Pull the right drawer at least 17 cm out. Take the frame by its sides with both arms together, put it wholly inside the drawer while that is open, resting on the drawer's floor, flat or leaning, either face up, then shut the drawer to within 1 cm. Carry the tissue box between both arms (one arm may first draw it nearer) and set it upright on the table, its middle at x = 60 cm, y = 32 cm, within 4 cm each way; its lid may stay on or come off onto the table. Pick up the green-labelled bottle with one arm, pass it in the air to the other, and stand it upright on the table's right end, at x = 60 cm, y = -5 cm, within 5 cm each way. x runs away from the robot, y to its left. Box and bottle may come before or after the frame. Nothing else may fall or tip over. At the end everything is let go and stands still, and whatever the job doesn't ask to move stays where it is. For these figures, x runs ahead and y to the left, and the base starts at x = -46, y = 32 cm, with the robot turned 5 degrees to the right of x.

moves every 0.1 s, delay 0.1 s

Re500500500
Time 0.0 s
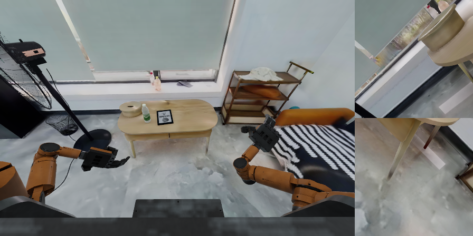C544 R626659389488570571401496487150e624631281 L371690367473540587596508526151e356636274 E500543

R498500500501499501500e500500499
R495501501502498502500e501500499
R494502501502497502500e501500498
R491501501503496503500e501501497
R490502501504495504500e502501496
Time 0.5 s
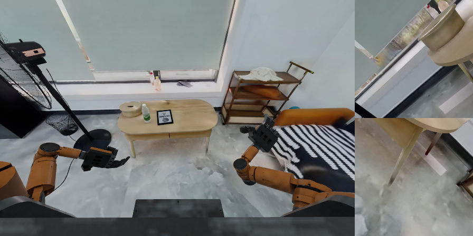C544 R623659390483567573402494483150e624631281 L371690367473540587596508526151e356636274 E500543

R488502501504494505500e502501496
R486502500504493506500e503501495
R484502499505492507500e502501495
R483503498506492508500e502501495
R482503497506491508500e501501495
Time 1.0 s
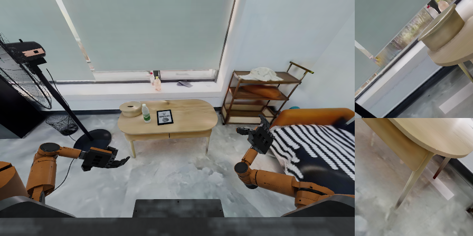C544 R615660390465556575406484469150e625632278 L371690367473540587596508526151e356636274 E500543

R481503496505491509500e503501494
R481504495505491511500e502501494
R479503494506490511500e502501494
R480504492506490512500e503501493
R480504490505489514500e503501492
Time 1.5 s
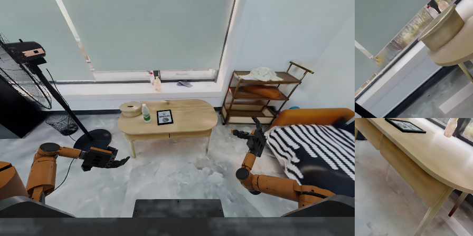C544 R603661387438533571421469447150e626632275 L371690367473540587596508526151e356636274 E500543

R480504488504489514500e504501492
R482504486504490515500e503500493
R483504485504490516500e503500492
R484505484503490516500e502501492
R486505483503490517500e503500492
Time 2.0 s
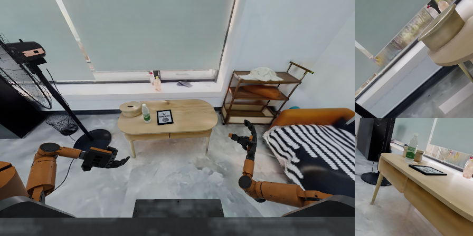C544 R593662381420507560444454430150e627632271 L371690367473540587596508526151e356636274 E500543

R488506481502490518500e503500492
R490506481501491519500e503500491
R492507480501492520500e502500492
R494508480500492519500e502500492
R496508480499493519500e504500490
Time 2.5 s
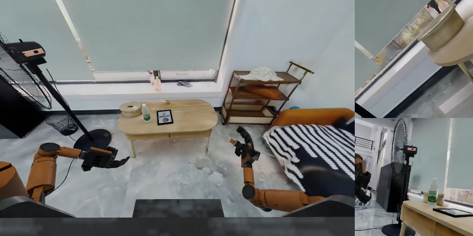C544 R587665370415471544479443421150e628633267 L371690367473540587596508526151e356636274 E500543

R500509480498494520500e503500491
R501511481497494520500e503500491
R503512481497495521500e503500491
R505513481496496520500e502499492
R505515482495497519500e503499491
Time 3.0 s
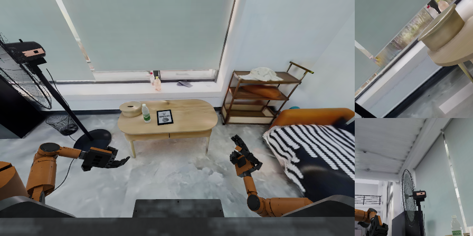C544 R588670359430439537513438423150e630632262 L371690367473540587596508526151e356636274 E500543

R507515483495498520500e502499492
R508516483495498519500e503499492
R510518483494499518500e503499492
R510519483493500518500e503499492
R510520483493500517500e502499492
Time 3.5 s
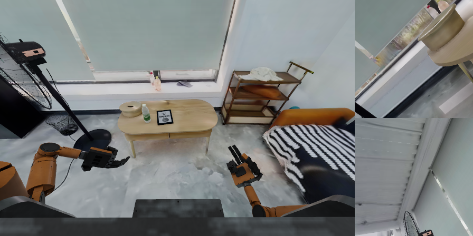C544 R593679350457420542540441430150e631632258 L371690367473540587596508526151e356636274 E500543

R511520484494500516500e502499493
R511521484494501516500e501499493
R510521485493502515500e501499493
R510520485493503513500e503499493
R510520485493502512500e503499494
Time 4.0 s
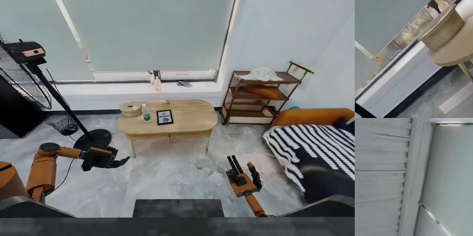C544 R599690341486417553556449435150e632631254 L371690367473540587596508526151e356636274 E500543

R509520485493502512500e503498494
R509518486494503511500e502499495
R508517487494503509500e501499495
R507516487494502508500e502499495
R507514488495502508500e501499496
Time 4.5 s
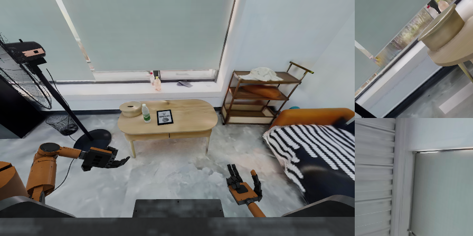C544 R605702333509424564564455438150e633631251 L371690367473540587596508526151e356636274 E500543

R506512490496503506500e499500498
R505510492497502505500e499500498
R503508494498501504500e500500498
R503506495498501502500e500500499
R500503497e501500499
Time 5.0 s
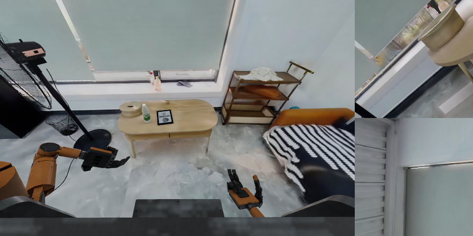C544 R607707329518429568566457438150e633630249 L371690367473540587596508526151e356636274 E500543

Re500500499
hold
hold
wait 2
L503500501e501500500
L512502504501501501500e503500500
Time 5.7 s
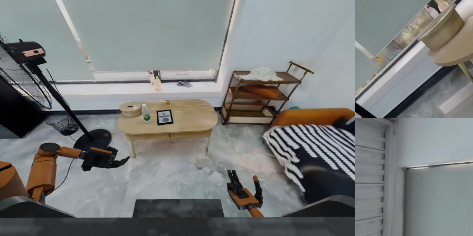C544 R607707329518429568566457438150e633630249 L371691367473540587596508526151e357636274 E500543

L524505509502503501500e505500500
L536506511503504501500e507500501
L546505512504504501500e510500500
L556503513506505501500e511500500
L564500512507506501500e512500500
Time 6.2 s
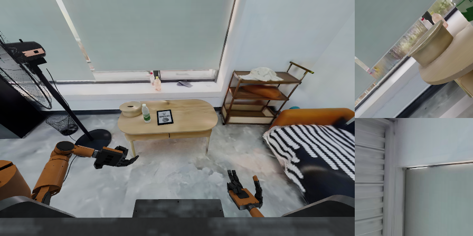C544 R607707329518429568566457438150e633630249 L389693372477534591597508521151e360636275 E500543

L571496508507507500500e512499501
L576491504509507499500e511499500
L577486500510506498500e511499499
L577481495509507497500e510498500
L574477490509507497500e509498501
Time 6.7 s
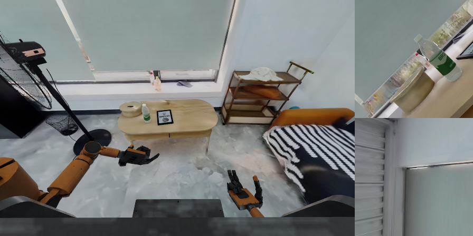C544 R607707329518429568566457438150e633630249 L430689375489518598599504510151e366635274 E500543

L569476485509506496500e508498500
L562475483509505495500e506498500
L552476482507504495500e505498501
L542479483505504496500e504499501
L530484487504503497500e503499501
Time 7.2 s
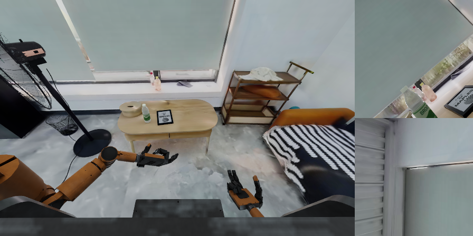C544 R607707329518429568566457438150e633630249 L463676367499503600600495501151e370634275 E500543

L516491492503502498500e501499500
L506497497e501500500
hold
hold
hold
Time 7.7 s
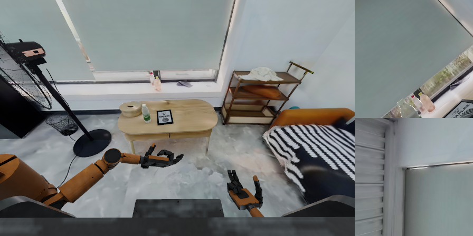C544 R607707329518429568566457438150e633630250 L469672364501500600600493499151e370634275 E500543

hold
B504502501
B509505501
B513508502
B516510502
B517511502
B518511502
B518511502
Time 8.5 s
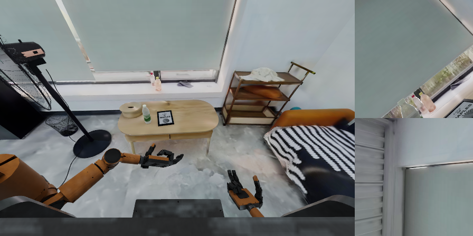C544 R612707332517429569567457440150e640630254 L473672365499500600600493501151e376634274 E500543

B518512502
B518512502
B518512502
B518512502
B518511502
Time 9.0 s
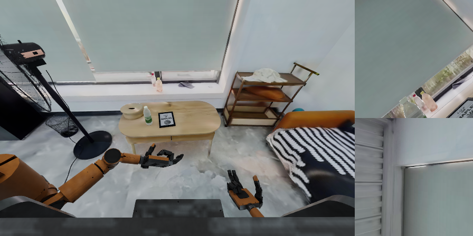C543 R611711330518429568566457439150e638634250 L473676364501500600600493499151e375638275 E500543

B518511502
B518511502
B518512502
B518512502
B518512502
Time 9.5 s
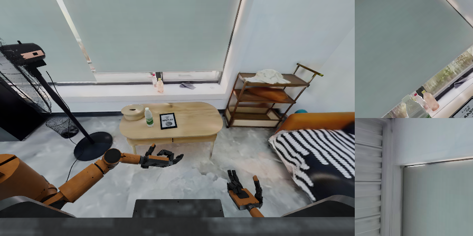C543 R613709335517429568567457439150e639632256 L474674369501500600600493499151e376636280 E500543

B518512503
B518511503
B518511503
B518511503
B518512502
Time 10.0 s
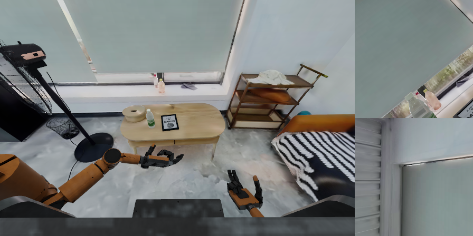C543 R608712331517429568567457439150e635635252 L469677364500500600600493500151e371639274 E500543

B518512502
B518512502
B518512502
B518511502
B518511502
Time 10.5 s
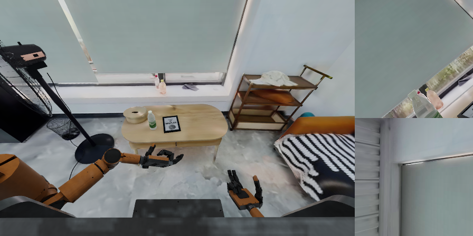C543 R612709331517429568567457439150e639632251 L473674364500500600600493500151e376636274 E500543

B519511503
B519512502
B519512502
B518512503
B518512503
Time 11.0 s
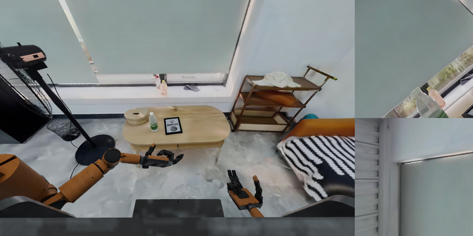C543 R611708334517429568567457439150e638632255 L472673367500500600600493500151e375635276 E500543

B518512502
B518511502
B518511503
B518511503
B518512502
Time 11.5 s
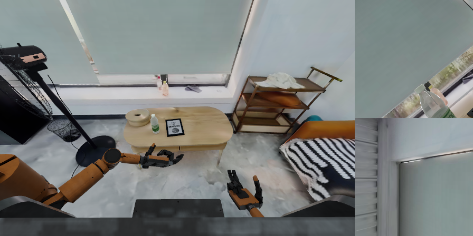C543 R611711332517429568567457439150e637634253 L473675366501500600600493499151e374637277 E500543

B518512502
B518512502
B518512502
B518511503
B518511503
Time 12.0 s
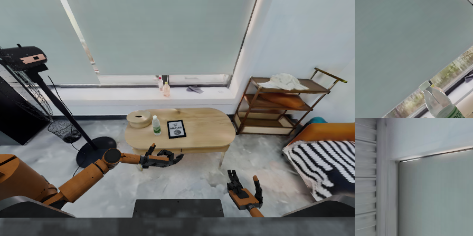C543 R611710333517429569567457439150e639633254 L473675366500500600600493500151e375637276 E500543

B518511503
B518512502
B518512502
B518512502
B518512502
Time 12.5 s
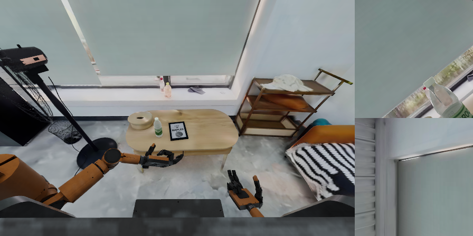C544 R611710331517429569567457440150e638633252 L472675364500500600600493500151e375637273 E500543

B518511502
B518511502
B518511503
B518511503
B518512503
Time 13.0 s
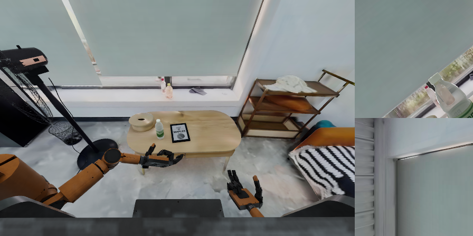C543 R610706333516429569567457440150e637629255 L471670366499500600600493501151e374632275 E500543

B518512502
B518512502
B518512502
B518511502
B518511502
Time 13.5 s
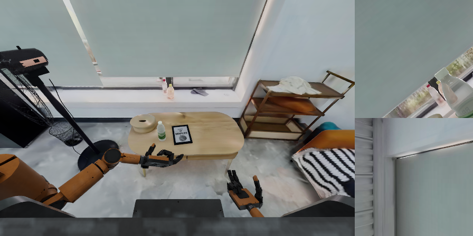C544 R613710331517429568567457439150e640633252 L474675364500500600600493500151e377637274 E500543

B519511503
B519512503
B519512502
B518512502
B518512502
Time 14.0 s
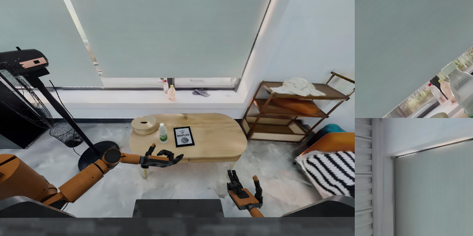C543 R612707333517429568567457439150e638630254 L473672367501500600600493499151e375634278 E500543

B518511502
B518511503
B518511503
B518512502
B518512502
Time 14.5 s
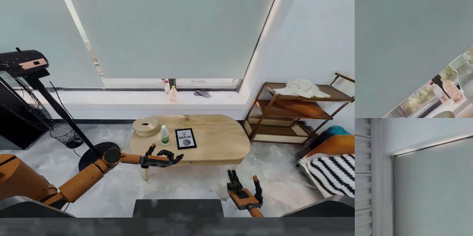C544 R612713329517429568567457439150e640636250 L474678362500500600600493500151e376640272 E500543

B518512503
B514509502
B510506502
B506504501
hold
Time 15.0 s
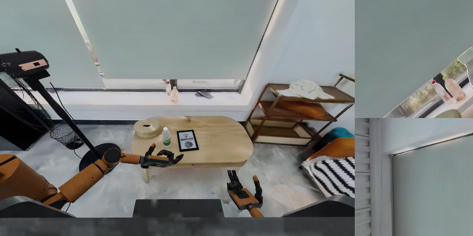C543 R611710334516429569567457440150e639633255 L473675366499500600600493501151e376637275 E500543

hold
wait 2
R500505502500500500480
R500511503500500500480
R498512504
R498513504
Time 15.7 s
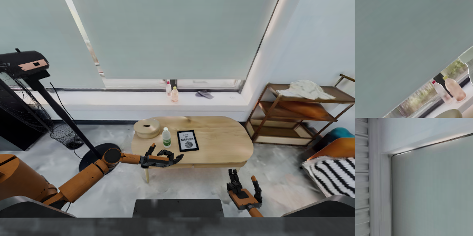C543 R611709331517429569567457439131e635630253 L473670364500500600600493500151e375633274 E500543

R499515504
R500514504
R500508502 L499498500
R500509502500500500480 L499496500
R500512503500500500480 L500495500
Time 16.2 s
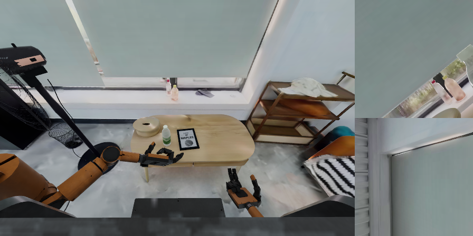C543 R612711336517429569567457440121e635632257 L473668366500500600600493500151e375635277 E500543

R499514504 L500496500
R499514504 L499496500
R500514504 L499497500
R500515504 L500496500
R500509502 L500495500
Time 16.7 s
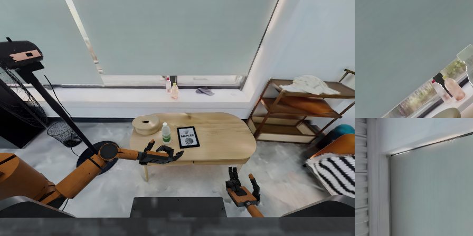C543 R609717334517429569567457439111e633638254 L471667363500500600600493500151e372641276 E500543

R500508502500500500480 L500495500
R499512504500500500480 L500494499
R499514504 L499495500
R500514504 L499497500
R500514504 L500496500
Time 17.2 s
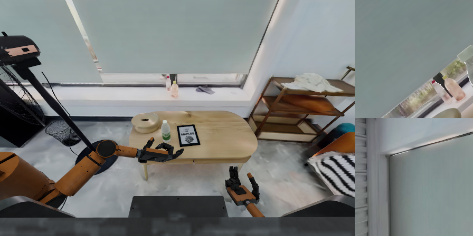C543 R611714337517429569567457439091e634635256 L473657365500500600600493499151e374637279 E500543

R500514504 L500495500
R500509502 L500495500
R500507505 L500495500
R500509509 L499494499
R500510510 L499496500
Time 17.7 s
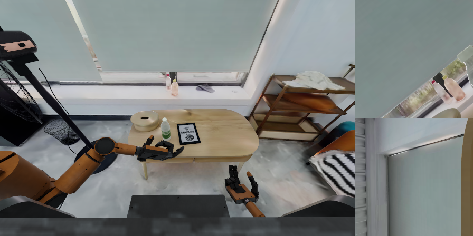C543 R613716342517429569567457440091e637637261 L476654367500500600600493500151e378638282 E500543

R500509509 L500497500
R500505510 L500496500
R500501513 L500496500
R500500514 L500496500
R500500514 L500497500
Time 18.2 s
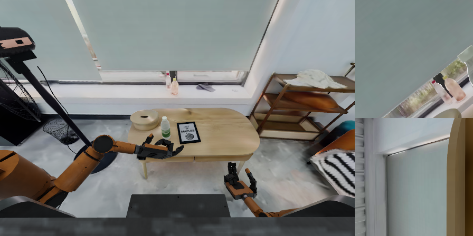C544 R608714345518429569567457439091e631636260 L471650365501500600600493499151e372637283 E500543

R500500509
R500500509
R501500512e496500501
R501500514e496501502
R502501514
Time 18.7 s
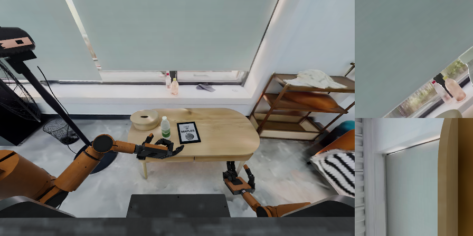C544 R608714352517429569567457439091e631637263 L471649365501500600600493499151e372637283 E500543

R500500509
R500495508
R500491511
R501488506
R501486500
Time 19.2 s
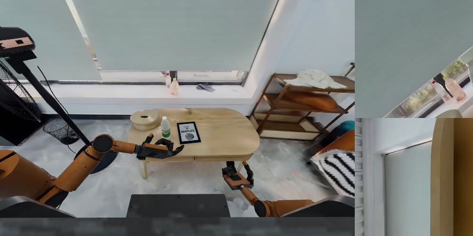C544 R608710357517429568567457439091e633637262 L471649365501500600600493499151e372637283 E500543

R502490493e508497481
R502494489e503497481
R502497492
R501499491
R500500488
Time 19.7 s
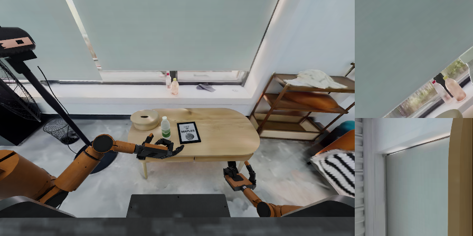C544 R608707353517429568566457439091e637636256 L471649365501500600600493499151e372637283 E500543

R500501490
R500501490
R500500488
R500500486499499500500
R500500486
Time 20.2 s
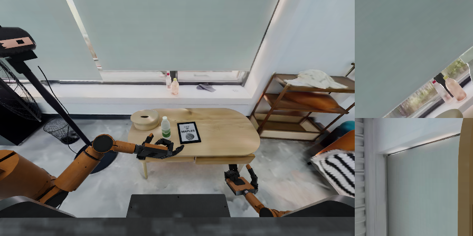C544 R608707346517430569567457439091e637635251 L471649365501500600600493499151e372637283 E500543

R500500486499500500500
R500500487
R501500487e502496496
R500500491499500500500
R499501491
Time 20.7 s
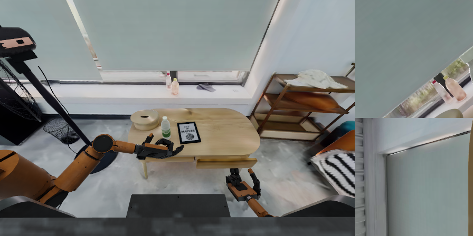C544 R608707340517431570567456440091e639634247 L471649365501500600600493499151e372637283 E500543

R501500488
R500500487499500500500
R500500486
R500500486
R500501486499500500500e502496498
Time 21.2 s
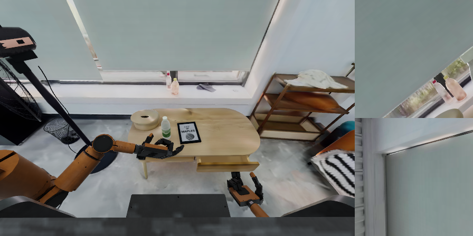C544 R608706333517431571567455440091e640632243 L471649365501500600600493499151e372637283 E500543

R500500486e503496498
R499500492
R500500492499500500500
R500500488
R500500486
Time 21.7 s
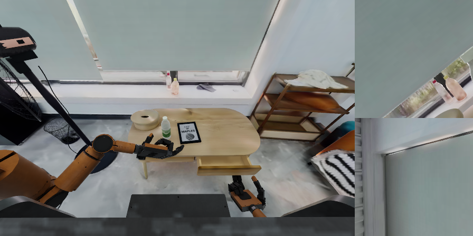C544 R608706327517432572567455441091e641631241 L471649365501500600600493499151e372637283 E500543

R500500486499500500500
R500501486
R500500487
R500500487499500500500
R500500491e503497501
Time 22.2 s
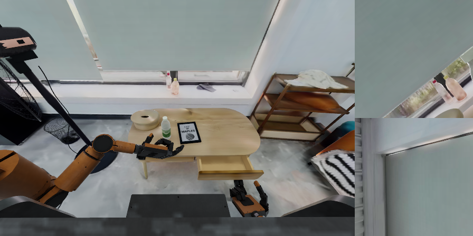C544 R609706319517433573567454442091e642629237 L471649365501500600600493499151e372637283 E500543

R500500491e502497502
R499500488499499500500
R500500486
R500500486
R500500487499500500500
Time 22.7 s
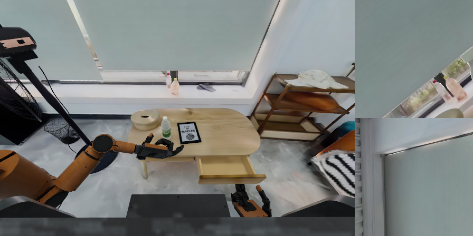C544 R609706313517434573567453442091e643628235 L471649365501500600600493499151e372637283 E500543

R500501487
R500501486
R499500491
R499506497e497501508
R500512498e493505513
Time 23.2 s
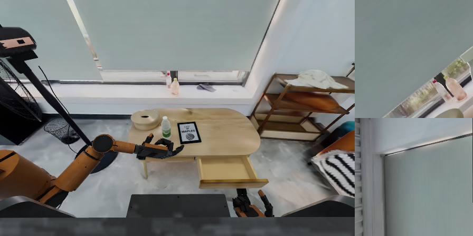C544 R609706307518435574567453442091e642627233 L471649365501500600600493499151e372637283 E500543

R499513499
R499508500
R499505496
R500508491
R499509490
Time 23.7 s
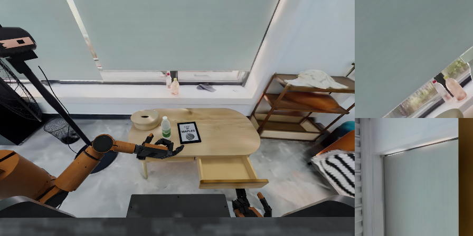C544 R609712305518435574567453443091e638630236 L471649365501500600600493499151e372637283 E500543

R498505494
R499501493
R500500488
R500500486
R500500487
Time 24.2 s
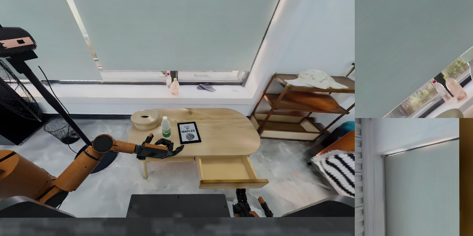C544 R609713300517435574567453443091e634630235 L471649365501500600600493499151e372637283 E500543

R500500487
R499500486
R499500487
R500478492
R501456496502500500500
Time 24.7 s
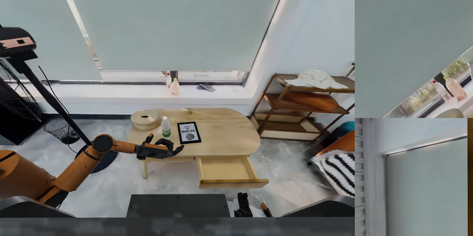C544 R608711293517435574567453443091e633628232 L471649365501500600600493499151e372637283 E500543

R505451496e538479486
R503451496502501501500e532479489
R501451495503500501500
R501451496503501500500
R502452496502501500500
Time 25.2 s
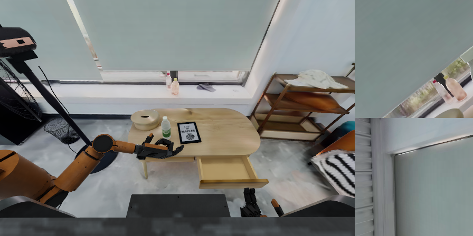C544 R608683291517431570567456440091e652617222 L471649365501500600600493499151e372637283 E500543

R502452496502500501500
R502457507505500501500
R501463518508500500500
R499469529508503500506
R498474537507506500506
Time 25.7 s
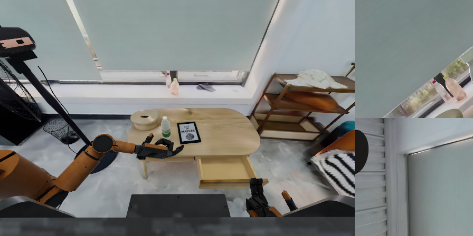C544 R608659296517424563566462436093e658609218 L471649365501500600600493499151e372637283 E500543

R497475538507506500506
R497475538507506500505
R497475539507506500506
R496475538507506501500
R497472540503506501500
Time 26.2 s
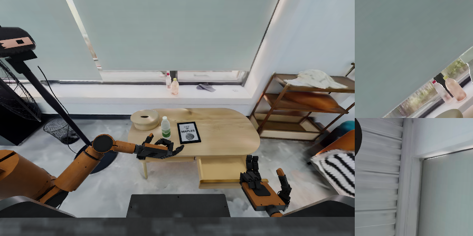C544 R606645318523416550558470424106e652617222 L471649365501500600600493499151e372637283 E500543

R497470543499506501500e484514513
R498470542498506502505e482517518
R497469542498505502505
R497469543498506502500
R498469543499506502500e470521536
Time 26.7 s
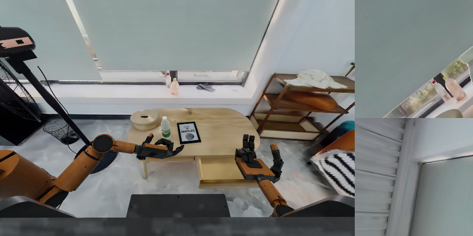C544 R604627344528418550549468419112e640627231 L471649365501500600600493499151e372637283 E500543

R499483523500503502500e489512528
R498495504
hold
hold
hold
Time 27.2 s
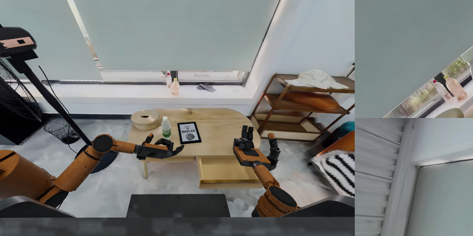C544 R604622350531418549547469418111e634632238 L471649365501500600600493499151e372637283 E500543

L500500500500500500462
L500500500500500500462
hold
hold
hold
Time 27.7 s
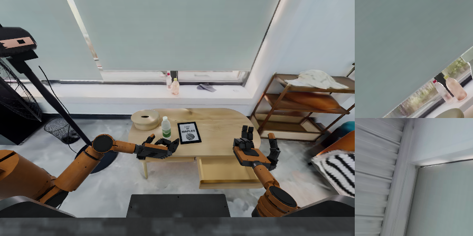C544 R604622350531418549547469418111e634632238 L471649365501500600600493499114e372637284 E500543

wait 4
L500501506e502499504
L501503523500500501500e507496515
L502504541e513492528
L502501551e516489534
L502497551e516486534
L502494543500499499500e514487529
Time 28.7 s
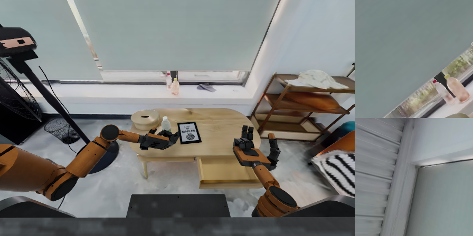C544 R604622350531418549547469418111e634632238 L472650384501500600600494499114e377633295 E500543

L501495527e509491517
L501498509e503497507
hold
hold
hold
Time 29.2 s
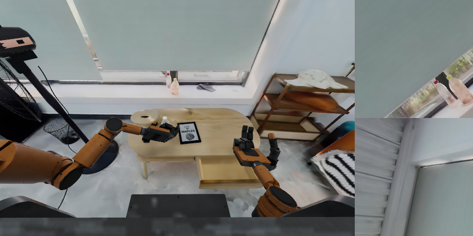C544 R604622350531418549547469418111e634632238 L472649393500500600600493500114e381630302 E500543

hold
L504500500499499500477
L508500500499499500477
L508499500500500500481
L507500500500501500481
L506500500501501500484
L505500500500500500484
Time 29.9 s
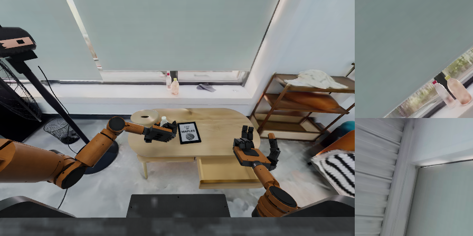C544 R604622350531418549547469418111e634632238 L476649393500500600600493500058e384629303 E500543

L504500500500500500485
L504499500500500500487
L504500500500500500489
L503500500500500500491
L501497500
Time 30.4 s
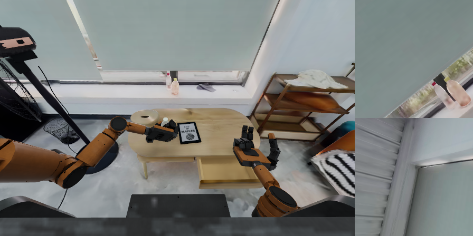C544 R604622350531418549547469418111e634632238 L478648393500500600600493500034e385629303 E500543

L500494500
L501475496
L500457492
L500451487
L501451482
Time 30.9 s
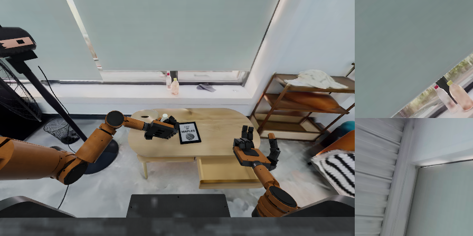C544 R604622350531418549547469418111e634632238 L478635390500501600600493500032e385627306 E500543

L501472490
L500493500
hold
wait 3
R500501502e499501502
R499504506498500500500e499502505
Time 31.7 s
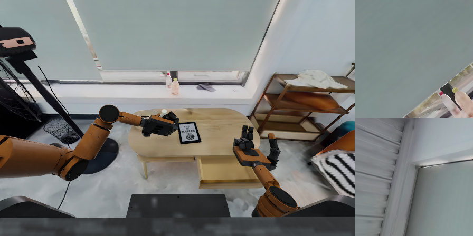C544 R604622350531418549547469418111e634632239 L478625387500500600600493500032e386625308 E500543

R497508511496499499500e499504511
R495511516495498499500e499505515
R494513521493497499500e498506519
R491515525492496499500e498507523
R487516527492495500500e497507527
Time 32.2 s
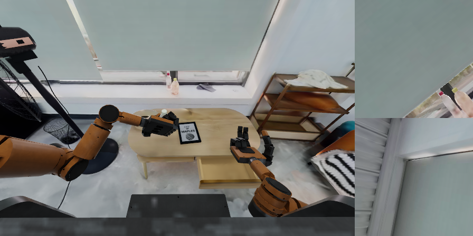C544 R601629358528424559550459424111e633634246 L478625387500500600600493500032e386625308 E500543

R483516528491493499500e497506530
R480515529490491499500e496505532
R477513529490491500500e495504534
R473511527491490499500e494502535
R469509525491488499500e495500535
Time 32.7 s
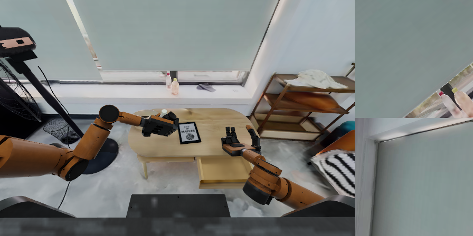C544 R590638374515437576560445442111e631637263 L478625387500500600600493500032e386625308 E500543

R467506523491487500500e495499534
R466502520493486500500e494497533
R466500516493487500500e495496531
R468498512494487500500e494495529
R470495508496487500500e496495524
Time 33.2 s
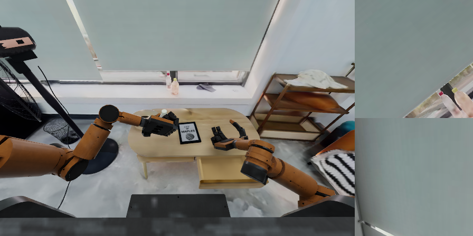C544 R569641385489451587572436473111e628635282 L478625387500500600600493500032e386625308 E500543

R474495505496490500500e496494521
R479495504497492500500e496495518
R485495503498493500500e498496512
R492497501499496500500e499498507
R497499501e500500502
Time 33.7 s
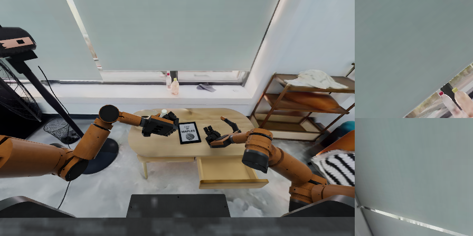C544 R559639386477456587575435487111e626633291 L478625387500500600600493500032e386625308 E500543

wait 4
Re500500500
R499501499498499500500e501499503
R497502498497497500500e503498507
R496502498496495500500e505496509
R495503496494494500500e505495513
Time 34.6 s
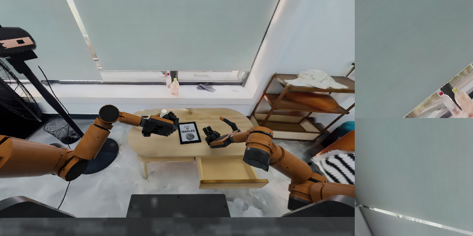C544 R558640386474459587575434492111e627632293 L478625387500500600600493500032e386625308 E500543

R494501495493493500500e505493515
R492500492492491500500e506492517
R490497489492490500500e507491518
R490495486492488500500e508489519
R490493483492486500500e509488519
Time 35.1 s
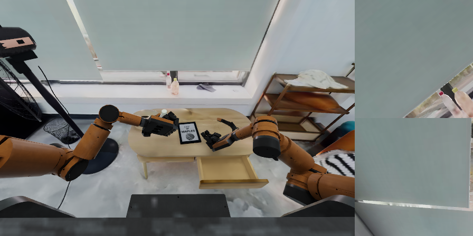C544 R553640381458471586575435514111e630627302 L478625387500500600600493500032e386625308 E500543

R490490480493485500500e509487519
R490487475493485500500e510486519
R493485472493484500500e510485519
R494483470495482500500e510485517
R496482468495483499500e509485516
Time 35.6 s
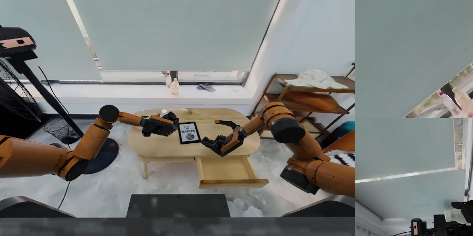C544 R547633365431483570564439548111e636619313 L478625387500500600600493500032e386625308 E500543

R499482466496483499500e509484516
R501481466497482500500e510485513
R503483466497484499500e508486512
R505484468498485499500e507486511
R506486471498486499500e507488509
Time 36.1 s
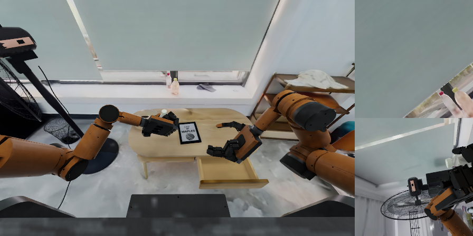C544 R547625348413488548546443568111e640612319 L478625387500500600600493500032e386625308 E500543

R507488475499488499500e506489508
R506490480500490499500e505492506
R505493485499493499500e503494504
R504496491500496500500e502497502
R502499496e502499500
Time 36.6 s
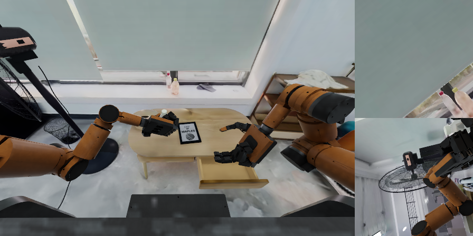C544 R550619337406490532532443576111e642608323 L478625387500500600600493500032e386625308 E500543

R501500498
hold
R501500498
R500500498
R500500498
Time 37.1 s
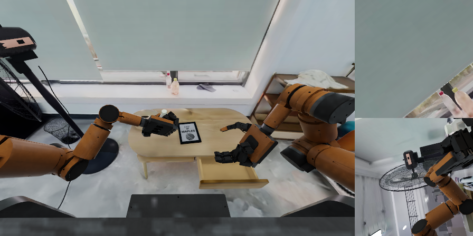C544 R550619337406490532532443576111e642608322 L478625387500500600600493500032e386625308 E500543

hold
Re503497502
Re503497502
L505499498501502501500e502499501
L516497492504508503500e507495506
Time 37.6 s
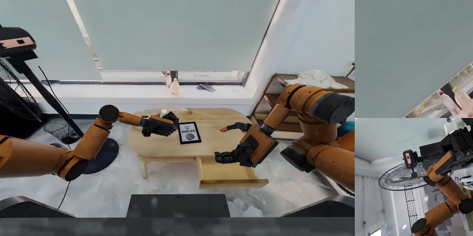C544 R550619337406490531531443576111e642608322 L478625387501500600600493499032e386624309 E500543

L530493484507516506500e513488511
L541489476509522509500e520481517
L547486468511527511500e524475520
L548485459512531512500e525471521
L544486452513534512500e525468520
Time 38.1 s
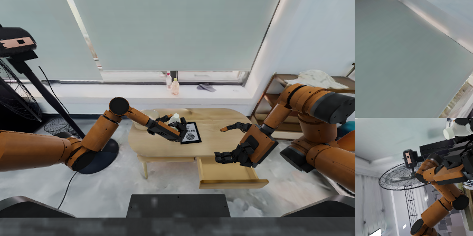C544 R550619337406490531531443576111e642608322 L501620370548486586587516454032e396614317 E500543

L536488448513534511500e524467517
L526490449512532511500e522467514
L516491453511530510500e520467512
L508494460508525509500e516472508
L503496471505518507500e512478505
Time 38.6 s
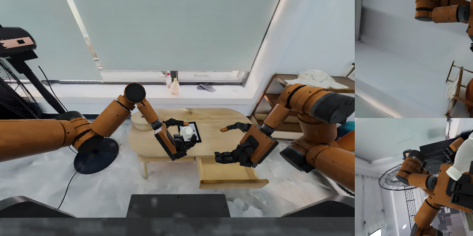C544 R550619337406490531531443576111e641608322 L513616345589485542545543421032e407599324 E500543

L501497484503511504500e507487503
L500499495501504501500e502496501
hold
hold
hold
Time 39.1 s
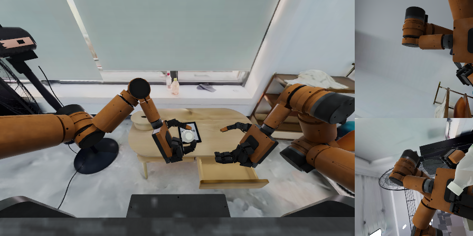C544 R550619337406490531531443576111e640608322 L514614339595488529531547418032e410593326 E500543

hold
R496500503e496500502
R483500511499500502500e485501504
R467502520498501503500e472502505
R456506524498502502500e461501506
R449509524498501501500e454499505
R447512522e452497503
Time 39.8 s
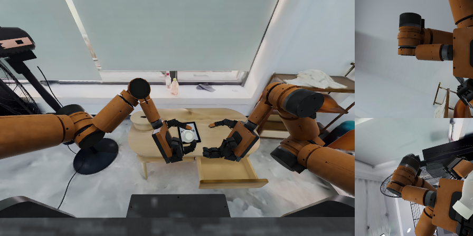C544 R534621346407488533535446577111e628609324 L514614339595488529531547418032e410593326 E500543

R450515518501499499500e454496501
R457516511502498497500e459495498
R468513506501498497500e468495498
R481508503e482497498
R493503501e494499499
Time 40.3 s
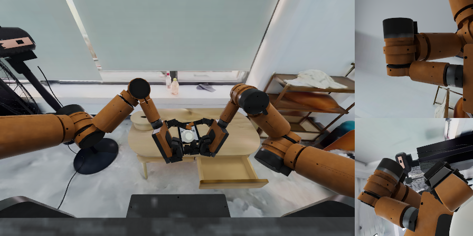C544 R512628354405490531531444577111e607606325 L514614339595488529531547418032e410593326 E500543

hold
hold
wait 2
R499501498501500500480
R499502497501500500480
R499503497
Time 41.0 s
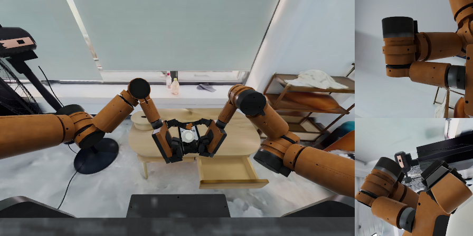C544 R511629354405490531531443576091e606606324 L514614339595488529531547418032e410593326 E500543

R499502498
R499502498500500500480
R499502498500500500480
R499502498
R500502498e504498503
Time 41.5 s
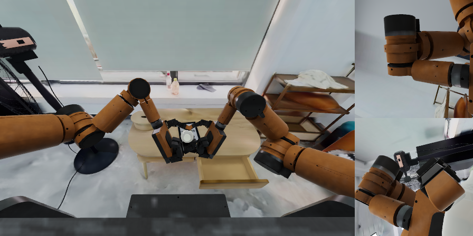C544 R510630353405490531531443576071e606607324 L514614339595488529531547418031e410593326 E500543

R500501498e504497503
R500501499500500499484
R499501498500500500484
R499501498
R500502498
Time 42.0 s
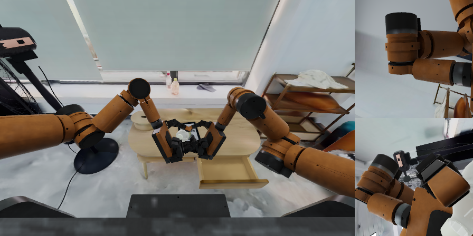C544 R510630352405490531531443576055e606607324 L514614339595488529531547418030e410593326 E500543

hold
R499501500500500500486
R498501500500500500486
R498501499
R499501500500500500491
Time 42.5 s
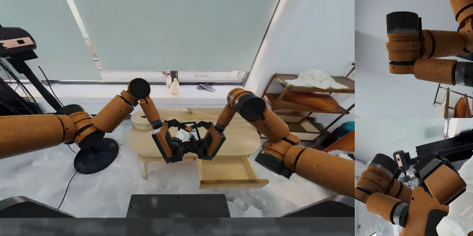C544 R509631351405490531531443576043e606608324 L514614339595488529531547418030e410593326 E500543

R499501501500500500489
hold
hold
hold
hold
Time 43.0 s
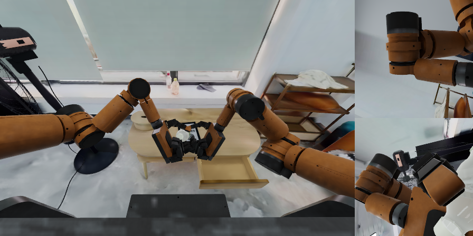C544 R509631351405490531531443576032e606607324 L514614339595488529531547418030e410593326 E500543

hold
L499499502500500500535
L498498505500500500535
L496496504500500500524
L494495503500499500514
L486487491500499500510
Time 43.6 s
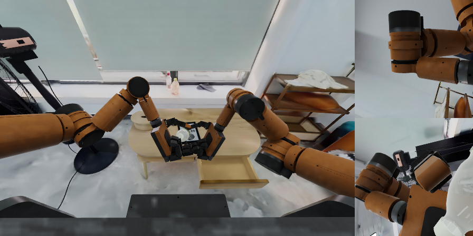C544 R509631351405490531531443576032e606607324 L512613340595488529531547418077e409593326 E500543

L478479478500500500505
L479481482
L481484490
L481484491501500500507e486495510
L481483491501500500507e485492511
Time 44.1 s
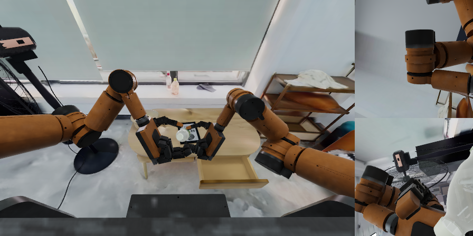C544 R509631351405490531531443576032e606607324 L502604333595488530532547418087e405594328 E500543

L480483492501501500531
L481483491500501500530
L481483491500500500538
L481482491500500499529e482487513
L490490495500500499508e484488511
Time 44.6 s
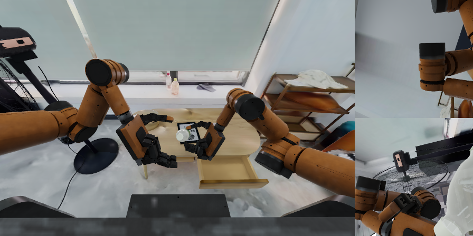C544 R509631351405490531531443576032e606608324 L491594327595488529531547418146e400591332 E500543

L497499501
hold
hold
R502500504499502501500e501501500
R507501515495506503500e507505499
R516503529492511507500e514509497
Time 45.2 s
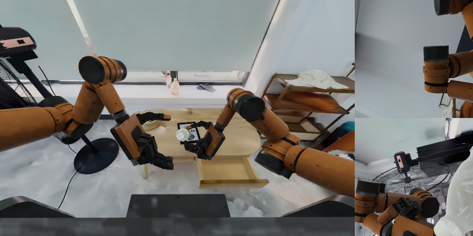C544 R510631353406489534534445576032e608608323 L489593327595488529531547418150e396589334 E500543

R526506543489516510500e522514494
R539511555487521512500e527516492
R552514563486526514500e532519489
R567521567485528515500e534519486
R582527567486530515500e536518483
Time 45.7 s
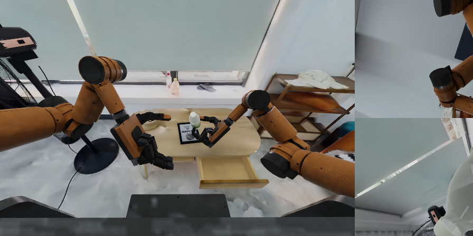C544 R531636382431481570572474565032e621616319 L489593327595488529531547418151e396589334 E500543

R594531563488532514500e536517481
R603535555489532513500e535515479
R607537543490531512500e532512479
R605535531492529510500e529510479
R597532520493525508500e525507482
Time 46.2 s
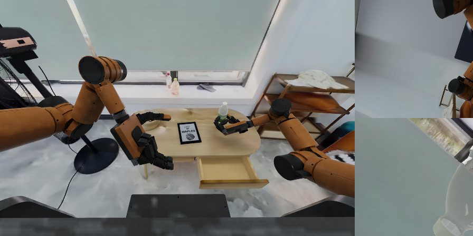C544 R585654412488488599599507513032e639624308 L489593327595488529531547418150e396589334 E500543

R581527512495520506500e520505485
R560519506497515504500e514504488
R535511501498509502500e508503492
R512504500499503501500e503501496
R502501500
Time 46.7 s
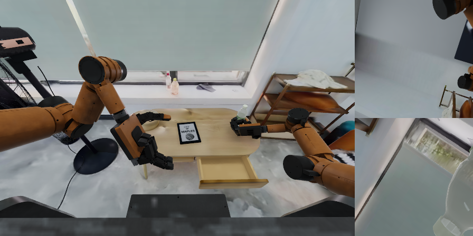C544 R618665416518495598597515483032e647626302 L489593327595488529531547418150e396589334 E500543

hold
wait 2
R500501500
R500502500
R500502500
R500503500
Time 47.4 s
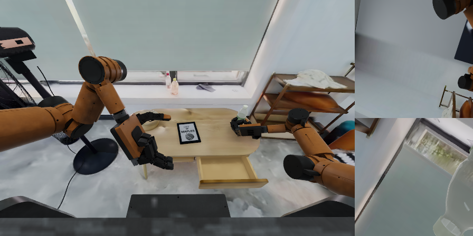C544 R618665416517495598598515484032e647626302 L489593327595488529531547418150e396589334 E500543

R500503500
R500500500
R500500500
hold
hold
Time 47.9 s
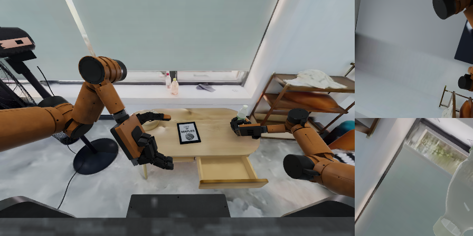C544 R618665416517495598597515484032e647626302 L489593327595488529531547418150e396589334 E500543

R501501500500500500516
R501500500500500500516
R502499499500500500520
R504499499500500500518
R506499499500500500522
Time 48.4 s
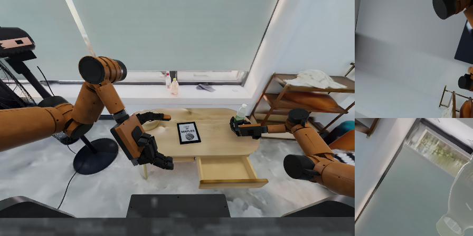C544 R619665416517495598597515484062e648626302 L489593327595488529531547418150e396589334 E500543

R507498499500500500517
R506495496500500500522
R505492492500500500517
R501486479500500500511
R497480469500500500505
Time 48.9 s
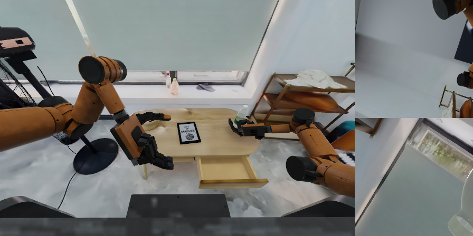C544 R621661411518496598597515483105e650628297 L489593327595488529532547418150e396589334 E500543

R495480465
R495479464
R494479464501500500540
R494478465501500500540
R496488480500499499516
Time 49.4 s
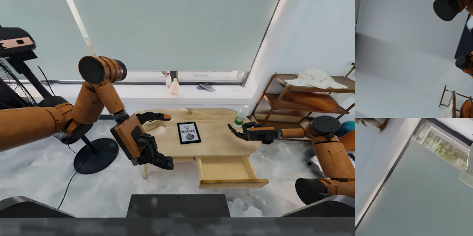C544 R619649393518495598597516483139e651633281 L489593327595488529531547418150e396589334 E500543

R499499496500499499505
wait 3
B501496501
B501491501
B502486501
B503482501
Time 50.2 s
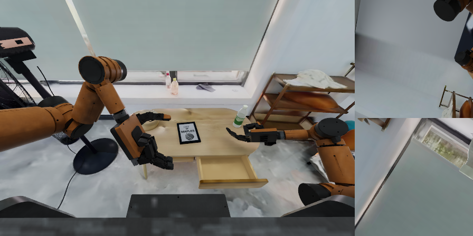C544 R618648390517495598598515484150e652633278 L489593327595488529531547418150e396589334 E500543

B504480500
B504479500
B504479500
B504479500
B504480500
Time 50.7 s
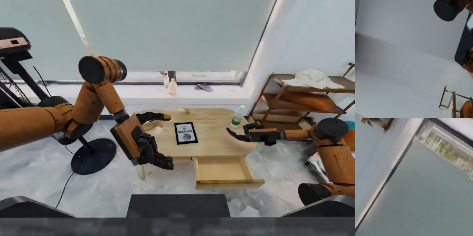C543 R622647390517495599598515484150e656632278 L493592326595488530532547418150e400588334 E500543

B504480500
B504480500
B504480500
B504480500
B504479500
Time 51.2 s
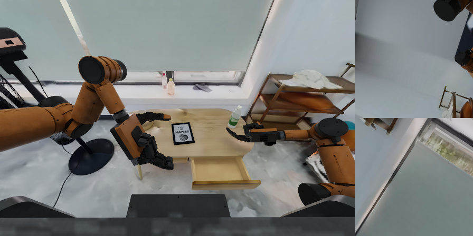C543 R622646388516495599598515485150e657632275 L493591323595488530532547418150e400587331 E500543

B504479500
B504479500
B504479500
B504480500
B504480500
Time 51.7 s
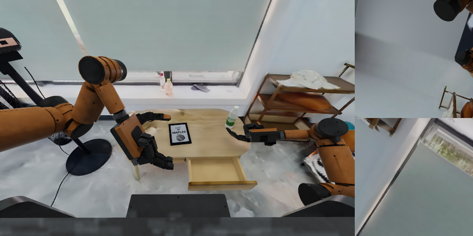C543 R621646392515495599598515486150e656632280 L493591326594488531533547418150e399587332 E500543

B504480500
B504480500
B503484500
B503489500
B502494500
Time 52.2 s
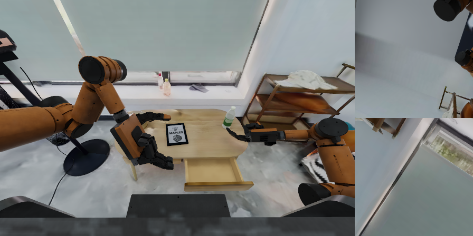C543 R621647392517495599598515484150e655633279 L492592328595488530532547418150e399588335 E500543

hold
hold
hold
R478487508504496499500e492501511
R430455522512488495500e477499536
R400428526519483492500e466494552
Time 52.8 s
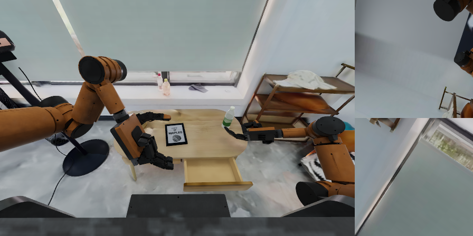C543 R612642395511490599599513490150e653633283 L492592328595488530532547418150e399588335 E500543

R421436516517486494500e472492542
R467472505507494498500e488496517
R495497500
R500501500
hold
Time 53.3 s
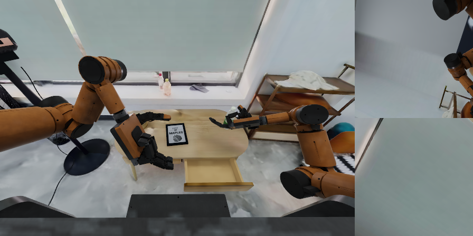C543 R587623401495472596600506508150e643630297 L492592328595488530532547418150e399588335 E500543

hold
R495501499e498500501
R481504497499497499500e494499505
R463507494498493497500e490497511
R448509491498490495500e485495515
R435512486498487493500e480493519
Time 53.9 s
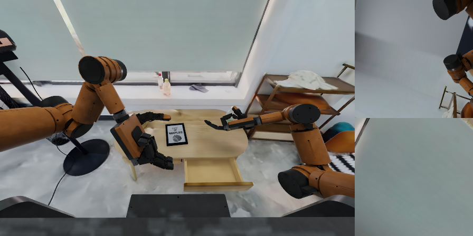C543 R572626398484475596599502517150e638629302 L492592328595488529532547418150e399588335 E500543

R427514480499486490500e476491521
R423514476501485488500e472488521
R423515471502484486500e469485522
R427516469503485485500e467483522
R433516469506485484500e466481520
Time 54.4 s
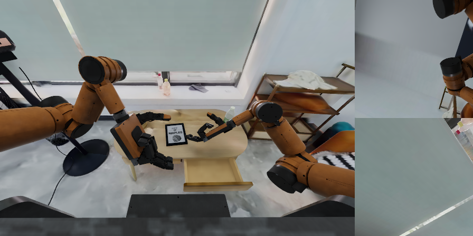C543 R534633386456481588589481541150e625623312 L492592328595488530532547418150e399588335 E500543

R442516470508486482500e466479518
R451515474510488482500e466477516
R459513479512489482500e468477513
R468511485512491483500e470477510
R475507491512493485500e473479507
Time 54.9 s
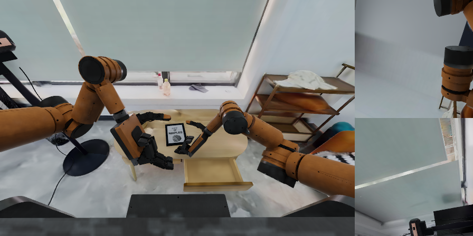C543 R505643371430488570563443553150e606610321 L492592328595488530532547418150e399588335 E500543

R481505495512495488500e477482505
R486502498511496490500e483486503
R492501500508497492500e487489502
R495500500504498496500e493494501
Re498499500
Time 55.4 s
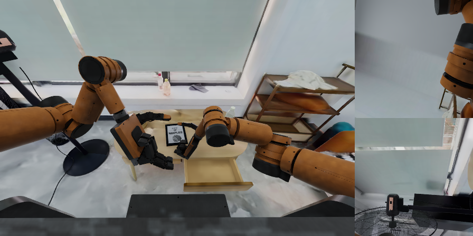C543 R498644370424489564548425546150e597603323 L492592328595488530532547418150e399588335 E500543

hold
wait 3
L502501507e500499500
L504505525501498500500e497499502
L505510546503495500500e494499503
L502517561504494500500e491499504
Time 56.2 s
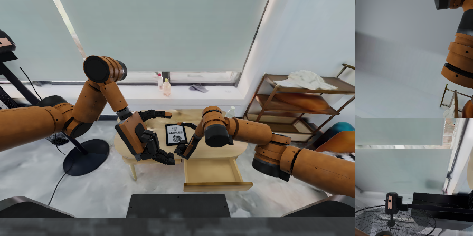C543 R498644370423489563548425545150e596602323 L494594339594487532534550420150e397588336 E500543

L495524569504494502500e489499504
L487530569504494504500e490498504
L483530561504495504500e490499504
L482526546503497504500e492499503
L487518526501498503500e495499502
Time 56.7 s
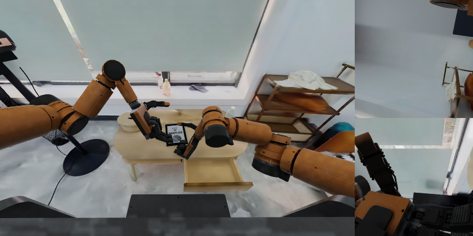C543 R498644370423489563548425545150e596602323 L488609372592489538537558428151e393586338 E500543

L495507509e498500500
hold
hold
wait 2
L501501502501501499500e500500500
L505502508503501498500e500501500
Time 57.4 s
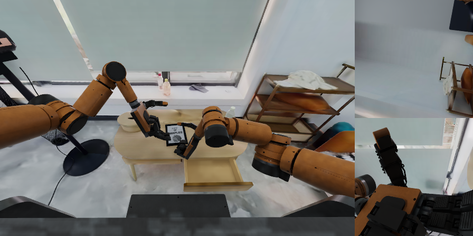C543 R498644370423489563548425545150e596602323 L486610375592489539537559428150e392586338 E500543

L509503516505501497500e501501499
L511505522507502495500e501502499
L511507528510503495500e500503499
L510511532513503495500e501503498
L509514535515504496500e501505498
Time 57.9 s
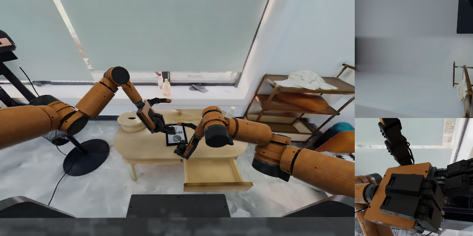C543 R498644370423489563548425545150e596602323 L492613387592476532539566436150e393587338 E500543

L505518536516505498500e502503498
L502521535517505500500e501504498
L498526533519506502500e501504498
L495528531519507504500e501505498
L491530527518507506500e502504498
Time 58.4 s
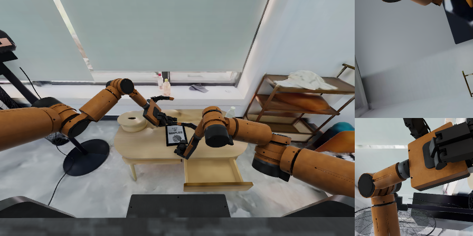C543 R498644370423489563548425545150e596602323 L493624406594468509533585459150e393589336 E500543

L490529522517507507500e500504498
L488530518515507508500e500503498
L488527514513506507500e500503498
L490523511511505507500e500503499
L492518507508504506500e502501499
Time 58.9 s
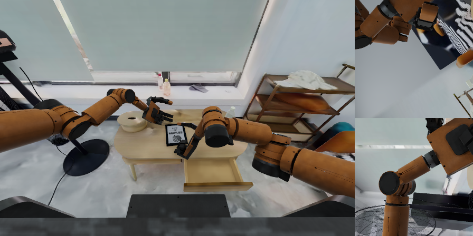C543 R498644370423489563548425545150e596602323 L488640417598482488516597484150e393591336 E500543

L496509503504502503500e501501499
L498504501e501500500
hold
hold
hold
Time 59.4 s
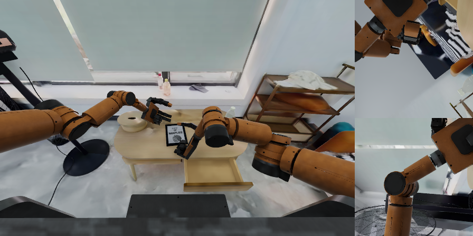C543 R498644370423489563548425545150e596602323 L486643418598487484511599489150e394592335 E500543

hold
R500501501
R501501501 L501501499
R501502501 L501502499
R500502501 L500502499
R500502501 L500502498
R500502502 L501502498
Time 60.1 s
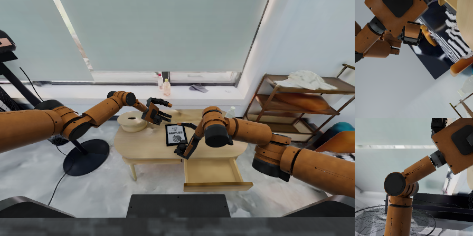C543 R498645370423489563548425545150e596602323 L486644418598487484511599489150e393592335 E500543

R501502502 L501502499
R501502501 L500502499
R500502501 L500502498
R500502501 L500502499
R500502501 L500502500
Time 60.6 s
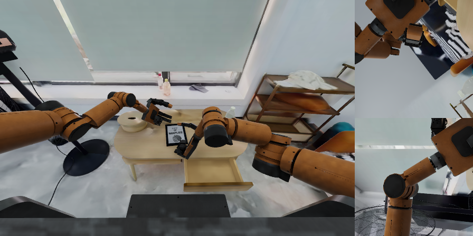C543 R498646371423489563548425545150e597603323 L486645417598487484511599489150e393593335 E500543

R500503500 L500502500
R500503500 L500502500
R500503500e504498503 L500503500
Re504497504
L500501500
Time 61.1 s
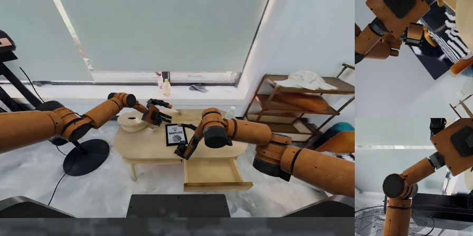C543 R498647371423490563548425546150e597602323 L486646417598487484511599489150e393593335 E500543

R500501501 L500502500
R500502500 L500502500
R501503500 L500502500
R500503501 L500502500
R500502500 L500503499
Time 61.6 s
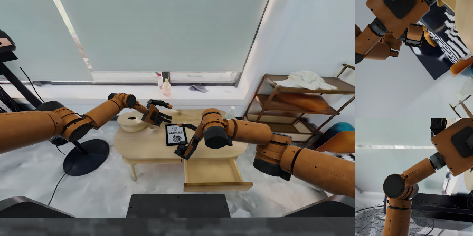C543 R499648371423489563548425545150e597602323 L486647417598487484511599489150e394593334 E500543

R500502500 L500503500e503505498
R500503500 L500502500
R500500500 L500500500
R500500500
hold
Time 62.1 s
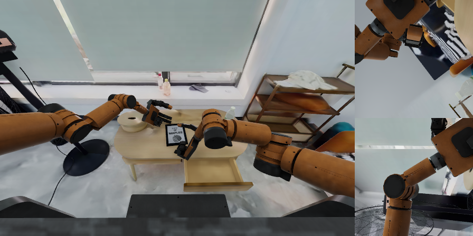C543 R499648371423489563548425545150e597602323 L486648417598487484511599489150e394595334 E500543

R500500500
hold
R501496501 L501495500
R501491501 L502491500
R500495505 L502495497
R499502508 L501501493
R500503508 L500504492
R500502507 L500503493
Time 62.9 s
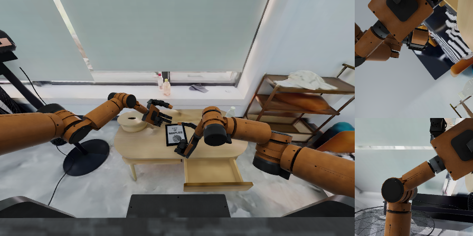C543 R499647373423489563548425545150e597601324 L487646415598487484512599489150e393595334 E500543

R499501505 L500502495
R499500504 L500501496
R500498504 L500500497
R500498503 L500501498
R500498503 L500500498
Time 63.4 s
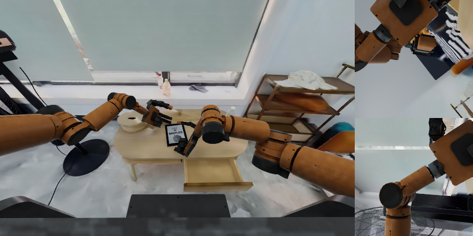C543 R498647376423490563548425546150e597600324 L487645414598487484512599490151e391598333 E500543

R500498503 L500499497
R503499499500499500500 L498500493499499500500
R506499495500498500500 L496501489
R507500494500497500500 L495501487499499501500
R506500494500497500500 L495501487499498501500
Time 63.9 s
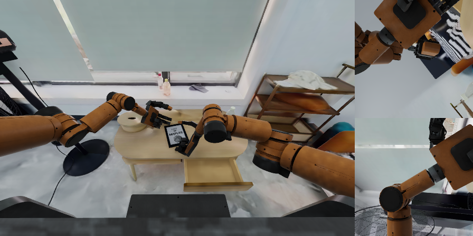C543 R500646374421490561546425547150e599601325 L486645410598486487512599488151e387600332 E500543

R507500494500497500500 L495501487499498501500
R507500494500497500500 L495502486
R500500500500500500500 L500500500500500500500 B500500500
R500500500 L500500500500500500500
R502500498 L499499494
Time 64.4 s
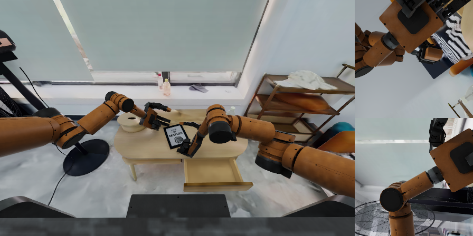C543 R502646372420490558545425548150e602602325 L485645406598487488512599488150e384602332 E500543

L499501497
hold
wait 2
L500500501
L500500502499501500500
L499500502
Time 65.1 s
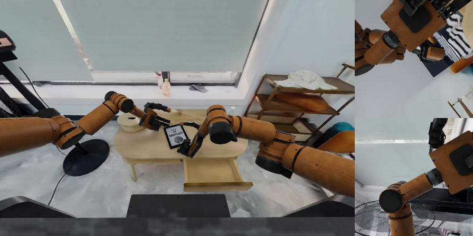C543 R502646372420490558545425548150e602602325 L484645406598487488511598487150e383602331 E500543

L500500500
L500500500
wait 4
L500499501
L499499502
L499499502499501500500
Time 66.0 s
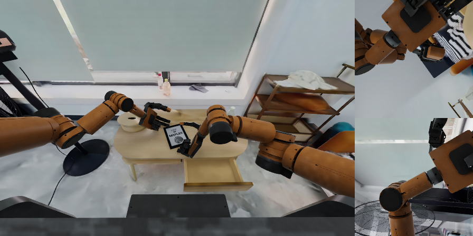C543 R502646372420490558545425548150e602602325 L484644406598487488512598486150e384601332 E500543

L500498502
L500498502500501500500
L499498501
L499498502499501500500
L500499502
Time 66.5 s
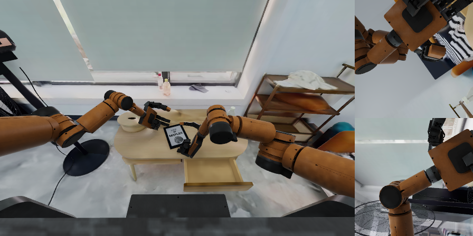C543 R502646372420490558545425548150e602602325 L484644407598487486511598485150e384600333 E500543

L500498502
L499499502499501501500
L499500502
L500499503
L500500502500501500500
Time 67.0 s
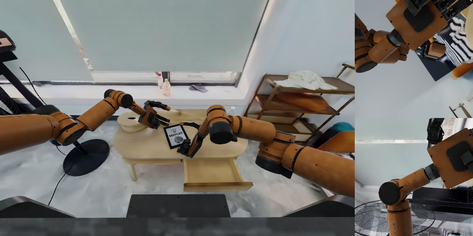C543 R502646372420490558545425548150e602602325 L483643408598488485510598483150e385598333 E500543

L500500502499502500500
L499500503
L499499503
L500500502499501500500
L500500502
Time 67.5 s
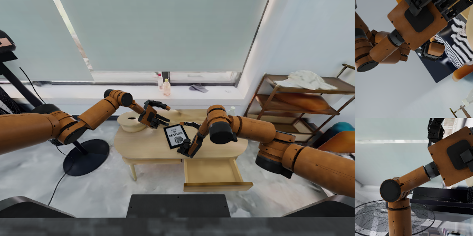C543 R502646372420490558545425548150e602602325 L483644409598488483509598482150e387597334 E500543

L499499503499501500500
L499500502
L500499503500501500500
L500500503
L500499503499501500500
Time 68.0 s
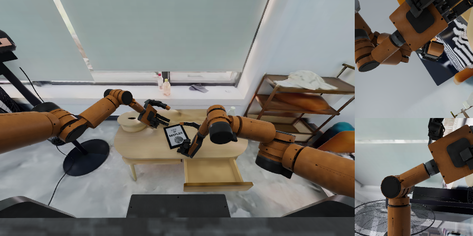C543 R502646372420490558545425548150e602602325 L483644410597488481508598481150e388595335 E500543

L499500502
L499499502499501500500
L499500502
L500499503499501500500
L500500502
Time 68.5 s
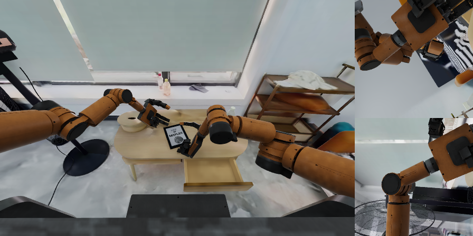C543 R502646372420490558545425548150e602602325 L482644411597488479507597479150e390592336 E500543

L500500502
L500501502
L500501502
L500501501
L499502501
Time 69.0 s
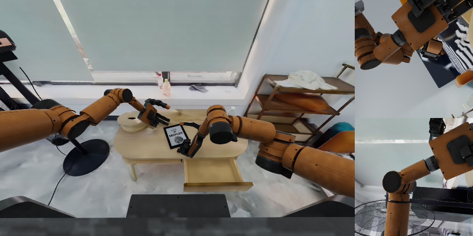C543 R502646372420490558545425548150e602602325 L482644412597488478507597478150e392591336 E500543

L499502502
L500501502
L500501501
L500502500
L500502500
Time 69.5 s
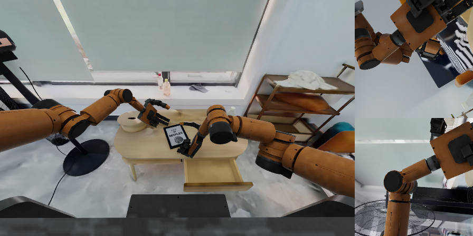C543 R502646372420490558545425548150e602602325 L482645413597488478507597478150e392590336 E500543

L500502500
L500502500
L500502500
L500502500e505504498
L500503500e505504498
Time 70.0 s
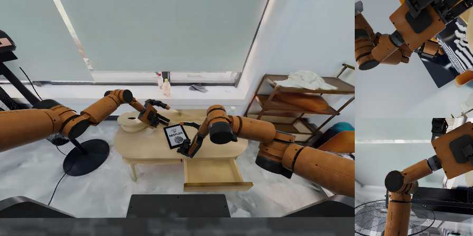C543 R502646372420490558545425548150e602602325 L482646413597488478507597479150e393591336 E500543

L501503500
hold
L500502500
L500502500
L500502500
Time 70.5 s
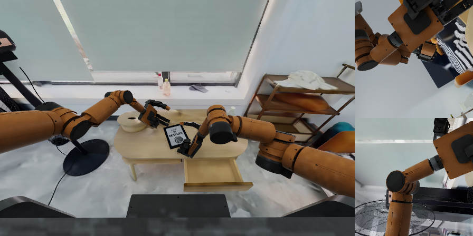C543 R502646372420490558545425548150e602602325 L482647413597488478508597479150e394592336 E500543

L500502500
L500500500
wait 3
L500499501
L500498501
hold
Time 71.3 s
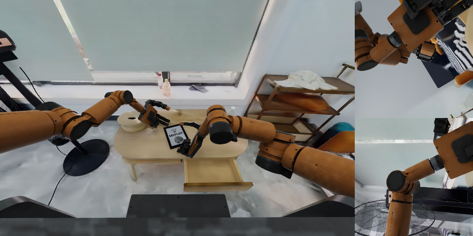C543 R502646372420490558545425548150e602602325 L482647413597488478507597478150e394592336 E500543

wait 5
R505501498500499500500 L501498499
R510502497500498501500 L501496497
R506502500 L501499495
R501503503 L502502494
R499502503 L502501495
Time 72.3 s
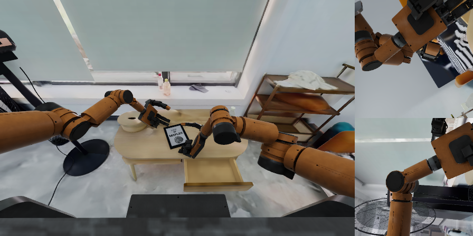C543 R505647372419489557545425549150e605604325 L483646412597488478508597479150e393593335 E500543

R498500503 L501500496
R498499504 L501500496
R499498503 L501500496
R499498502 L500499497
R499499503 L500499498
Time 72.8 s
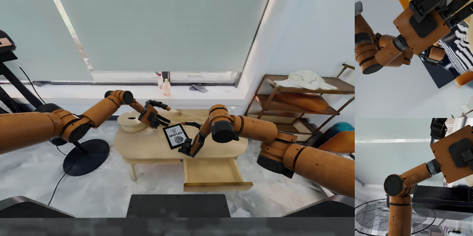C543 R504647373419489557545425549150e604603326 L483646410597488478507597479151e391595335 E500543

R502499499500499499500 L499500494
R504499496500497499500e502505497 L497500489499498500500
R504500495500497500500e504507497 L496501487499497501500
R504500494499498500500 L496502486
R505500496500497500500 L497501486500498500500
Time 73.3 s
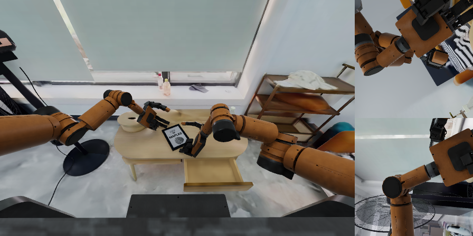C543 R506646372416490554542425551150e605604325 L482645404598488481508597478151e386599333 E500543

R505500496500497500500 L497501487500497500500
R504500497 L497502490
R503500498500498500500 L497501490499499501500
R504500497499496500500 L498500488499497501500
R505500497499497500500 L498500487500497500500
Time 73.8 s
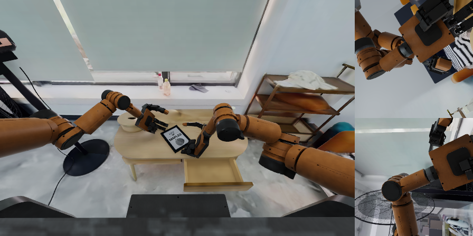C543 R508646370414490550539425553150e608605326 L480645399598488486508597477151e381603331 E500543

R505500498500497499500e502505497 L497501486500498500500
R505501497500497499500e501505497 L497501486499498501500
R504500497499497500500 L497501486499497501500
R504500498499497500500 L498500487
R504500498500497500500 L498501487500498500500
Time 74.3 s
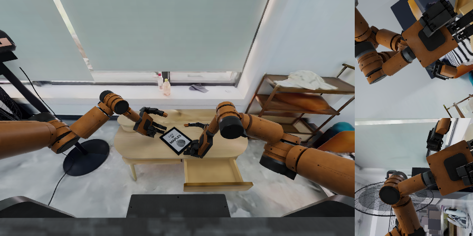C543 R511646368411492544535425557150e610606326 L479645391599489492509597477151e377607329 E500543

R504500498500496500500 L498501487499497500500
R504500499499497500500 L498501486499498501500
R503500498499497499500 L498500486500497501500
R503500498500497499500e499504498 L499500486500497500500
R504500499500497500500e500505497 L499501486499498500500
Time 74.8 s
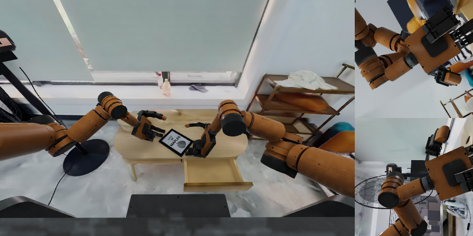C543 R513646367408493538530425559150e612605326 L478645384599489498510597477151e375609327 E500543

R503501498499497500500 L498501486499498501500
R502501499 L499500492
R502500500500498500500 L500500492500498500500
R503500500500496500500 L500500487500497500500
R503500500500497499500 L501501485499498500500
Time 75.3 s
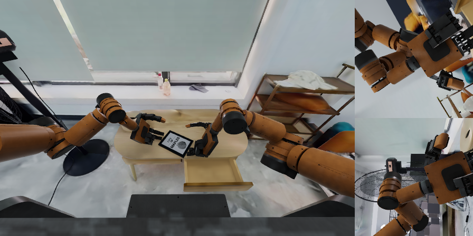C543 R514646366406493533526426561150e613606326 L477645379599490503510597476151e374611325 E500543

R503501500499497499500 L501501486499497500500
R502501500499496500500 L500500486499497500500
R502500501500497500500e497502498 L500500486499498500500
R503500501500497499500e496503498 L500501486500497501500
R501500500499496499500 L501501486500497501500e501497502
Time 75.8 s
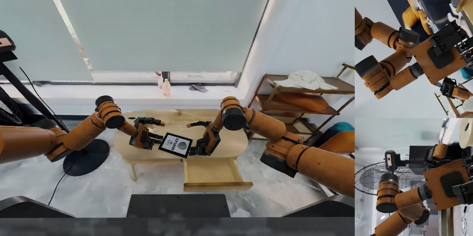C543 R516646367404495526521426563150e613605327 L477645371599491509511596475151e374613323 E500543

R501500502499496500500 L503500486499497500500e500496503
R501500503500497500500 L502500486499497500500
R501501503500496499500 L502500486499497500500
R501501502499496499500 L502500486499497500500
R502500503499497499500 L502500485500497500500e503496503
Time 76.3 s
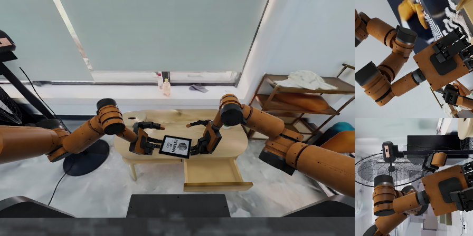C543 R516647367402496518515426566150e612603328 L478645364598491516513596474151e376613323 E500543

L502500491e500492506
R500500503500497500500e494500499 L502500492499499501500
R500501505500495500500e492497500 L502500488499496500500
R500501506499495499500 L504500486499496500500
R501501507499495499500 L504501485499496501500e509496503
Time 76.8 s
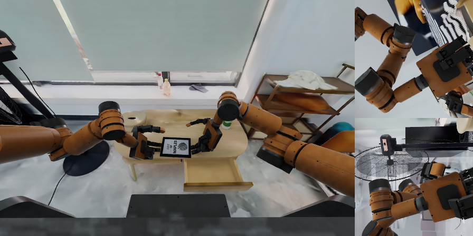C543 R517647369400498509508427568150e610601329 L479645357597492524514595474151e378612323 E500543

R500500507500496499500 L503500487499496500500e507493505
R505500504 L496500493
R511500502 L490500497
R510501501 L490500499
R505499499 L494499504497501500500e490486512
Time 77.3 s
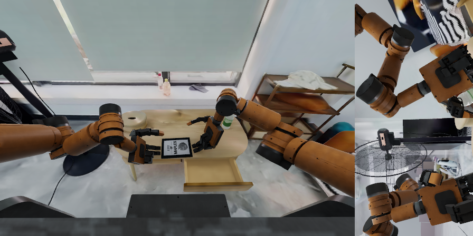C543 R520647371400499506505427568150e609599330 L477645353596492527515595474151e379610324 E500543

R503497498501501500500 L496499507494502500500e490481516
R503497498501502500500e501509495 L496498509495501500500
R502498498501502500500e500508495 L497498508495501500500
R500497497 L497498507495501500500
R502498498 L497498507496501499500e493488508
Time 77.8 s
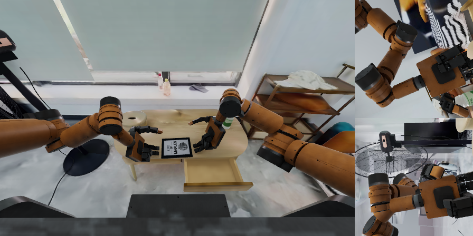C543 R522645370400499508507426566150e611602329 L475644357597495525514592463151e374605329 E500543

R501499499501501500500 L498499505497501499500e493488508
R501499499 L498499505497500500500
R501499498 L499499504497501500500
R501498499500501500500 L498499504497501500500
R501498499 L498499504
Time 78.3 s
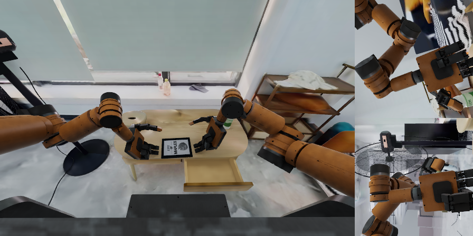C543 R522645370400499510507425566150e612602329 L474644359597496523514589458150e372601332 E500543

R501499499501501500500e497505496 L499499504498500500500e497491505
Re497506496 L499500503497501500500e496490506
R500499498 L498499503
L499499503498500500500
L499500502
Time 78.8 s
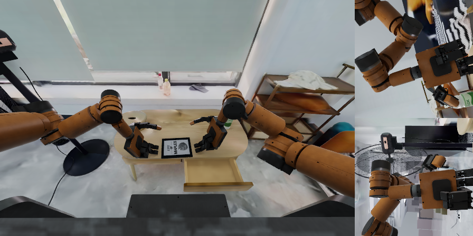C543 R523644370401498511508424565150e612604328 L473643361597497522514588454150e371598333 E500543

R501500499 L499500502498500500500
R501499499500501500500 L499500502
L499499502499500499500
R501499499 L499499502498501499500
R501499499501501499500 L499500502e498493503
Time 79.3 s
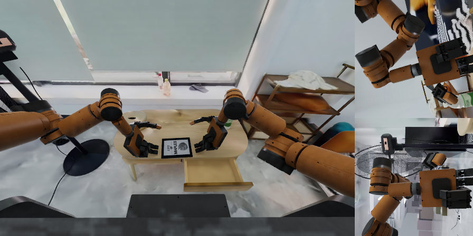C543 R523643369401498512509424565150e612604328 L472643362598497521514586450150e370597334 E500543

L499500503499500500500e499493503
R500500499 L499500503498500500500
R501499499 L500499502
L500499501499501500500
hold
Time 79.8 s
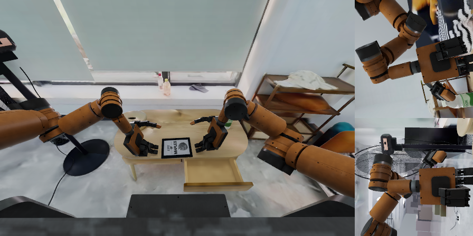C543 R523643369401499512509424564150e612604328 L472643363598497521514585448150e370595335 E500543

hold
hold
hold
R500501502 L499502506497499500500
R500503505501500500500 L499504512493499500500
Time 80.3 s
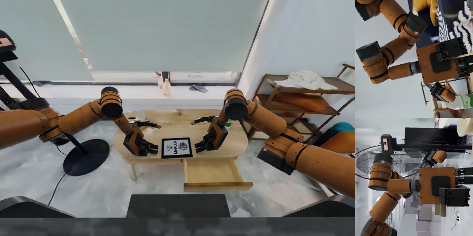C543 R523643369401499513509424564150e612604328 L472643363598497521514584447150e370595335 E500543

R500503506502499500500 L500504513492499499500
R500503505 L500504513493499499500
R500502503 L500502507496499500500
R498504501 L502504502
R496508500 L504508501
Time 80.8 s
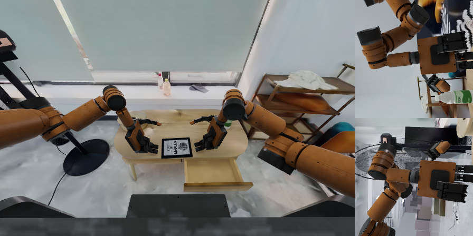C543 R523645371401499512508423563150e612604328 L472645369597499523515578439150e373594335 E500543

R493507499 L507507500
R492504499 L508505500
R493502500 L507503500
R493502500 L507502500
R494501499 L506501500
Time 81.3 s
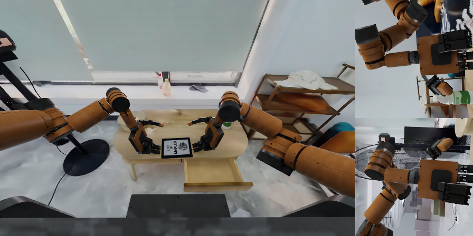C543 R519647371401499512508423563150e610604327 L476648369597499523515577439150e376595335 E500543

R495500499 L505500500
R496501500 L504501500
R496501500 L503501500
R497501500 L503501500
R497501500 L503501500
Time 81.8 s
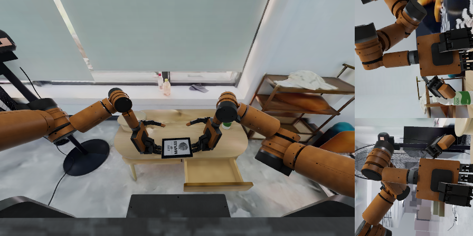C543 R518648371401499512508423563150e608603327 L478648369597499523515577439151e378595335 E500543

R496500499 L504500500
R496499499 L505499500
R495498500 L504499500
R495498500 L504498500
R495498499 L505498500
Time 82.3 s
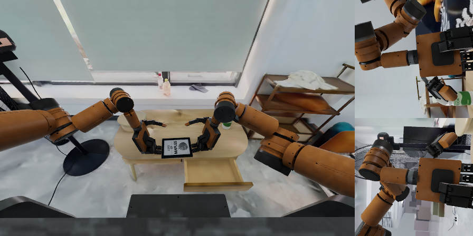C543 R516648371401499512508423563150e606603327 L480648369597500523515577439151e380595335 E500543

R495498499 L505498500
R496497499 L504497500
R496497500 L504497500
R495496500 L504497500
R495496499 L504496500
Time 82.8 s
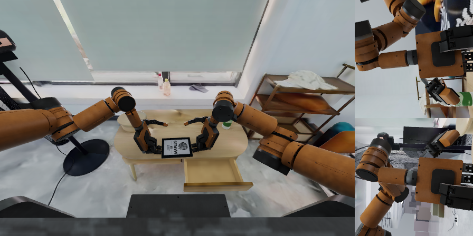C543 R514646371401500512508423563150e604601327 L482647369597500523515577438151e382594335 E500543

R496493499 L504492500
R497489499 L503489500
R504484492500501500500 L508484493500502499500
R510481484500502500500 L513481486500503499500
R511480481501502501500 L514480485500503500500
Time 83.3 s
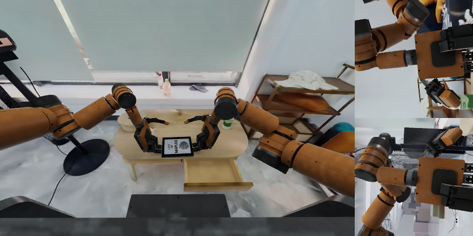C543 R514640369401500514509423563150e604601328 L484641367598500522514577438151e385592336 E500543

R511480481501502501500 L514480484500503500500e516498498
R506490489 L509488491e510503497
R500498497 L503497498
hold
hold
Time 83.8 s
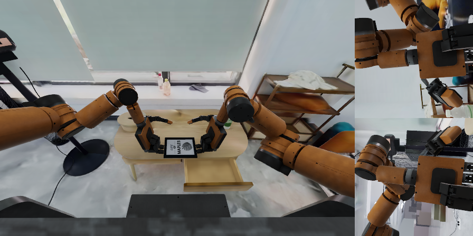C543 R518635363401500516511422562150e608603327 L489635363598500519512577438151e390591336 E500543

hold
B500495500
B500490500
B499485500
B499482500
B499480500
B499480500
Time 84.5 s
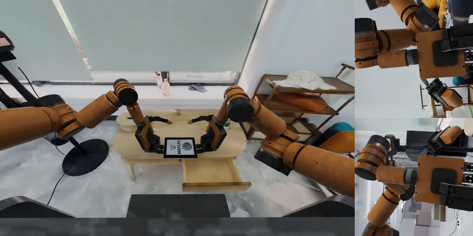C543 R517630361401500516511422562150e606599325 L487630361598500519512577438151e388587334 E500543

B499479501
B499479501
B499479501
B499479500
B499479500
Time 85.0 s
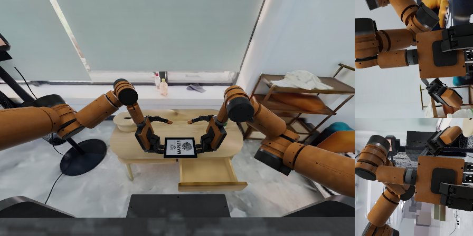C543 R516637365401500516510422562150e605605330 L486637364598500520513577438151e387593337 E500543

B499480500
B499480501
B499480501
B498479501
B498479500
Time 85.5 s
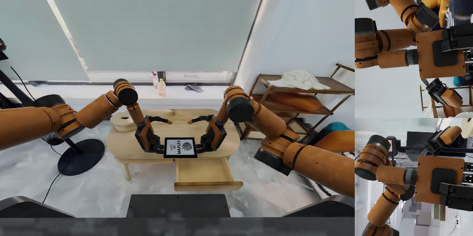C543 R517633361401499516510422562150e607602326 L488633361598500520513577438151e389590333 E500543

B498479500
B499479500
B499479501
B499479501
B499480501
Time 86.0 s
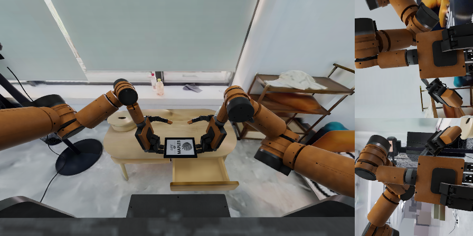C543 R517634361401499516510422562150e607603327 L488634361598500520513577438151e389590333 E500543

B499480501
B499480501
B498479501
B498479501
B498479501
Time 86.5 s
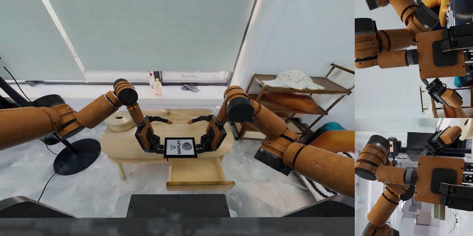C543 R519633360401499516510422562150e609602325 L490633360598500520513577438151e391589332 E500543

B499479501
B499479501
B499479501
B499479501
B499480501
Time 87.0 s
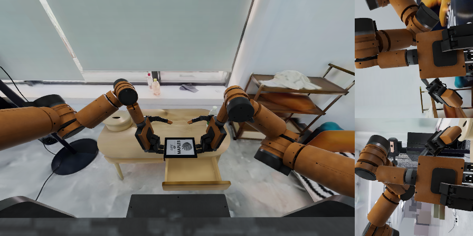C542 R521632363401499516511422562150e610600327 L491632362598500519512577438151e392588336 E500543

B498480501
B498480501
B499480501
B499479501
B499479501
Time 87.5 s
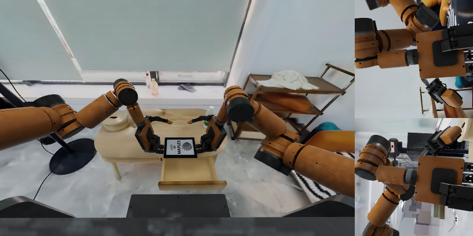C544 R520634359401499515510422562150e609603325 L490634359598500520513577438151e391591331 E500543

B499479501
B498479501
B498479501
B499479501
B499479501
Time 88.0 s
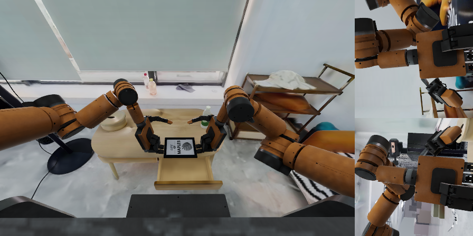C543 R518633361401499516511422562150e607602325 L488633361598500519512577438151e389589333 E500543

B499480501
B499485501
B499489500
B499494500
hold
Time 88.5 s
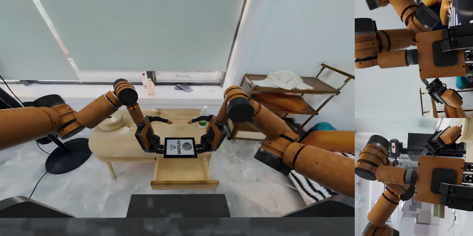C543 R518633360401499516511422562150e607602324 L488633360598500519512577438151e389590333 E500543

hold
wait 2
R500499494498500500500 L502500494499501500500
R501499488497500500500 L503500488498501500500
R501499486497500500500 L503500487497500500500
R501499486497500500500 L502499487497501500500
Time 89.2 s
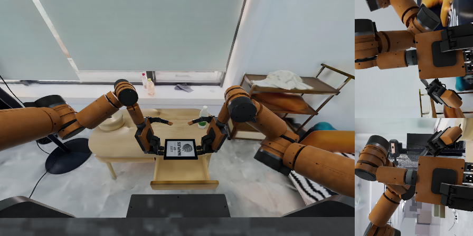C543 R520634358401500517511424564150e609604326 L491634358598500518512576436151e392591334 E500543

R501499490 L502499490498501499500
R501500490498500501500e507499502 L503500490498500499500e504508496
R501500487497501501500e508499503 L503500487497501500500e506508495
R502499487497501500500 L503499487497501500500
R501499486497500500500 L503499487497500500500
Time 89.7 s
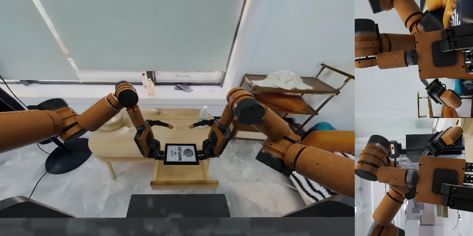C543 R521634351402501518512428569150e611604325 L492634351598501517511572432151e394594332 E500543

R501499489 L502499489
R500504491494500500500 L501504491494501499500
R499509491489500500500e503495505 L501509491489501499500
R499505496493500500500e506494506 L500506495493500500500
R501505497494500500500 L500506495493500500500
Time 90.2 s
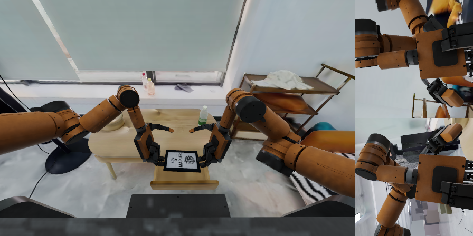C543 R521636346402503518512436576150e612605325 L492636347599503516511565424151e395595331 E500543

R500509492490500500500 L501509492489500500500
R500506495493500500500 L501505495493500500500
R500507499495500500500 L500507498496500500500
R500511499494500500500 L500512499494500500500
R499513499494500500500 L500514499493500500500
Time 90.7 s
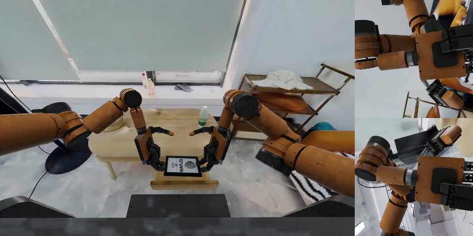C543 R522641344402505517512448584150e612604326 L492641344599505516511553416151e396596330 E500543

R499514499494500500500 L501513498494499500500
R500510499496501500500 L501509499496499500500
R500509501498501500500e504500501 L500510500497500500500
R499512501498500501500e503500501 L500513501
R501514502 L501513501498500500500
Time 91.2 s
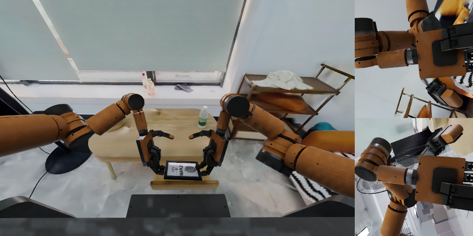C543 R521647344402506517512454588150e612605325 L492647344598507516511546412151e398598329 E500543

R500514502498500500500 L501513501
R500512501 L500512501498500500500
R500511504499500500500 L500511504
R500512506498500500500 L500511507
R500511507 L500511507499500499500
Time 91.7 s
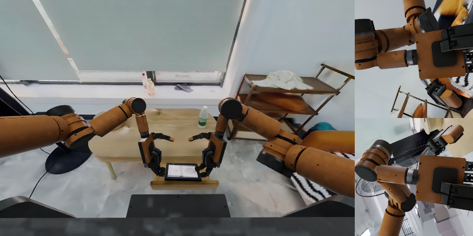C543 R522654345402506516512457589150e611605325 L492654346599507515511544411151e399598329 E500543

R499511507 L501511506498500499500
R499511507499500500500 L501511506
R500511507498500500500 L501511507499500500500
R500511507 L500511507498500500500
R499507504 L500506504
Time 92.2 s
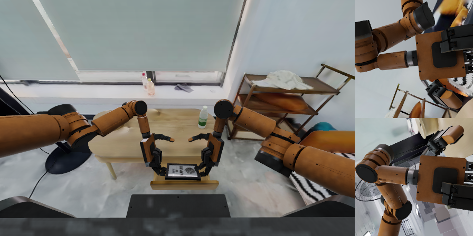C543 R522660349402507516512459590150e609604325 L492660349599507515511541410151e403596329 E500543

R499507505499500500500 L501506505
R500509507 L501509508499500500500
R500510508498500499500 L501509508
R499507506 L501506505
R499504503 L501504503
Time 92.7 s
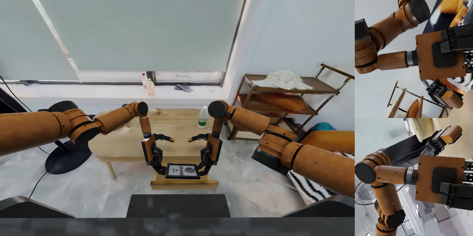C543 R522665353402508516511461591150e604601326 L492665353599508515511540409151e408591329 E500543

R500505502 L501505502
R499503501 L501503501
hold
R504500500 L495500500
R510500500 L490500500
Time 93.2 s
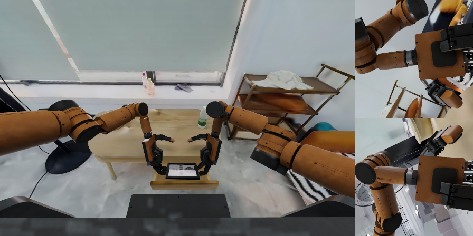C543 R522666353402508516511461591150e603600326 L492666354599507515511540409151e409590329 E500543

R511499500 L489500500
R509499500 L491499500
R509496499501500501500 L491496499
R510492498502500500500e522506502 L490493498501500500500
R510486495503500500500 L490487495503500500500e479520496
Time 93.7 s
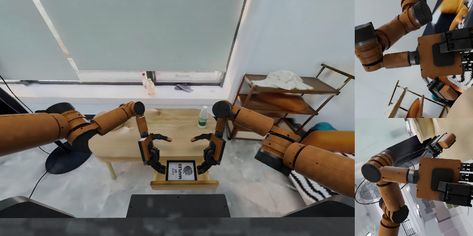C543 R527664353402507516512460591150e610603326 L487664354599507515511540409151e401596330 E500543

R509482493505500500500 L491482492504500500500e479519495
R507473486510500500500 L493474486510500500500
R505465479514500500500 L494467479515501500500
R502474483509505498500 L495475487510502499500
R501486489504512495500 L495484498504501498500
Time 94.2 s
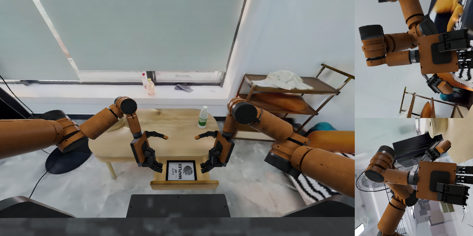C543 R531651346402506521514446583150e622608324 L483651347599504517512555417150e388604328 E500543

R500488490503513494500e491508493 L496485502503499498500
R500487490502513495500 L496486502504499499500
R499487490502513495500 L496485502504500499500
R499488491502513494500 L496485502503500498500
R498492494502507497500 L497492501
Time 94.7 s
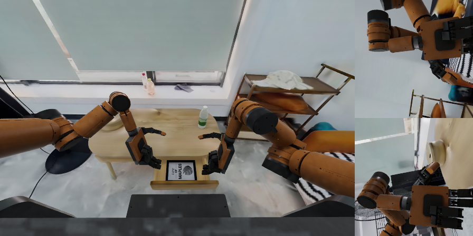C543 R532644342414516548529440574150e618611322 L481642348598500517514560421150e384603329 E500543

R498498497e502497503
Re504497504
hold
hold
hold
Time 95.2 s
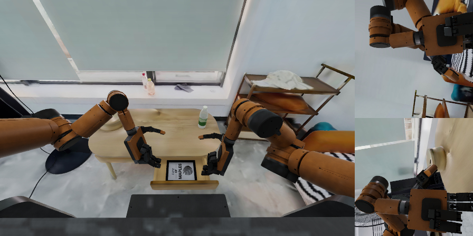C543 R532643341415517550531438572150e615610322 L480641348598499517514560422150e383603329 E500543

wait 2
R498502495500503498500 L496499503
R497503489501506496500 L493498506501500500500
R495503486502506496500 L492499507
R495504487502506496500e491495501 L491499507502500500500
R495504487501506496500e492493503 L491498507
R496504488502506495500 L492498506501500499500
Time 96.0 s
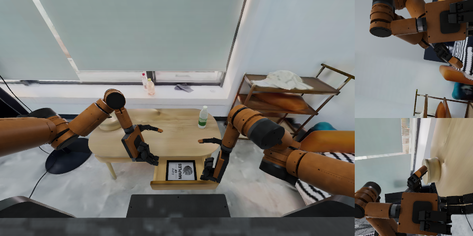C543 R530645335424521561535434567150e610609321 L476640351598499517514562423150e379602330 E500543

R495504487502506496500 L492498506
R495503487501506496500 L491499507501500500500
R496504487501506495500e486492501 L491499507502500500500e488495503
R495504487502506496500e487490502 L491498507e488495503
R496503488502506496500 L491498507501500499500
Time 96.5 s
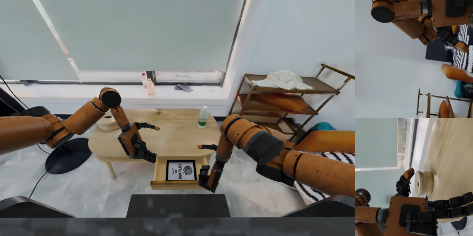C543 R528647328435526571537429560150e602607319 L472639354598498517515564424150e374601331 E500543

R496504487502506496500 L492498507502500499500
R498507490500508497500 L491499506
R501511493498509498500e496497500 L491499506501499500500
R502509496498506498500e500496503 L494499505
R503509498499506498500 L494499505501500499500
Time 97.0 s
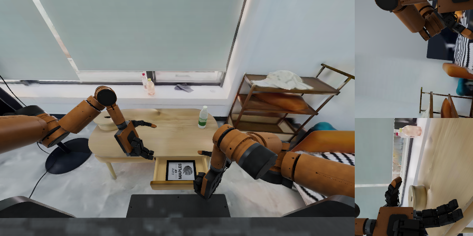C543 R527651323448530580542427554150e596607317 L467638358598496518516565426150e369600332 E500543

R503511495498508498500 L492498506
R502509495498506499500 L493499505
R502509498500506500500 L494499505502500500500
R504512500500506500500 L492498506
R504513500500506500500e505501502 L491498507
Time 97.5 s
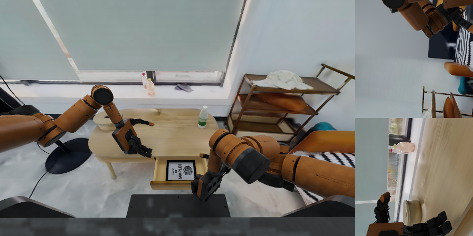C543 R529656322459532586547427550150e596608315 L463637361598495517516567427150e366599332 E500543

R504513500500507499500e504500503 L492499507501500499500
R504512504500504499500 L492499506
R503512505500503500500 L491499506502500500500
R502511505500503500500 L492498506
R502507507501503500500 L492498506
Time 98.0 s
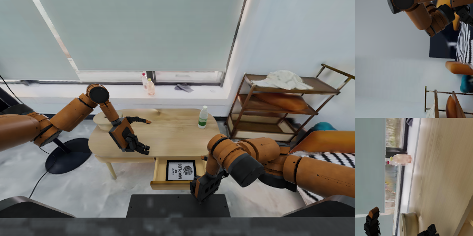C543 R530662323467532589551427545150e599609315 L459636364598494517517568429150e362598332 E500543

R503504510502503501500 L492499507501500499500
R503502509e507497506 L492499506
R503501507502502501500e506496507 L492499506501499500500
R503501509503503501500 L492498507
R503502509502502501500 L492498506501500499500
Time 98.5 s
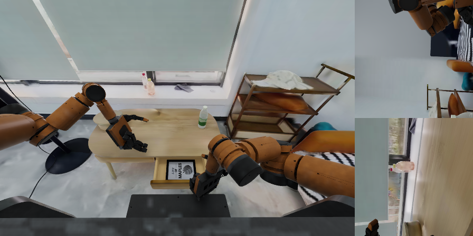C543 R532664328472528592555426540150e602609317 L454635368598493517518570430150e358597331 E500543

R503502511503502501500 L493499505
R503502513504501502500 L493500505501500500500
R503502513504501502500 L493499505
R504502513504502501500 L494498505501500500500
R504502513504502502500 L494499505
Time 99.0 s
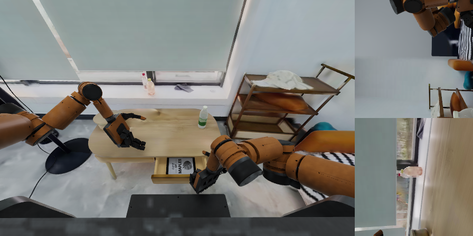C543 R533665334473521594558426533150e605610317 L451634370598491517518571432150e355596331 E500543

R504502513504501502500 L493499505501500499500
R504502513504501502500 L493499505
R502502510504501501500 L495499504501500500500
R503502510504501501500 L495499504
R503502512504502502500 L494499505501500500500
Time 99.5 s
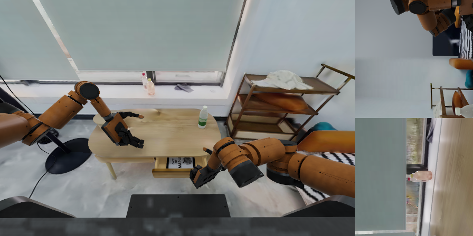C543 R534666341475513596561425526150e609611318 L447633373598490517518572433150e353595331 E500543

R504503513504502502500 L494499505
R504502513504501502500 L494499505501499499500
R504502513504501501500 L494499505
R503502513504502501500 L493499504501500500500
R503502513504502502500 L493499505
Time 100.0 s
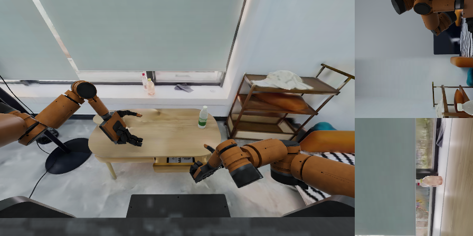C543 R536666349478503597565426517150e613612318 L444633376598489517520573434150e350594330 E500543

R503502510503501502500 L495499504
R503502510503500501500 L494499505501500500500
R502502513504500501500e505504497 L492498506502500499500
R502502514503501501500e505505497 L491498507
R502502513503500501500 L491499507501500500500
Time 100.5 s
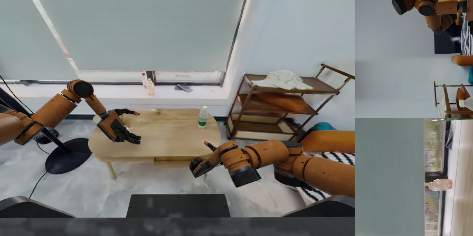C543 R537667355479497598567427512150e616614317 L440632378598488517520574436150e348593330 E500543

R502502513504500501500 L491499507
R502502511 L492499506502500500500
R501501509 L492498506
R501500508 L492498506501500499500
R501500507 L492498507
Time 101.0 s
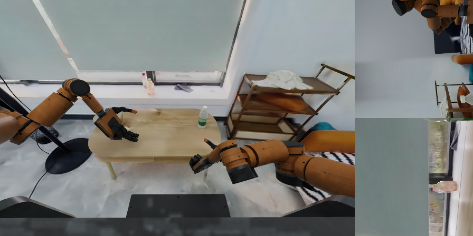C543 R538668361479493598568427509150e618614318 L435630382598487516520576438150e344591329 E500543

R500500506 L491499506501500500500
R500500505 L492499506
R500498497 L493499506501499499500
R500497489500499500500 L494498505
R500498487499498500500 L493499504501500500500
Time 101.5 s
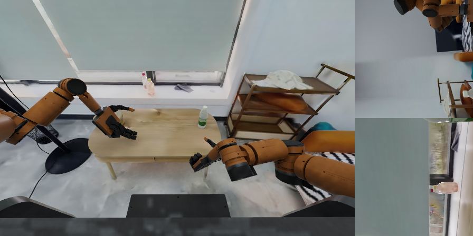C543 R538667361479493598568427509150e618613318 L432630385598485516522577439150e342590329 E500543

R500498487 L493499505
R500497487500498500500 L493499505
R499497486 L494499505501500500500
R500498489 L495499504
R498478491500491500500 L497487502
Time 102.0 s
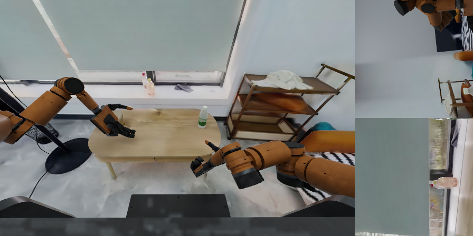C543 R538666354476493597568427511150e619614317 L428629388598485516521578441150e341589329 E500543

R496457492500483500500e510493509 L499475501
R497458499501484501500e511494508 L501474501
R498465501502486502500 L501478501
R500481502501493501500 L500488501
R501497502 L500497500
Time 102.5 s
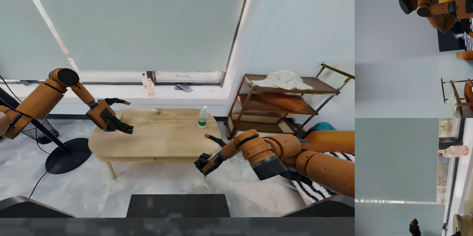C543 R536648351452492587563428528150e623611321 L428618388598485516521578441150e341585331 E500543

hold
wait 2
R490492505504494499500
R480485510508487497500
R478484512509486497500
R478483513509487497500e488499500
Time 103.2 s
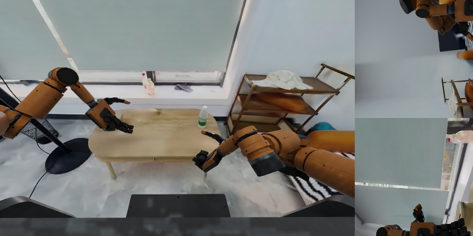C543 R529642355438486577556423531150e621607324 L428618388598485516522578441150e341584331 E500543

R478483513509487497500e486502497
R477484510508487497500
R478483512509487497500
R478483513509487497500e490495502
R479483513509487497500e488498499
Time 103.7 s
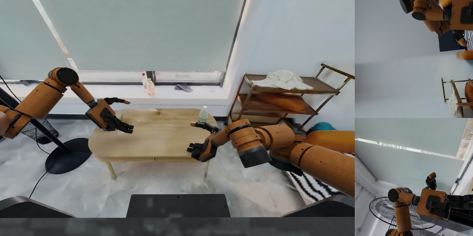C543 R518634361420479556543415530150e616603327 L428618388598485516522578441150e341584331 E500543

R478484511508487497500
R478483512508487497500
R478483512509487497500e489493502
R478483513509487497500e487497499
R477484511508487497500
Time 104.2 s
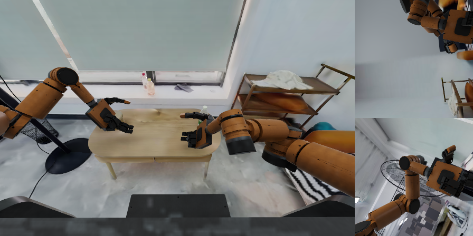C543 R505624368407477528530408524150e611599328 L428618388598485516522578441150e341584331 E500543

R478483512509487497500
R478483513509487497500
R488490508505494499500e491499498
R499497503e495508494
hold
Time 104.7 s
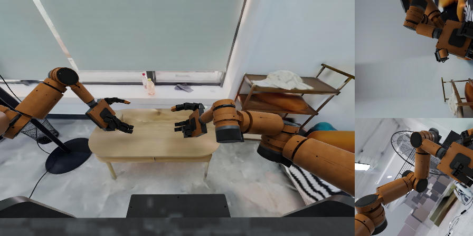C543 R495617372402479507522404517150e606594330 L427618388598485516522578441150e342585331 E500543

hold
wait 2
L513500508503497500500e509503503
L543495525509492502500e532505513
L566483532514490502500e551501519
L557477522513494500500e542498514
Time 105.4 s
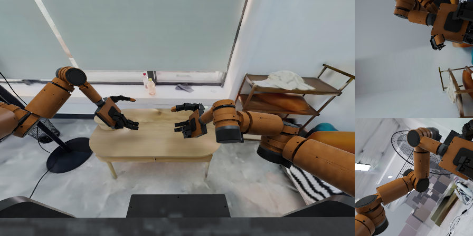C543 R496617372403479507522404517150e606594329 L440617396596485524525583451151e349585334 E500543

L525488506506499500500e517498505
L505498500
hold
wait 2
L503503501e502502500
L513510504504499501500e509506500
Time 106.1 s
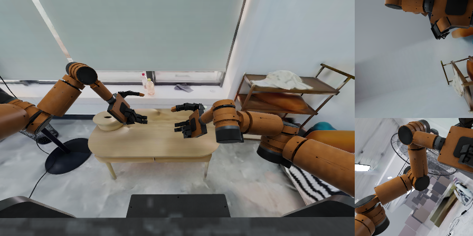C543 R495617372402479507522404517150e606594329 L451613400595483526527587459151e360586337 E500543

L525517505508498503500e518511499
L536519503511499504500e526514498
L544515501514501503500e529515497
L546508497514502501500e529514496
L544502493513502500500e527512495
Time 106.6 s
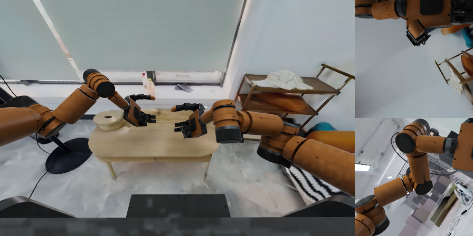C543 R496617372403479507522404517150e606594329 L468620402595483525523595478151e370591336 E500543

L537499492511502499500e522509495
L524498494507502499500e513506497
L509499497e505502499
hold
hold
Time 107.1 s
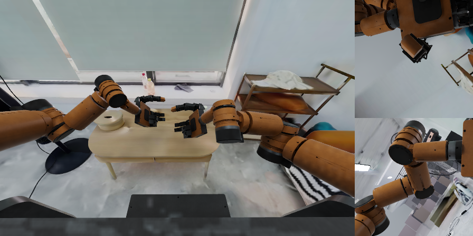C543 R496617372403479507522404517150e606594330 L481620400596479520523597491151e378595334 E500543

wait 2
B503503506
B506507512
B508511516
B511514520
B512516523
B512517524
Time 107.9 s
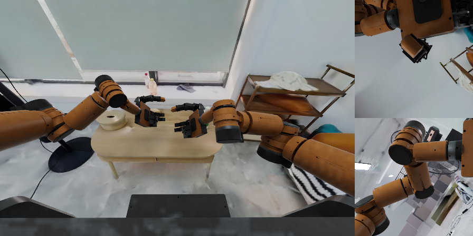C543 R494614373402479506522404517150e605591331 L479617400595479521524597491151e377592333 E500543

B512517525
B512517525
B512517525
B512516525
B513516526
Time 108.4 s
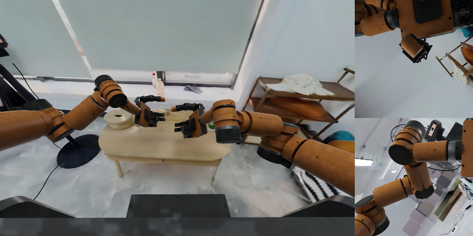C543 R491620373402479506522404517150e602597332 L476622400595479521524597491151e374597333 E500543

B513516526
B513517526
B512517526
B512517525
B512517525
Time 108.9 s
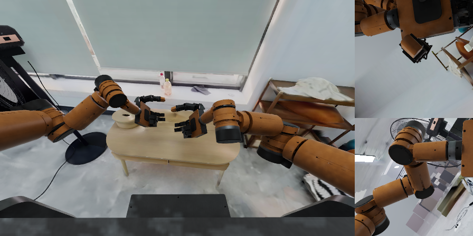C543 R492616374402479506522404517150e603593333 L477618401595479521524597491151e375593334 E500543

B512517526
B512516526
B513516526
B513516526
B513516525
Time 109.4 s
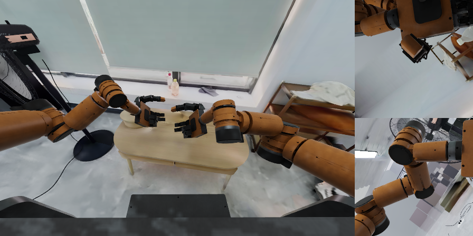C543 R492613371402479507522404517150e603590328 L477615398596479520524597491151e375591332 E500543

B512517525
B512517525
B512517525
B512517526
B513516526
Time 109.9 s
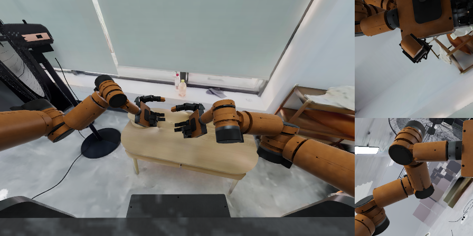C543 R492613371402479506522404517150e603590328 L477616398596479520524597491151e375591332 E500543

B513516526
B513516526
B512516525
B512517525
B512517525
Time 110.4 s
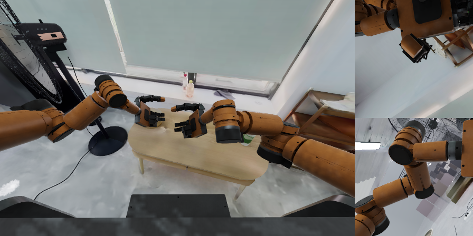C543 R490618374402479505522404517150e601595333 L475620401595479521524597491151e373596334 E500543

B512517526
B513516526
B513516526
B513516526
B513516525
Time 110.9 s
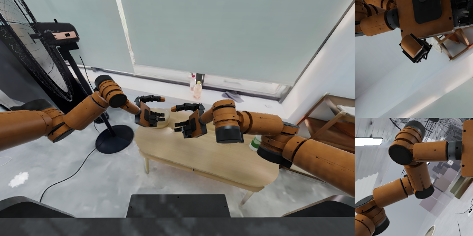C544 R490616372402479506522404517150e601593330 L475619399596479521524597491151e373594332 E500543

B512516525
B512516525
B512516525
B513516526
B513517526
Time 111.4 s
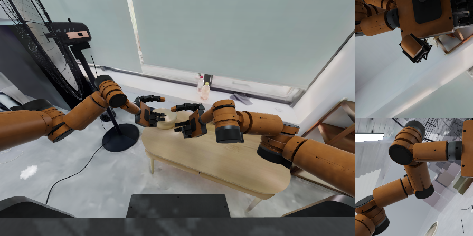C543 R491618374402479505522404517150e602595333 L476620400595479521524597491151e375595333 E500543

B513517526
B513517526
B512516526
B512516526
B512516526
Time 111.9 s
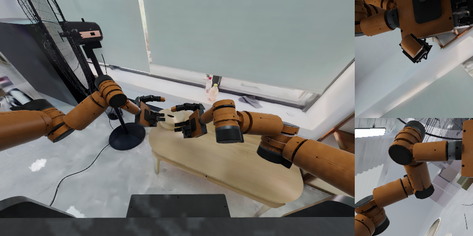C543 R494617373402479506522404517150e605594331 L479620400595479521524597491151e377595333 E500543

B513516525
B513516525
B513516525
B510512520
B507508514
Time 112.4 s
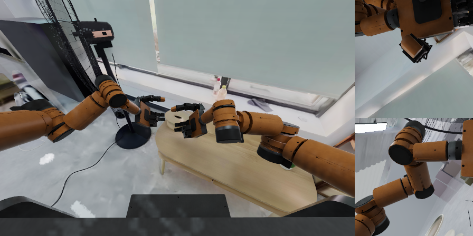C543 R494617372402479506522404517150e605594330 L478619399595479521524597491151e377594332 E500543

B504504510
B503502506
hold
hold
hold
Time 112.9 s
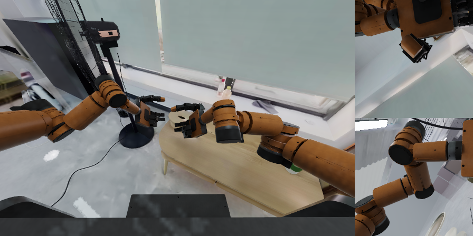C543 R493618372403479507522404517150e604595328 L479620399596479519523597491151e376596334 E500543

hold
R501500502e500499501
R505498508499499500500e504501501
R512497517499498500500e508504501
R519497525500498501500e513507501
R525497531500498501500e517509500
R532499535500498501500e519509500
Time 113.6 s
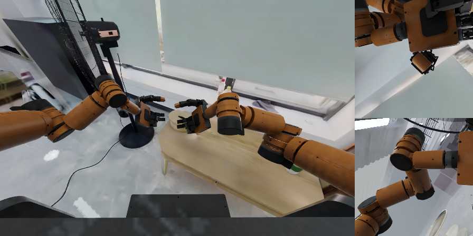C543 R500617380402479503521404518150e608597328 L479620399596479519523597491151e376596334 E500543

R538500537501498502500e521510499
R544503538501498501500e522511498
R547506536501498500500e521510498
R548508533501499501500e520510497
R547509529501499500500e519509496
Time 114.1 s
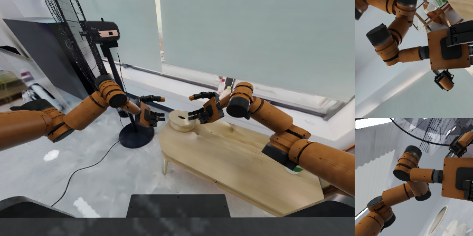C543 R522618399403478497521404517150e619602328 L479620399596479519523597491151e376596334 E500543

R544510524501499500500e517507497
R538509518501499500500e514507496
R529508513e510505497
R516505507e506503498
R506502502e503501499
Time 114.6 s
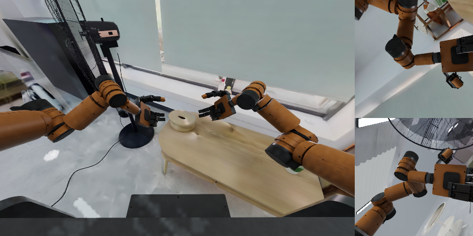C543 R542623409403479494520403515150e626606326 L479620399596479519523597491151e376596334 E500543

hold
hold
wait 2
R499504501 L499506502
R499508501 L499511504
R499510501 L498513505
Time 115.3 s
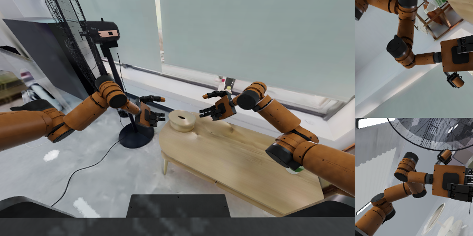C543 R543624410403478494521403515150e627606326 L479622399596478519524597491151e376596334 E500543

R499510501 L498513505
R499509501 L499514505
R499509501 L499513504
R499510501 L498513504
R499509501 L498512504
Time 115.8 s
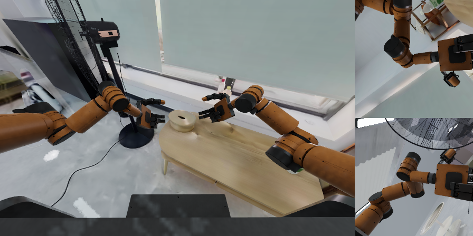C543 R542629411403478494521403515150e627608325 L478629402596478519524597491151e375599332 E500543

R498510501 L500512503
R497513501 L502513503
R497514502 L503514503
R497513502 L503514503
R497513502 L502514502
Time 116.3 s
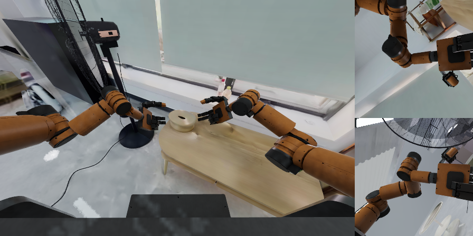C543 R541636412403478494521403515150e625609324 L479635404596478519524597491151e377601331 E500543

R496514502 L502514502
R497509501 L502509501
R495507500 L505507502
R491508500 L508508504
R490508500 L509508503
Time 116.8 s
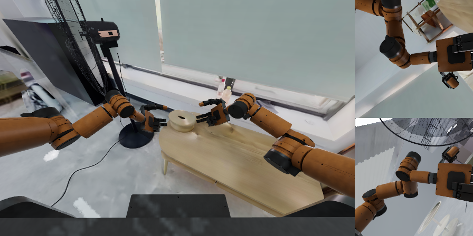C543 R538642412402479494520403515150e623610323 L481642406596479519523597491151e380603329 E500543

R490505500 L510505502
R490503499 L510503501
R490501499 L509501501
R491500499 L508500501
R493500499 L508500501
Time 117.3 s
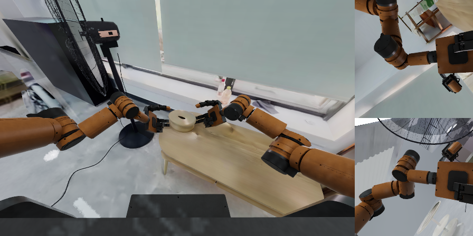C543 R534643412402479494520403515150e619610323 L486644406596479519523597491151e385603329 E500543

R493500498 L507500501
R493500499 L507499501
R494499499 L506499500
R494497499 L506497500
R494497499 L506496501
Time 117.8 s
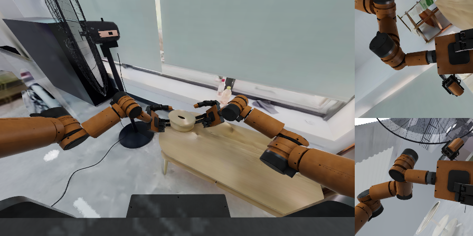C543 R531643412402479495520403515150e617609323 L489644407596479519523597491151e389602329 E500543

R494493499 L506493501
R494490499 L505490500
R495478499 L504478500
R497466499 L503466501
R498478501 L502478501
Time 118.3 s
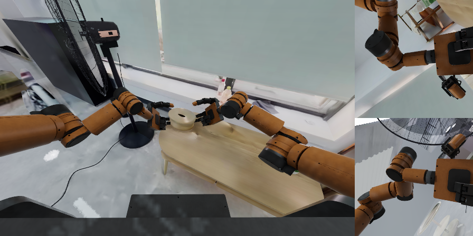C543 R528636411402479495520403516150e615607324 L491636407596480520523597490151e391599330 E500543

R499495501 L502495500
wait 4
B498500494
B495500488
B492500483
B489499481
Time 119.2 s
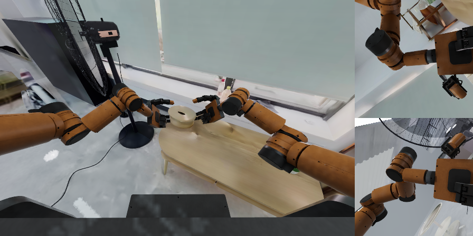C543 R529633411402479495520403515150e616606324 L492632407596479519523597491151e392597331 E500543

B487499478
B486498476
B486498475
B486498475
B486498475
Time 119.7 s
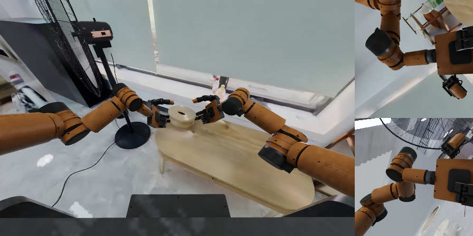C543 R529631411402479495520403515150e617604325 L493631407596479520523597491151e392596330 E500543

B486498475
B486498474
B485498475
B485498474
B485498474
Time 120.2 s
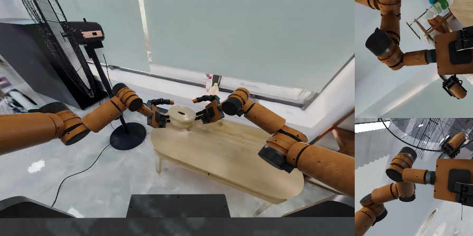C543 R530631411402479495520403515150e617604325 L494630407596479519523597491151e393595331 E500543

B486498474
B486498474
B486498475
B486498475
B486498475
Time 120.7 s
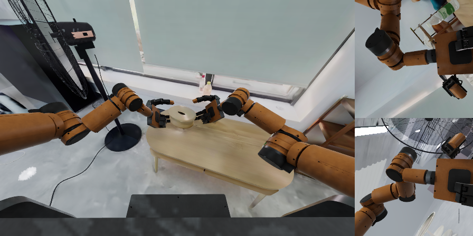C543 R526630413402479495520403515150e614603327 L490630409596479520523597491151e390594333 E500543

B486498475
B486497474
B485497474
B485497474
B485498474
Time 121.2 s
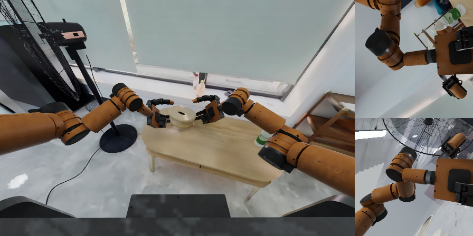C544 R532633412402479495520403515150e619606326 L495633408596479520523597491151e395597331 E500543

B486498474
B486498475
B486498475
B486498475
B486498475
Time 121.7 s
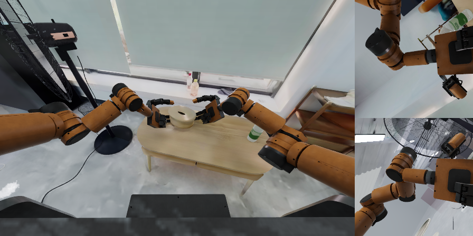C543 R526633414402479495520403515150e613606328 L489633410596479520523597491151e389598333 E500543

B486497474
B486497474
B486497474
B486498474
B486498474
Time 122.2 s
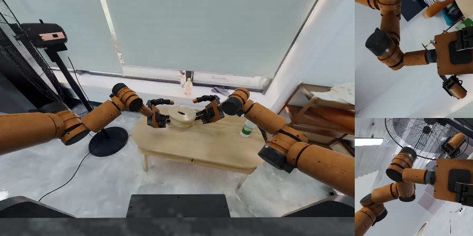C543 R529632412402479495520403515150e616605326 L493632409596479519523597491151e392596333 E500543

B486498475
B486497475
B486497475
B486497474
B486497474
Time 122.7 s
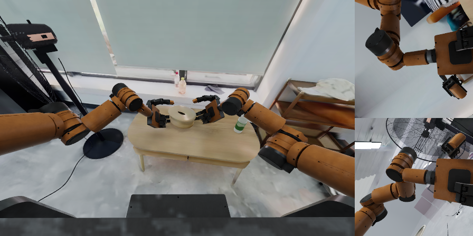C543 R530631411402479494520403516150e618604326 L494630407596479520523597491151e394595330 E500543

B486498474
B486498474
B486498475
B486497475
B489497480
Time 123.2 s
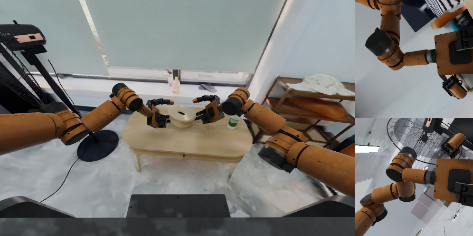C543 R531636407402479495520403515150e618609322 L494636403596479520523597491151e394600327 E500543

B492498486
B495498491
B497499494
hold
hold
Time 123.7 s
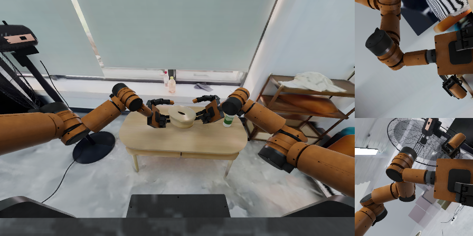C543 R528633413402479494520403516150e616606328 L491633409596479520523597491151e391597331 E500543

hold
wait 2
R499505499 L500506500
R499511499 L501512499
R500513498 L501514498
R500513498 L501513498
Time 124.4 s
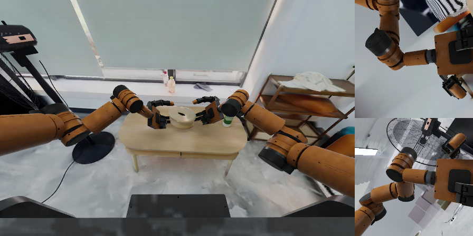C543 R527636413402479494520403516150e616607327 L491636409596479520523597491151e391598331 E500543

R500512499 L500512499
R500510499 L500510499
R501507500 L499507499
R502504500 L498505499
R503503500 L496503499
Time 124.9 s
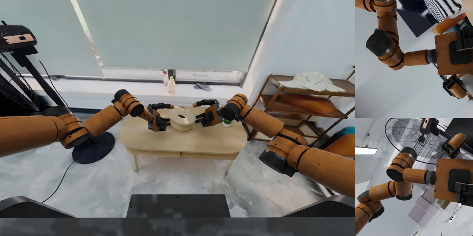C543 R528641413402479494520403516150e616609326 L491641408596479520523597491151e391601329 E500543

R505503501 L495503499
R506502501 L494503500
R506502501 L493503499
R507502501 L492502499
R508502501 L492502499
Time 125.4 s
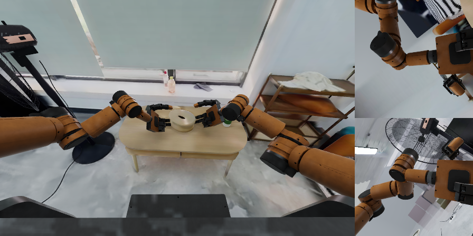C543 R530642413403479493520403515150e618609326 L488642408596478520524597491151e388602329 E500543

R511501501 L490501499
R513499501 L487500498
R508499501 L491500499
R510494502 L489495499
R516489503 L484490498
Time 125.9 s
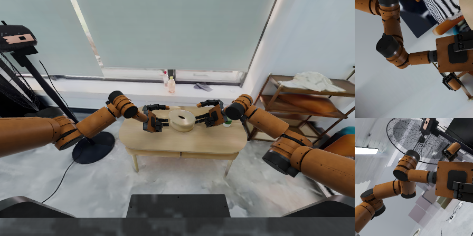C543 R536642414403479493520403516150e622610325 L483642407596478520524597491151e382603330 E500543

R518475497 L483476492
R518463490 L485463486
R513458482 L493459480
R508457475 L500458474
R503477485 L502476484
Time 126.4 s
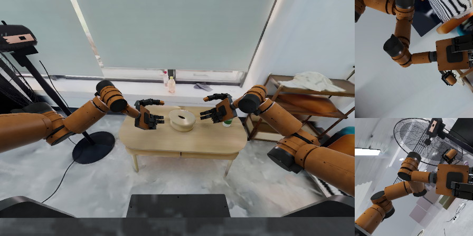C543 R544625408403479494520403516150e629609326 L476625399596479521524597491151e374599333 E500543

R500496497 L501494497
hold
hold
hold
hold
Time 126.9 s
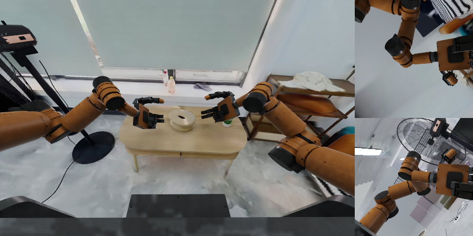C543 R544621405403478493520403515150e630609326 L477621396596479520524597491151e373597334 E500543

hold
hold
hold
hold
hold
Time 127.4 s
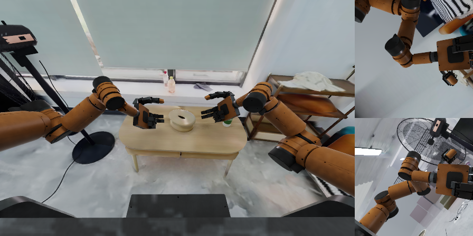C543 R544621405403478493520403515150e630609326 L477621396596479520524597491151e373597334 E500543

hold
hold
hold
hold
hold
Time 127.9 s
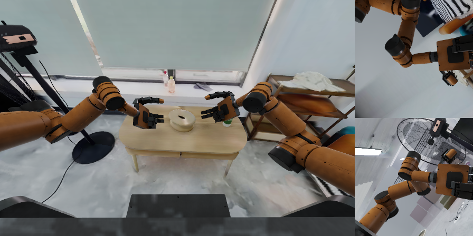C543 R544621405403478493520403515150e630609326 L477621396596479520524597491151e373597334 E500543

done
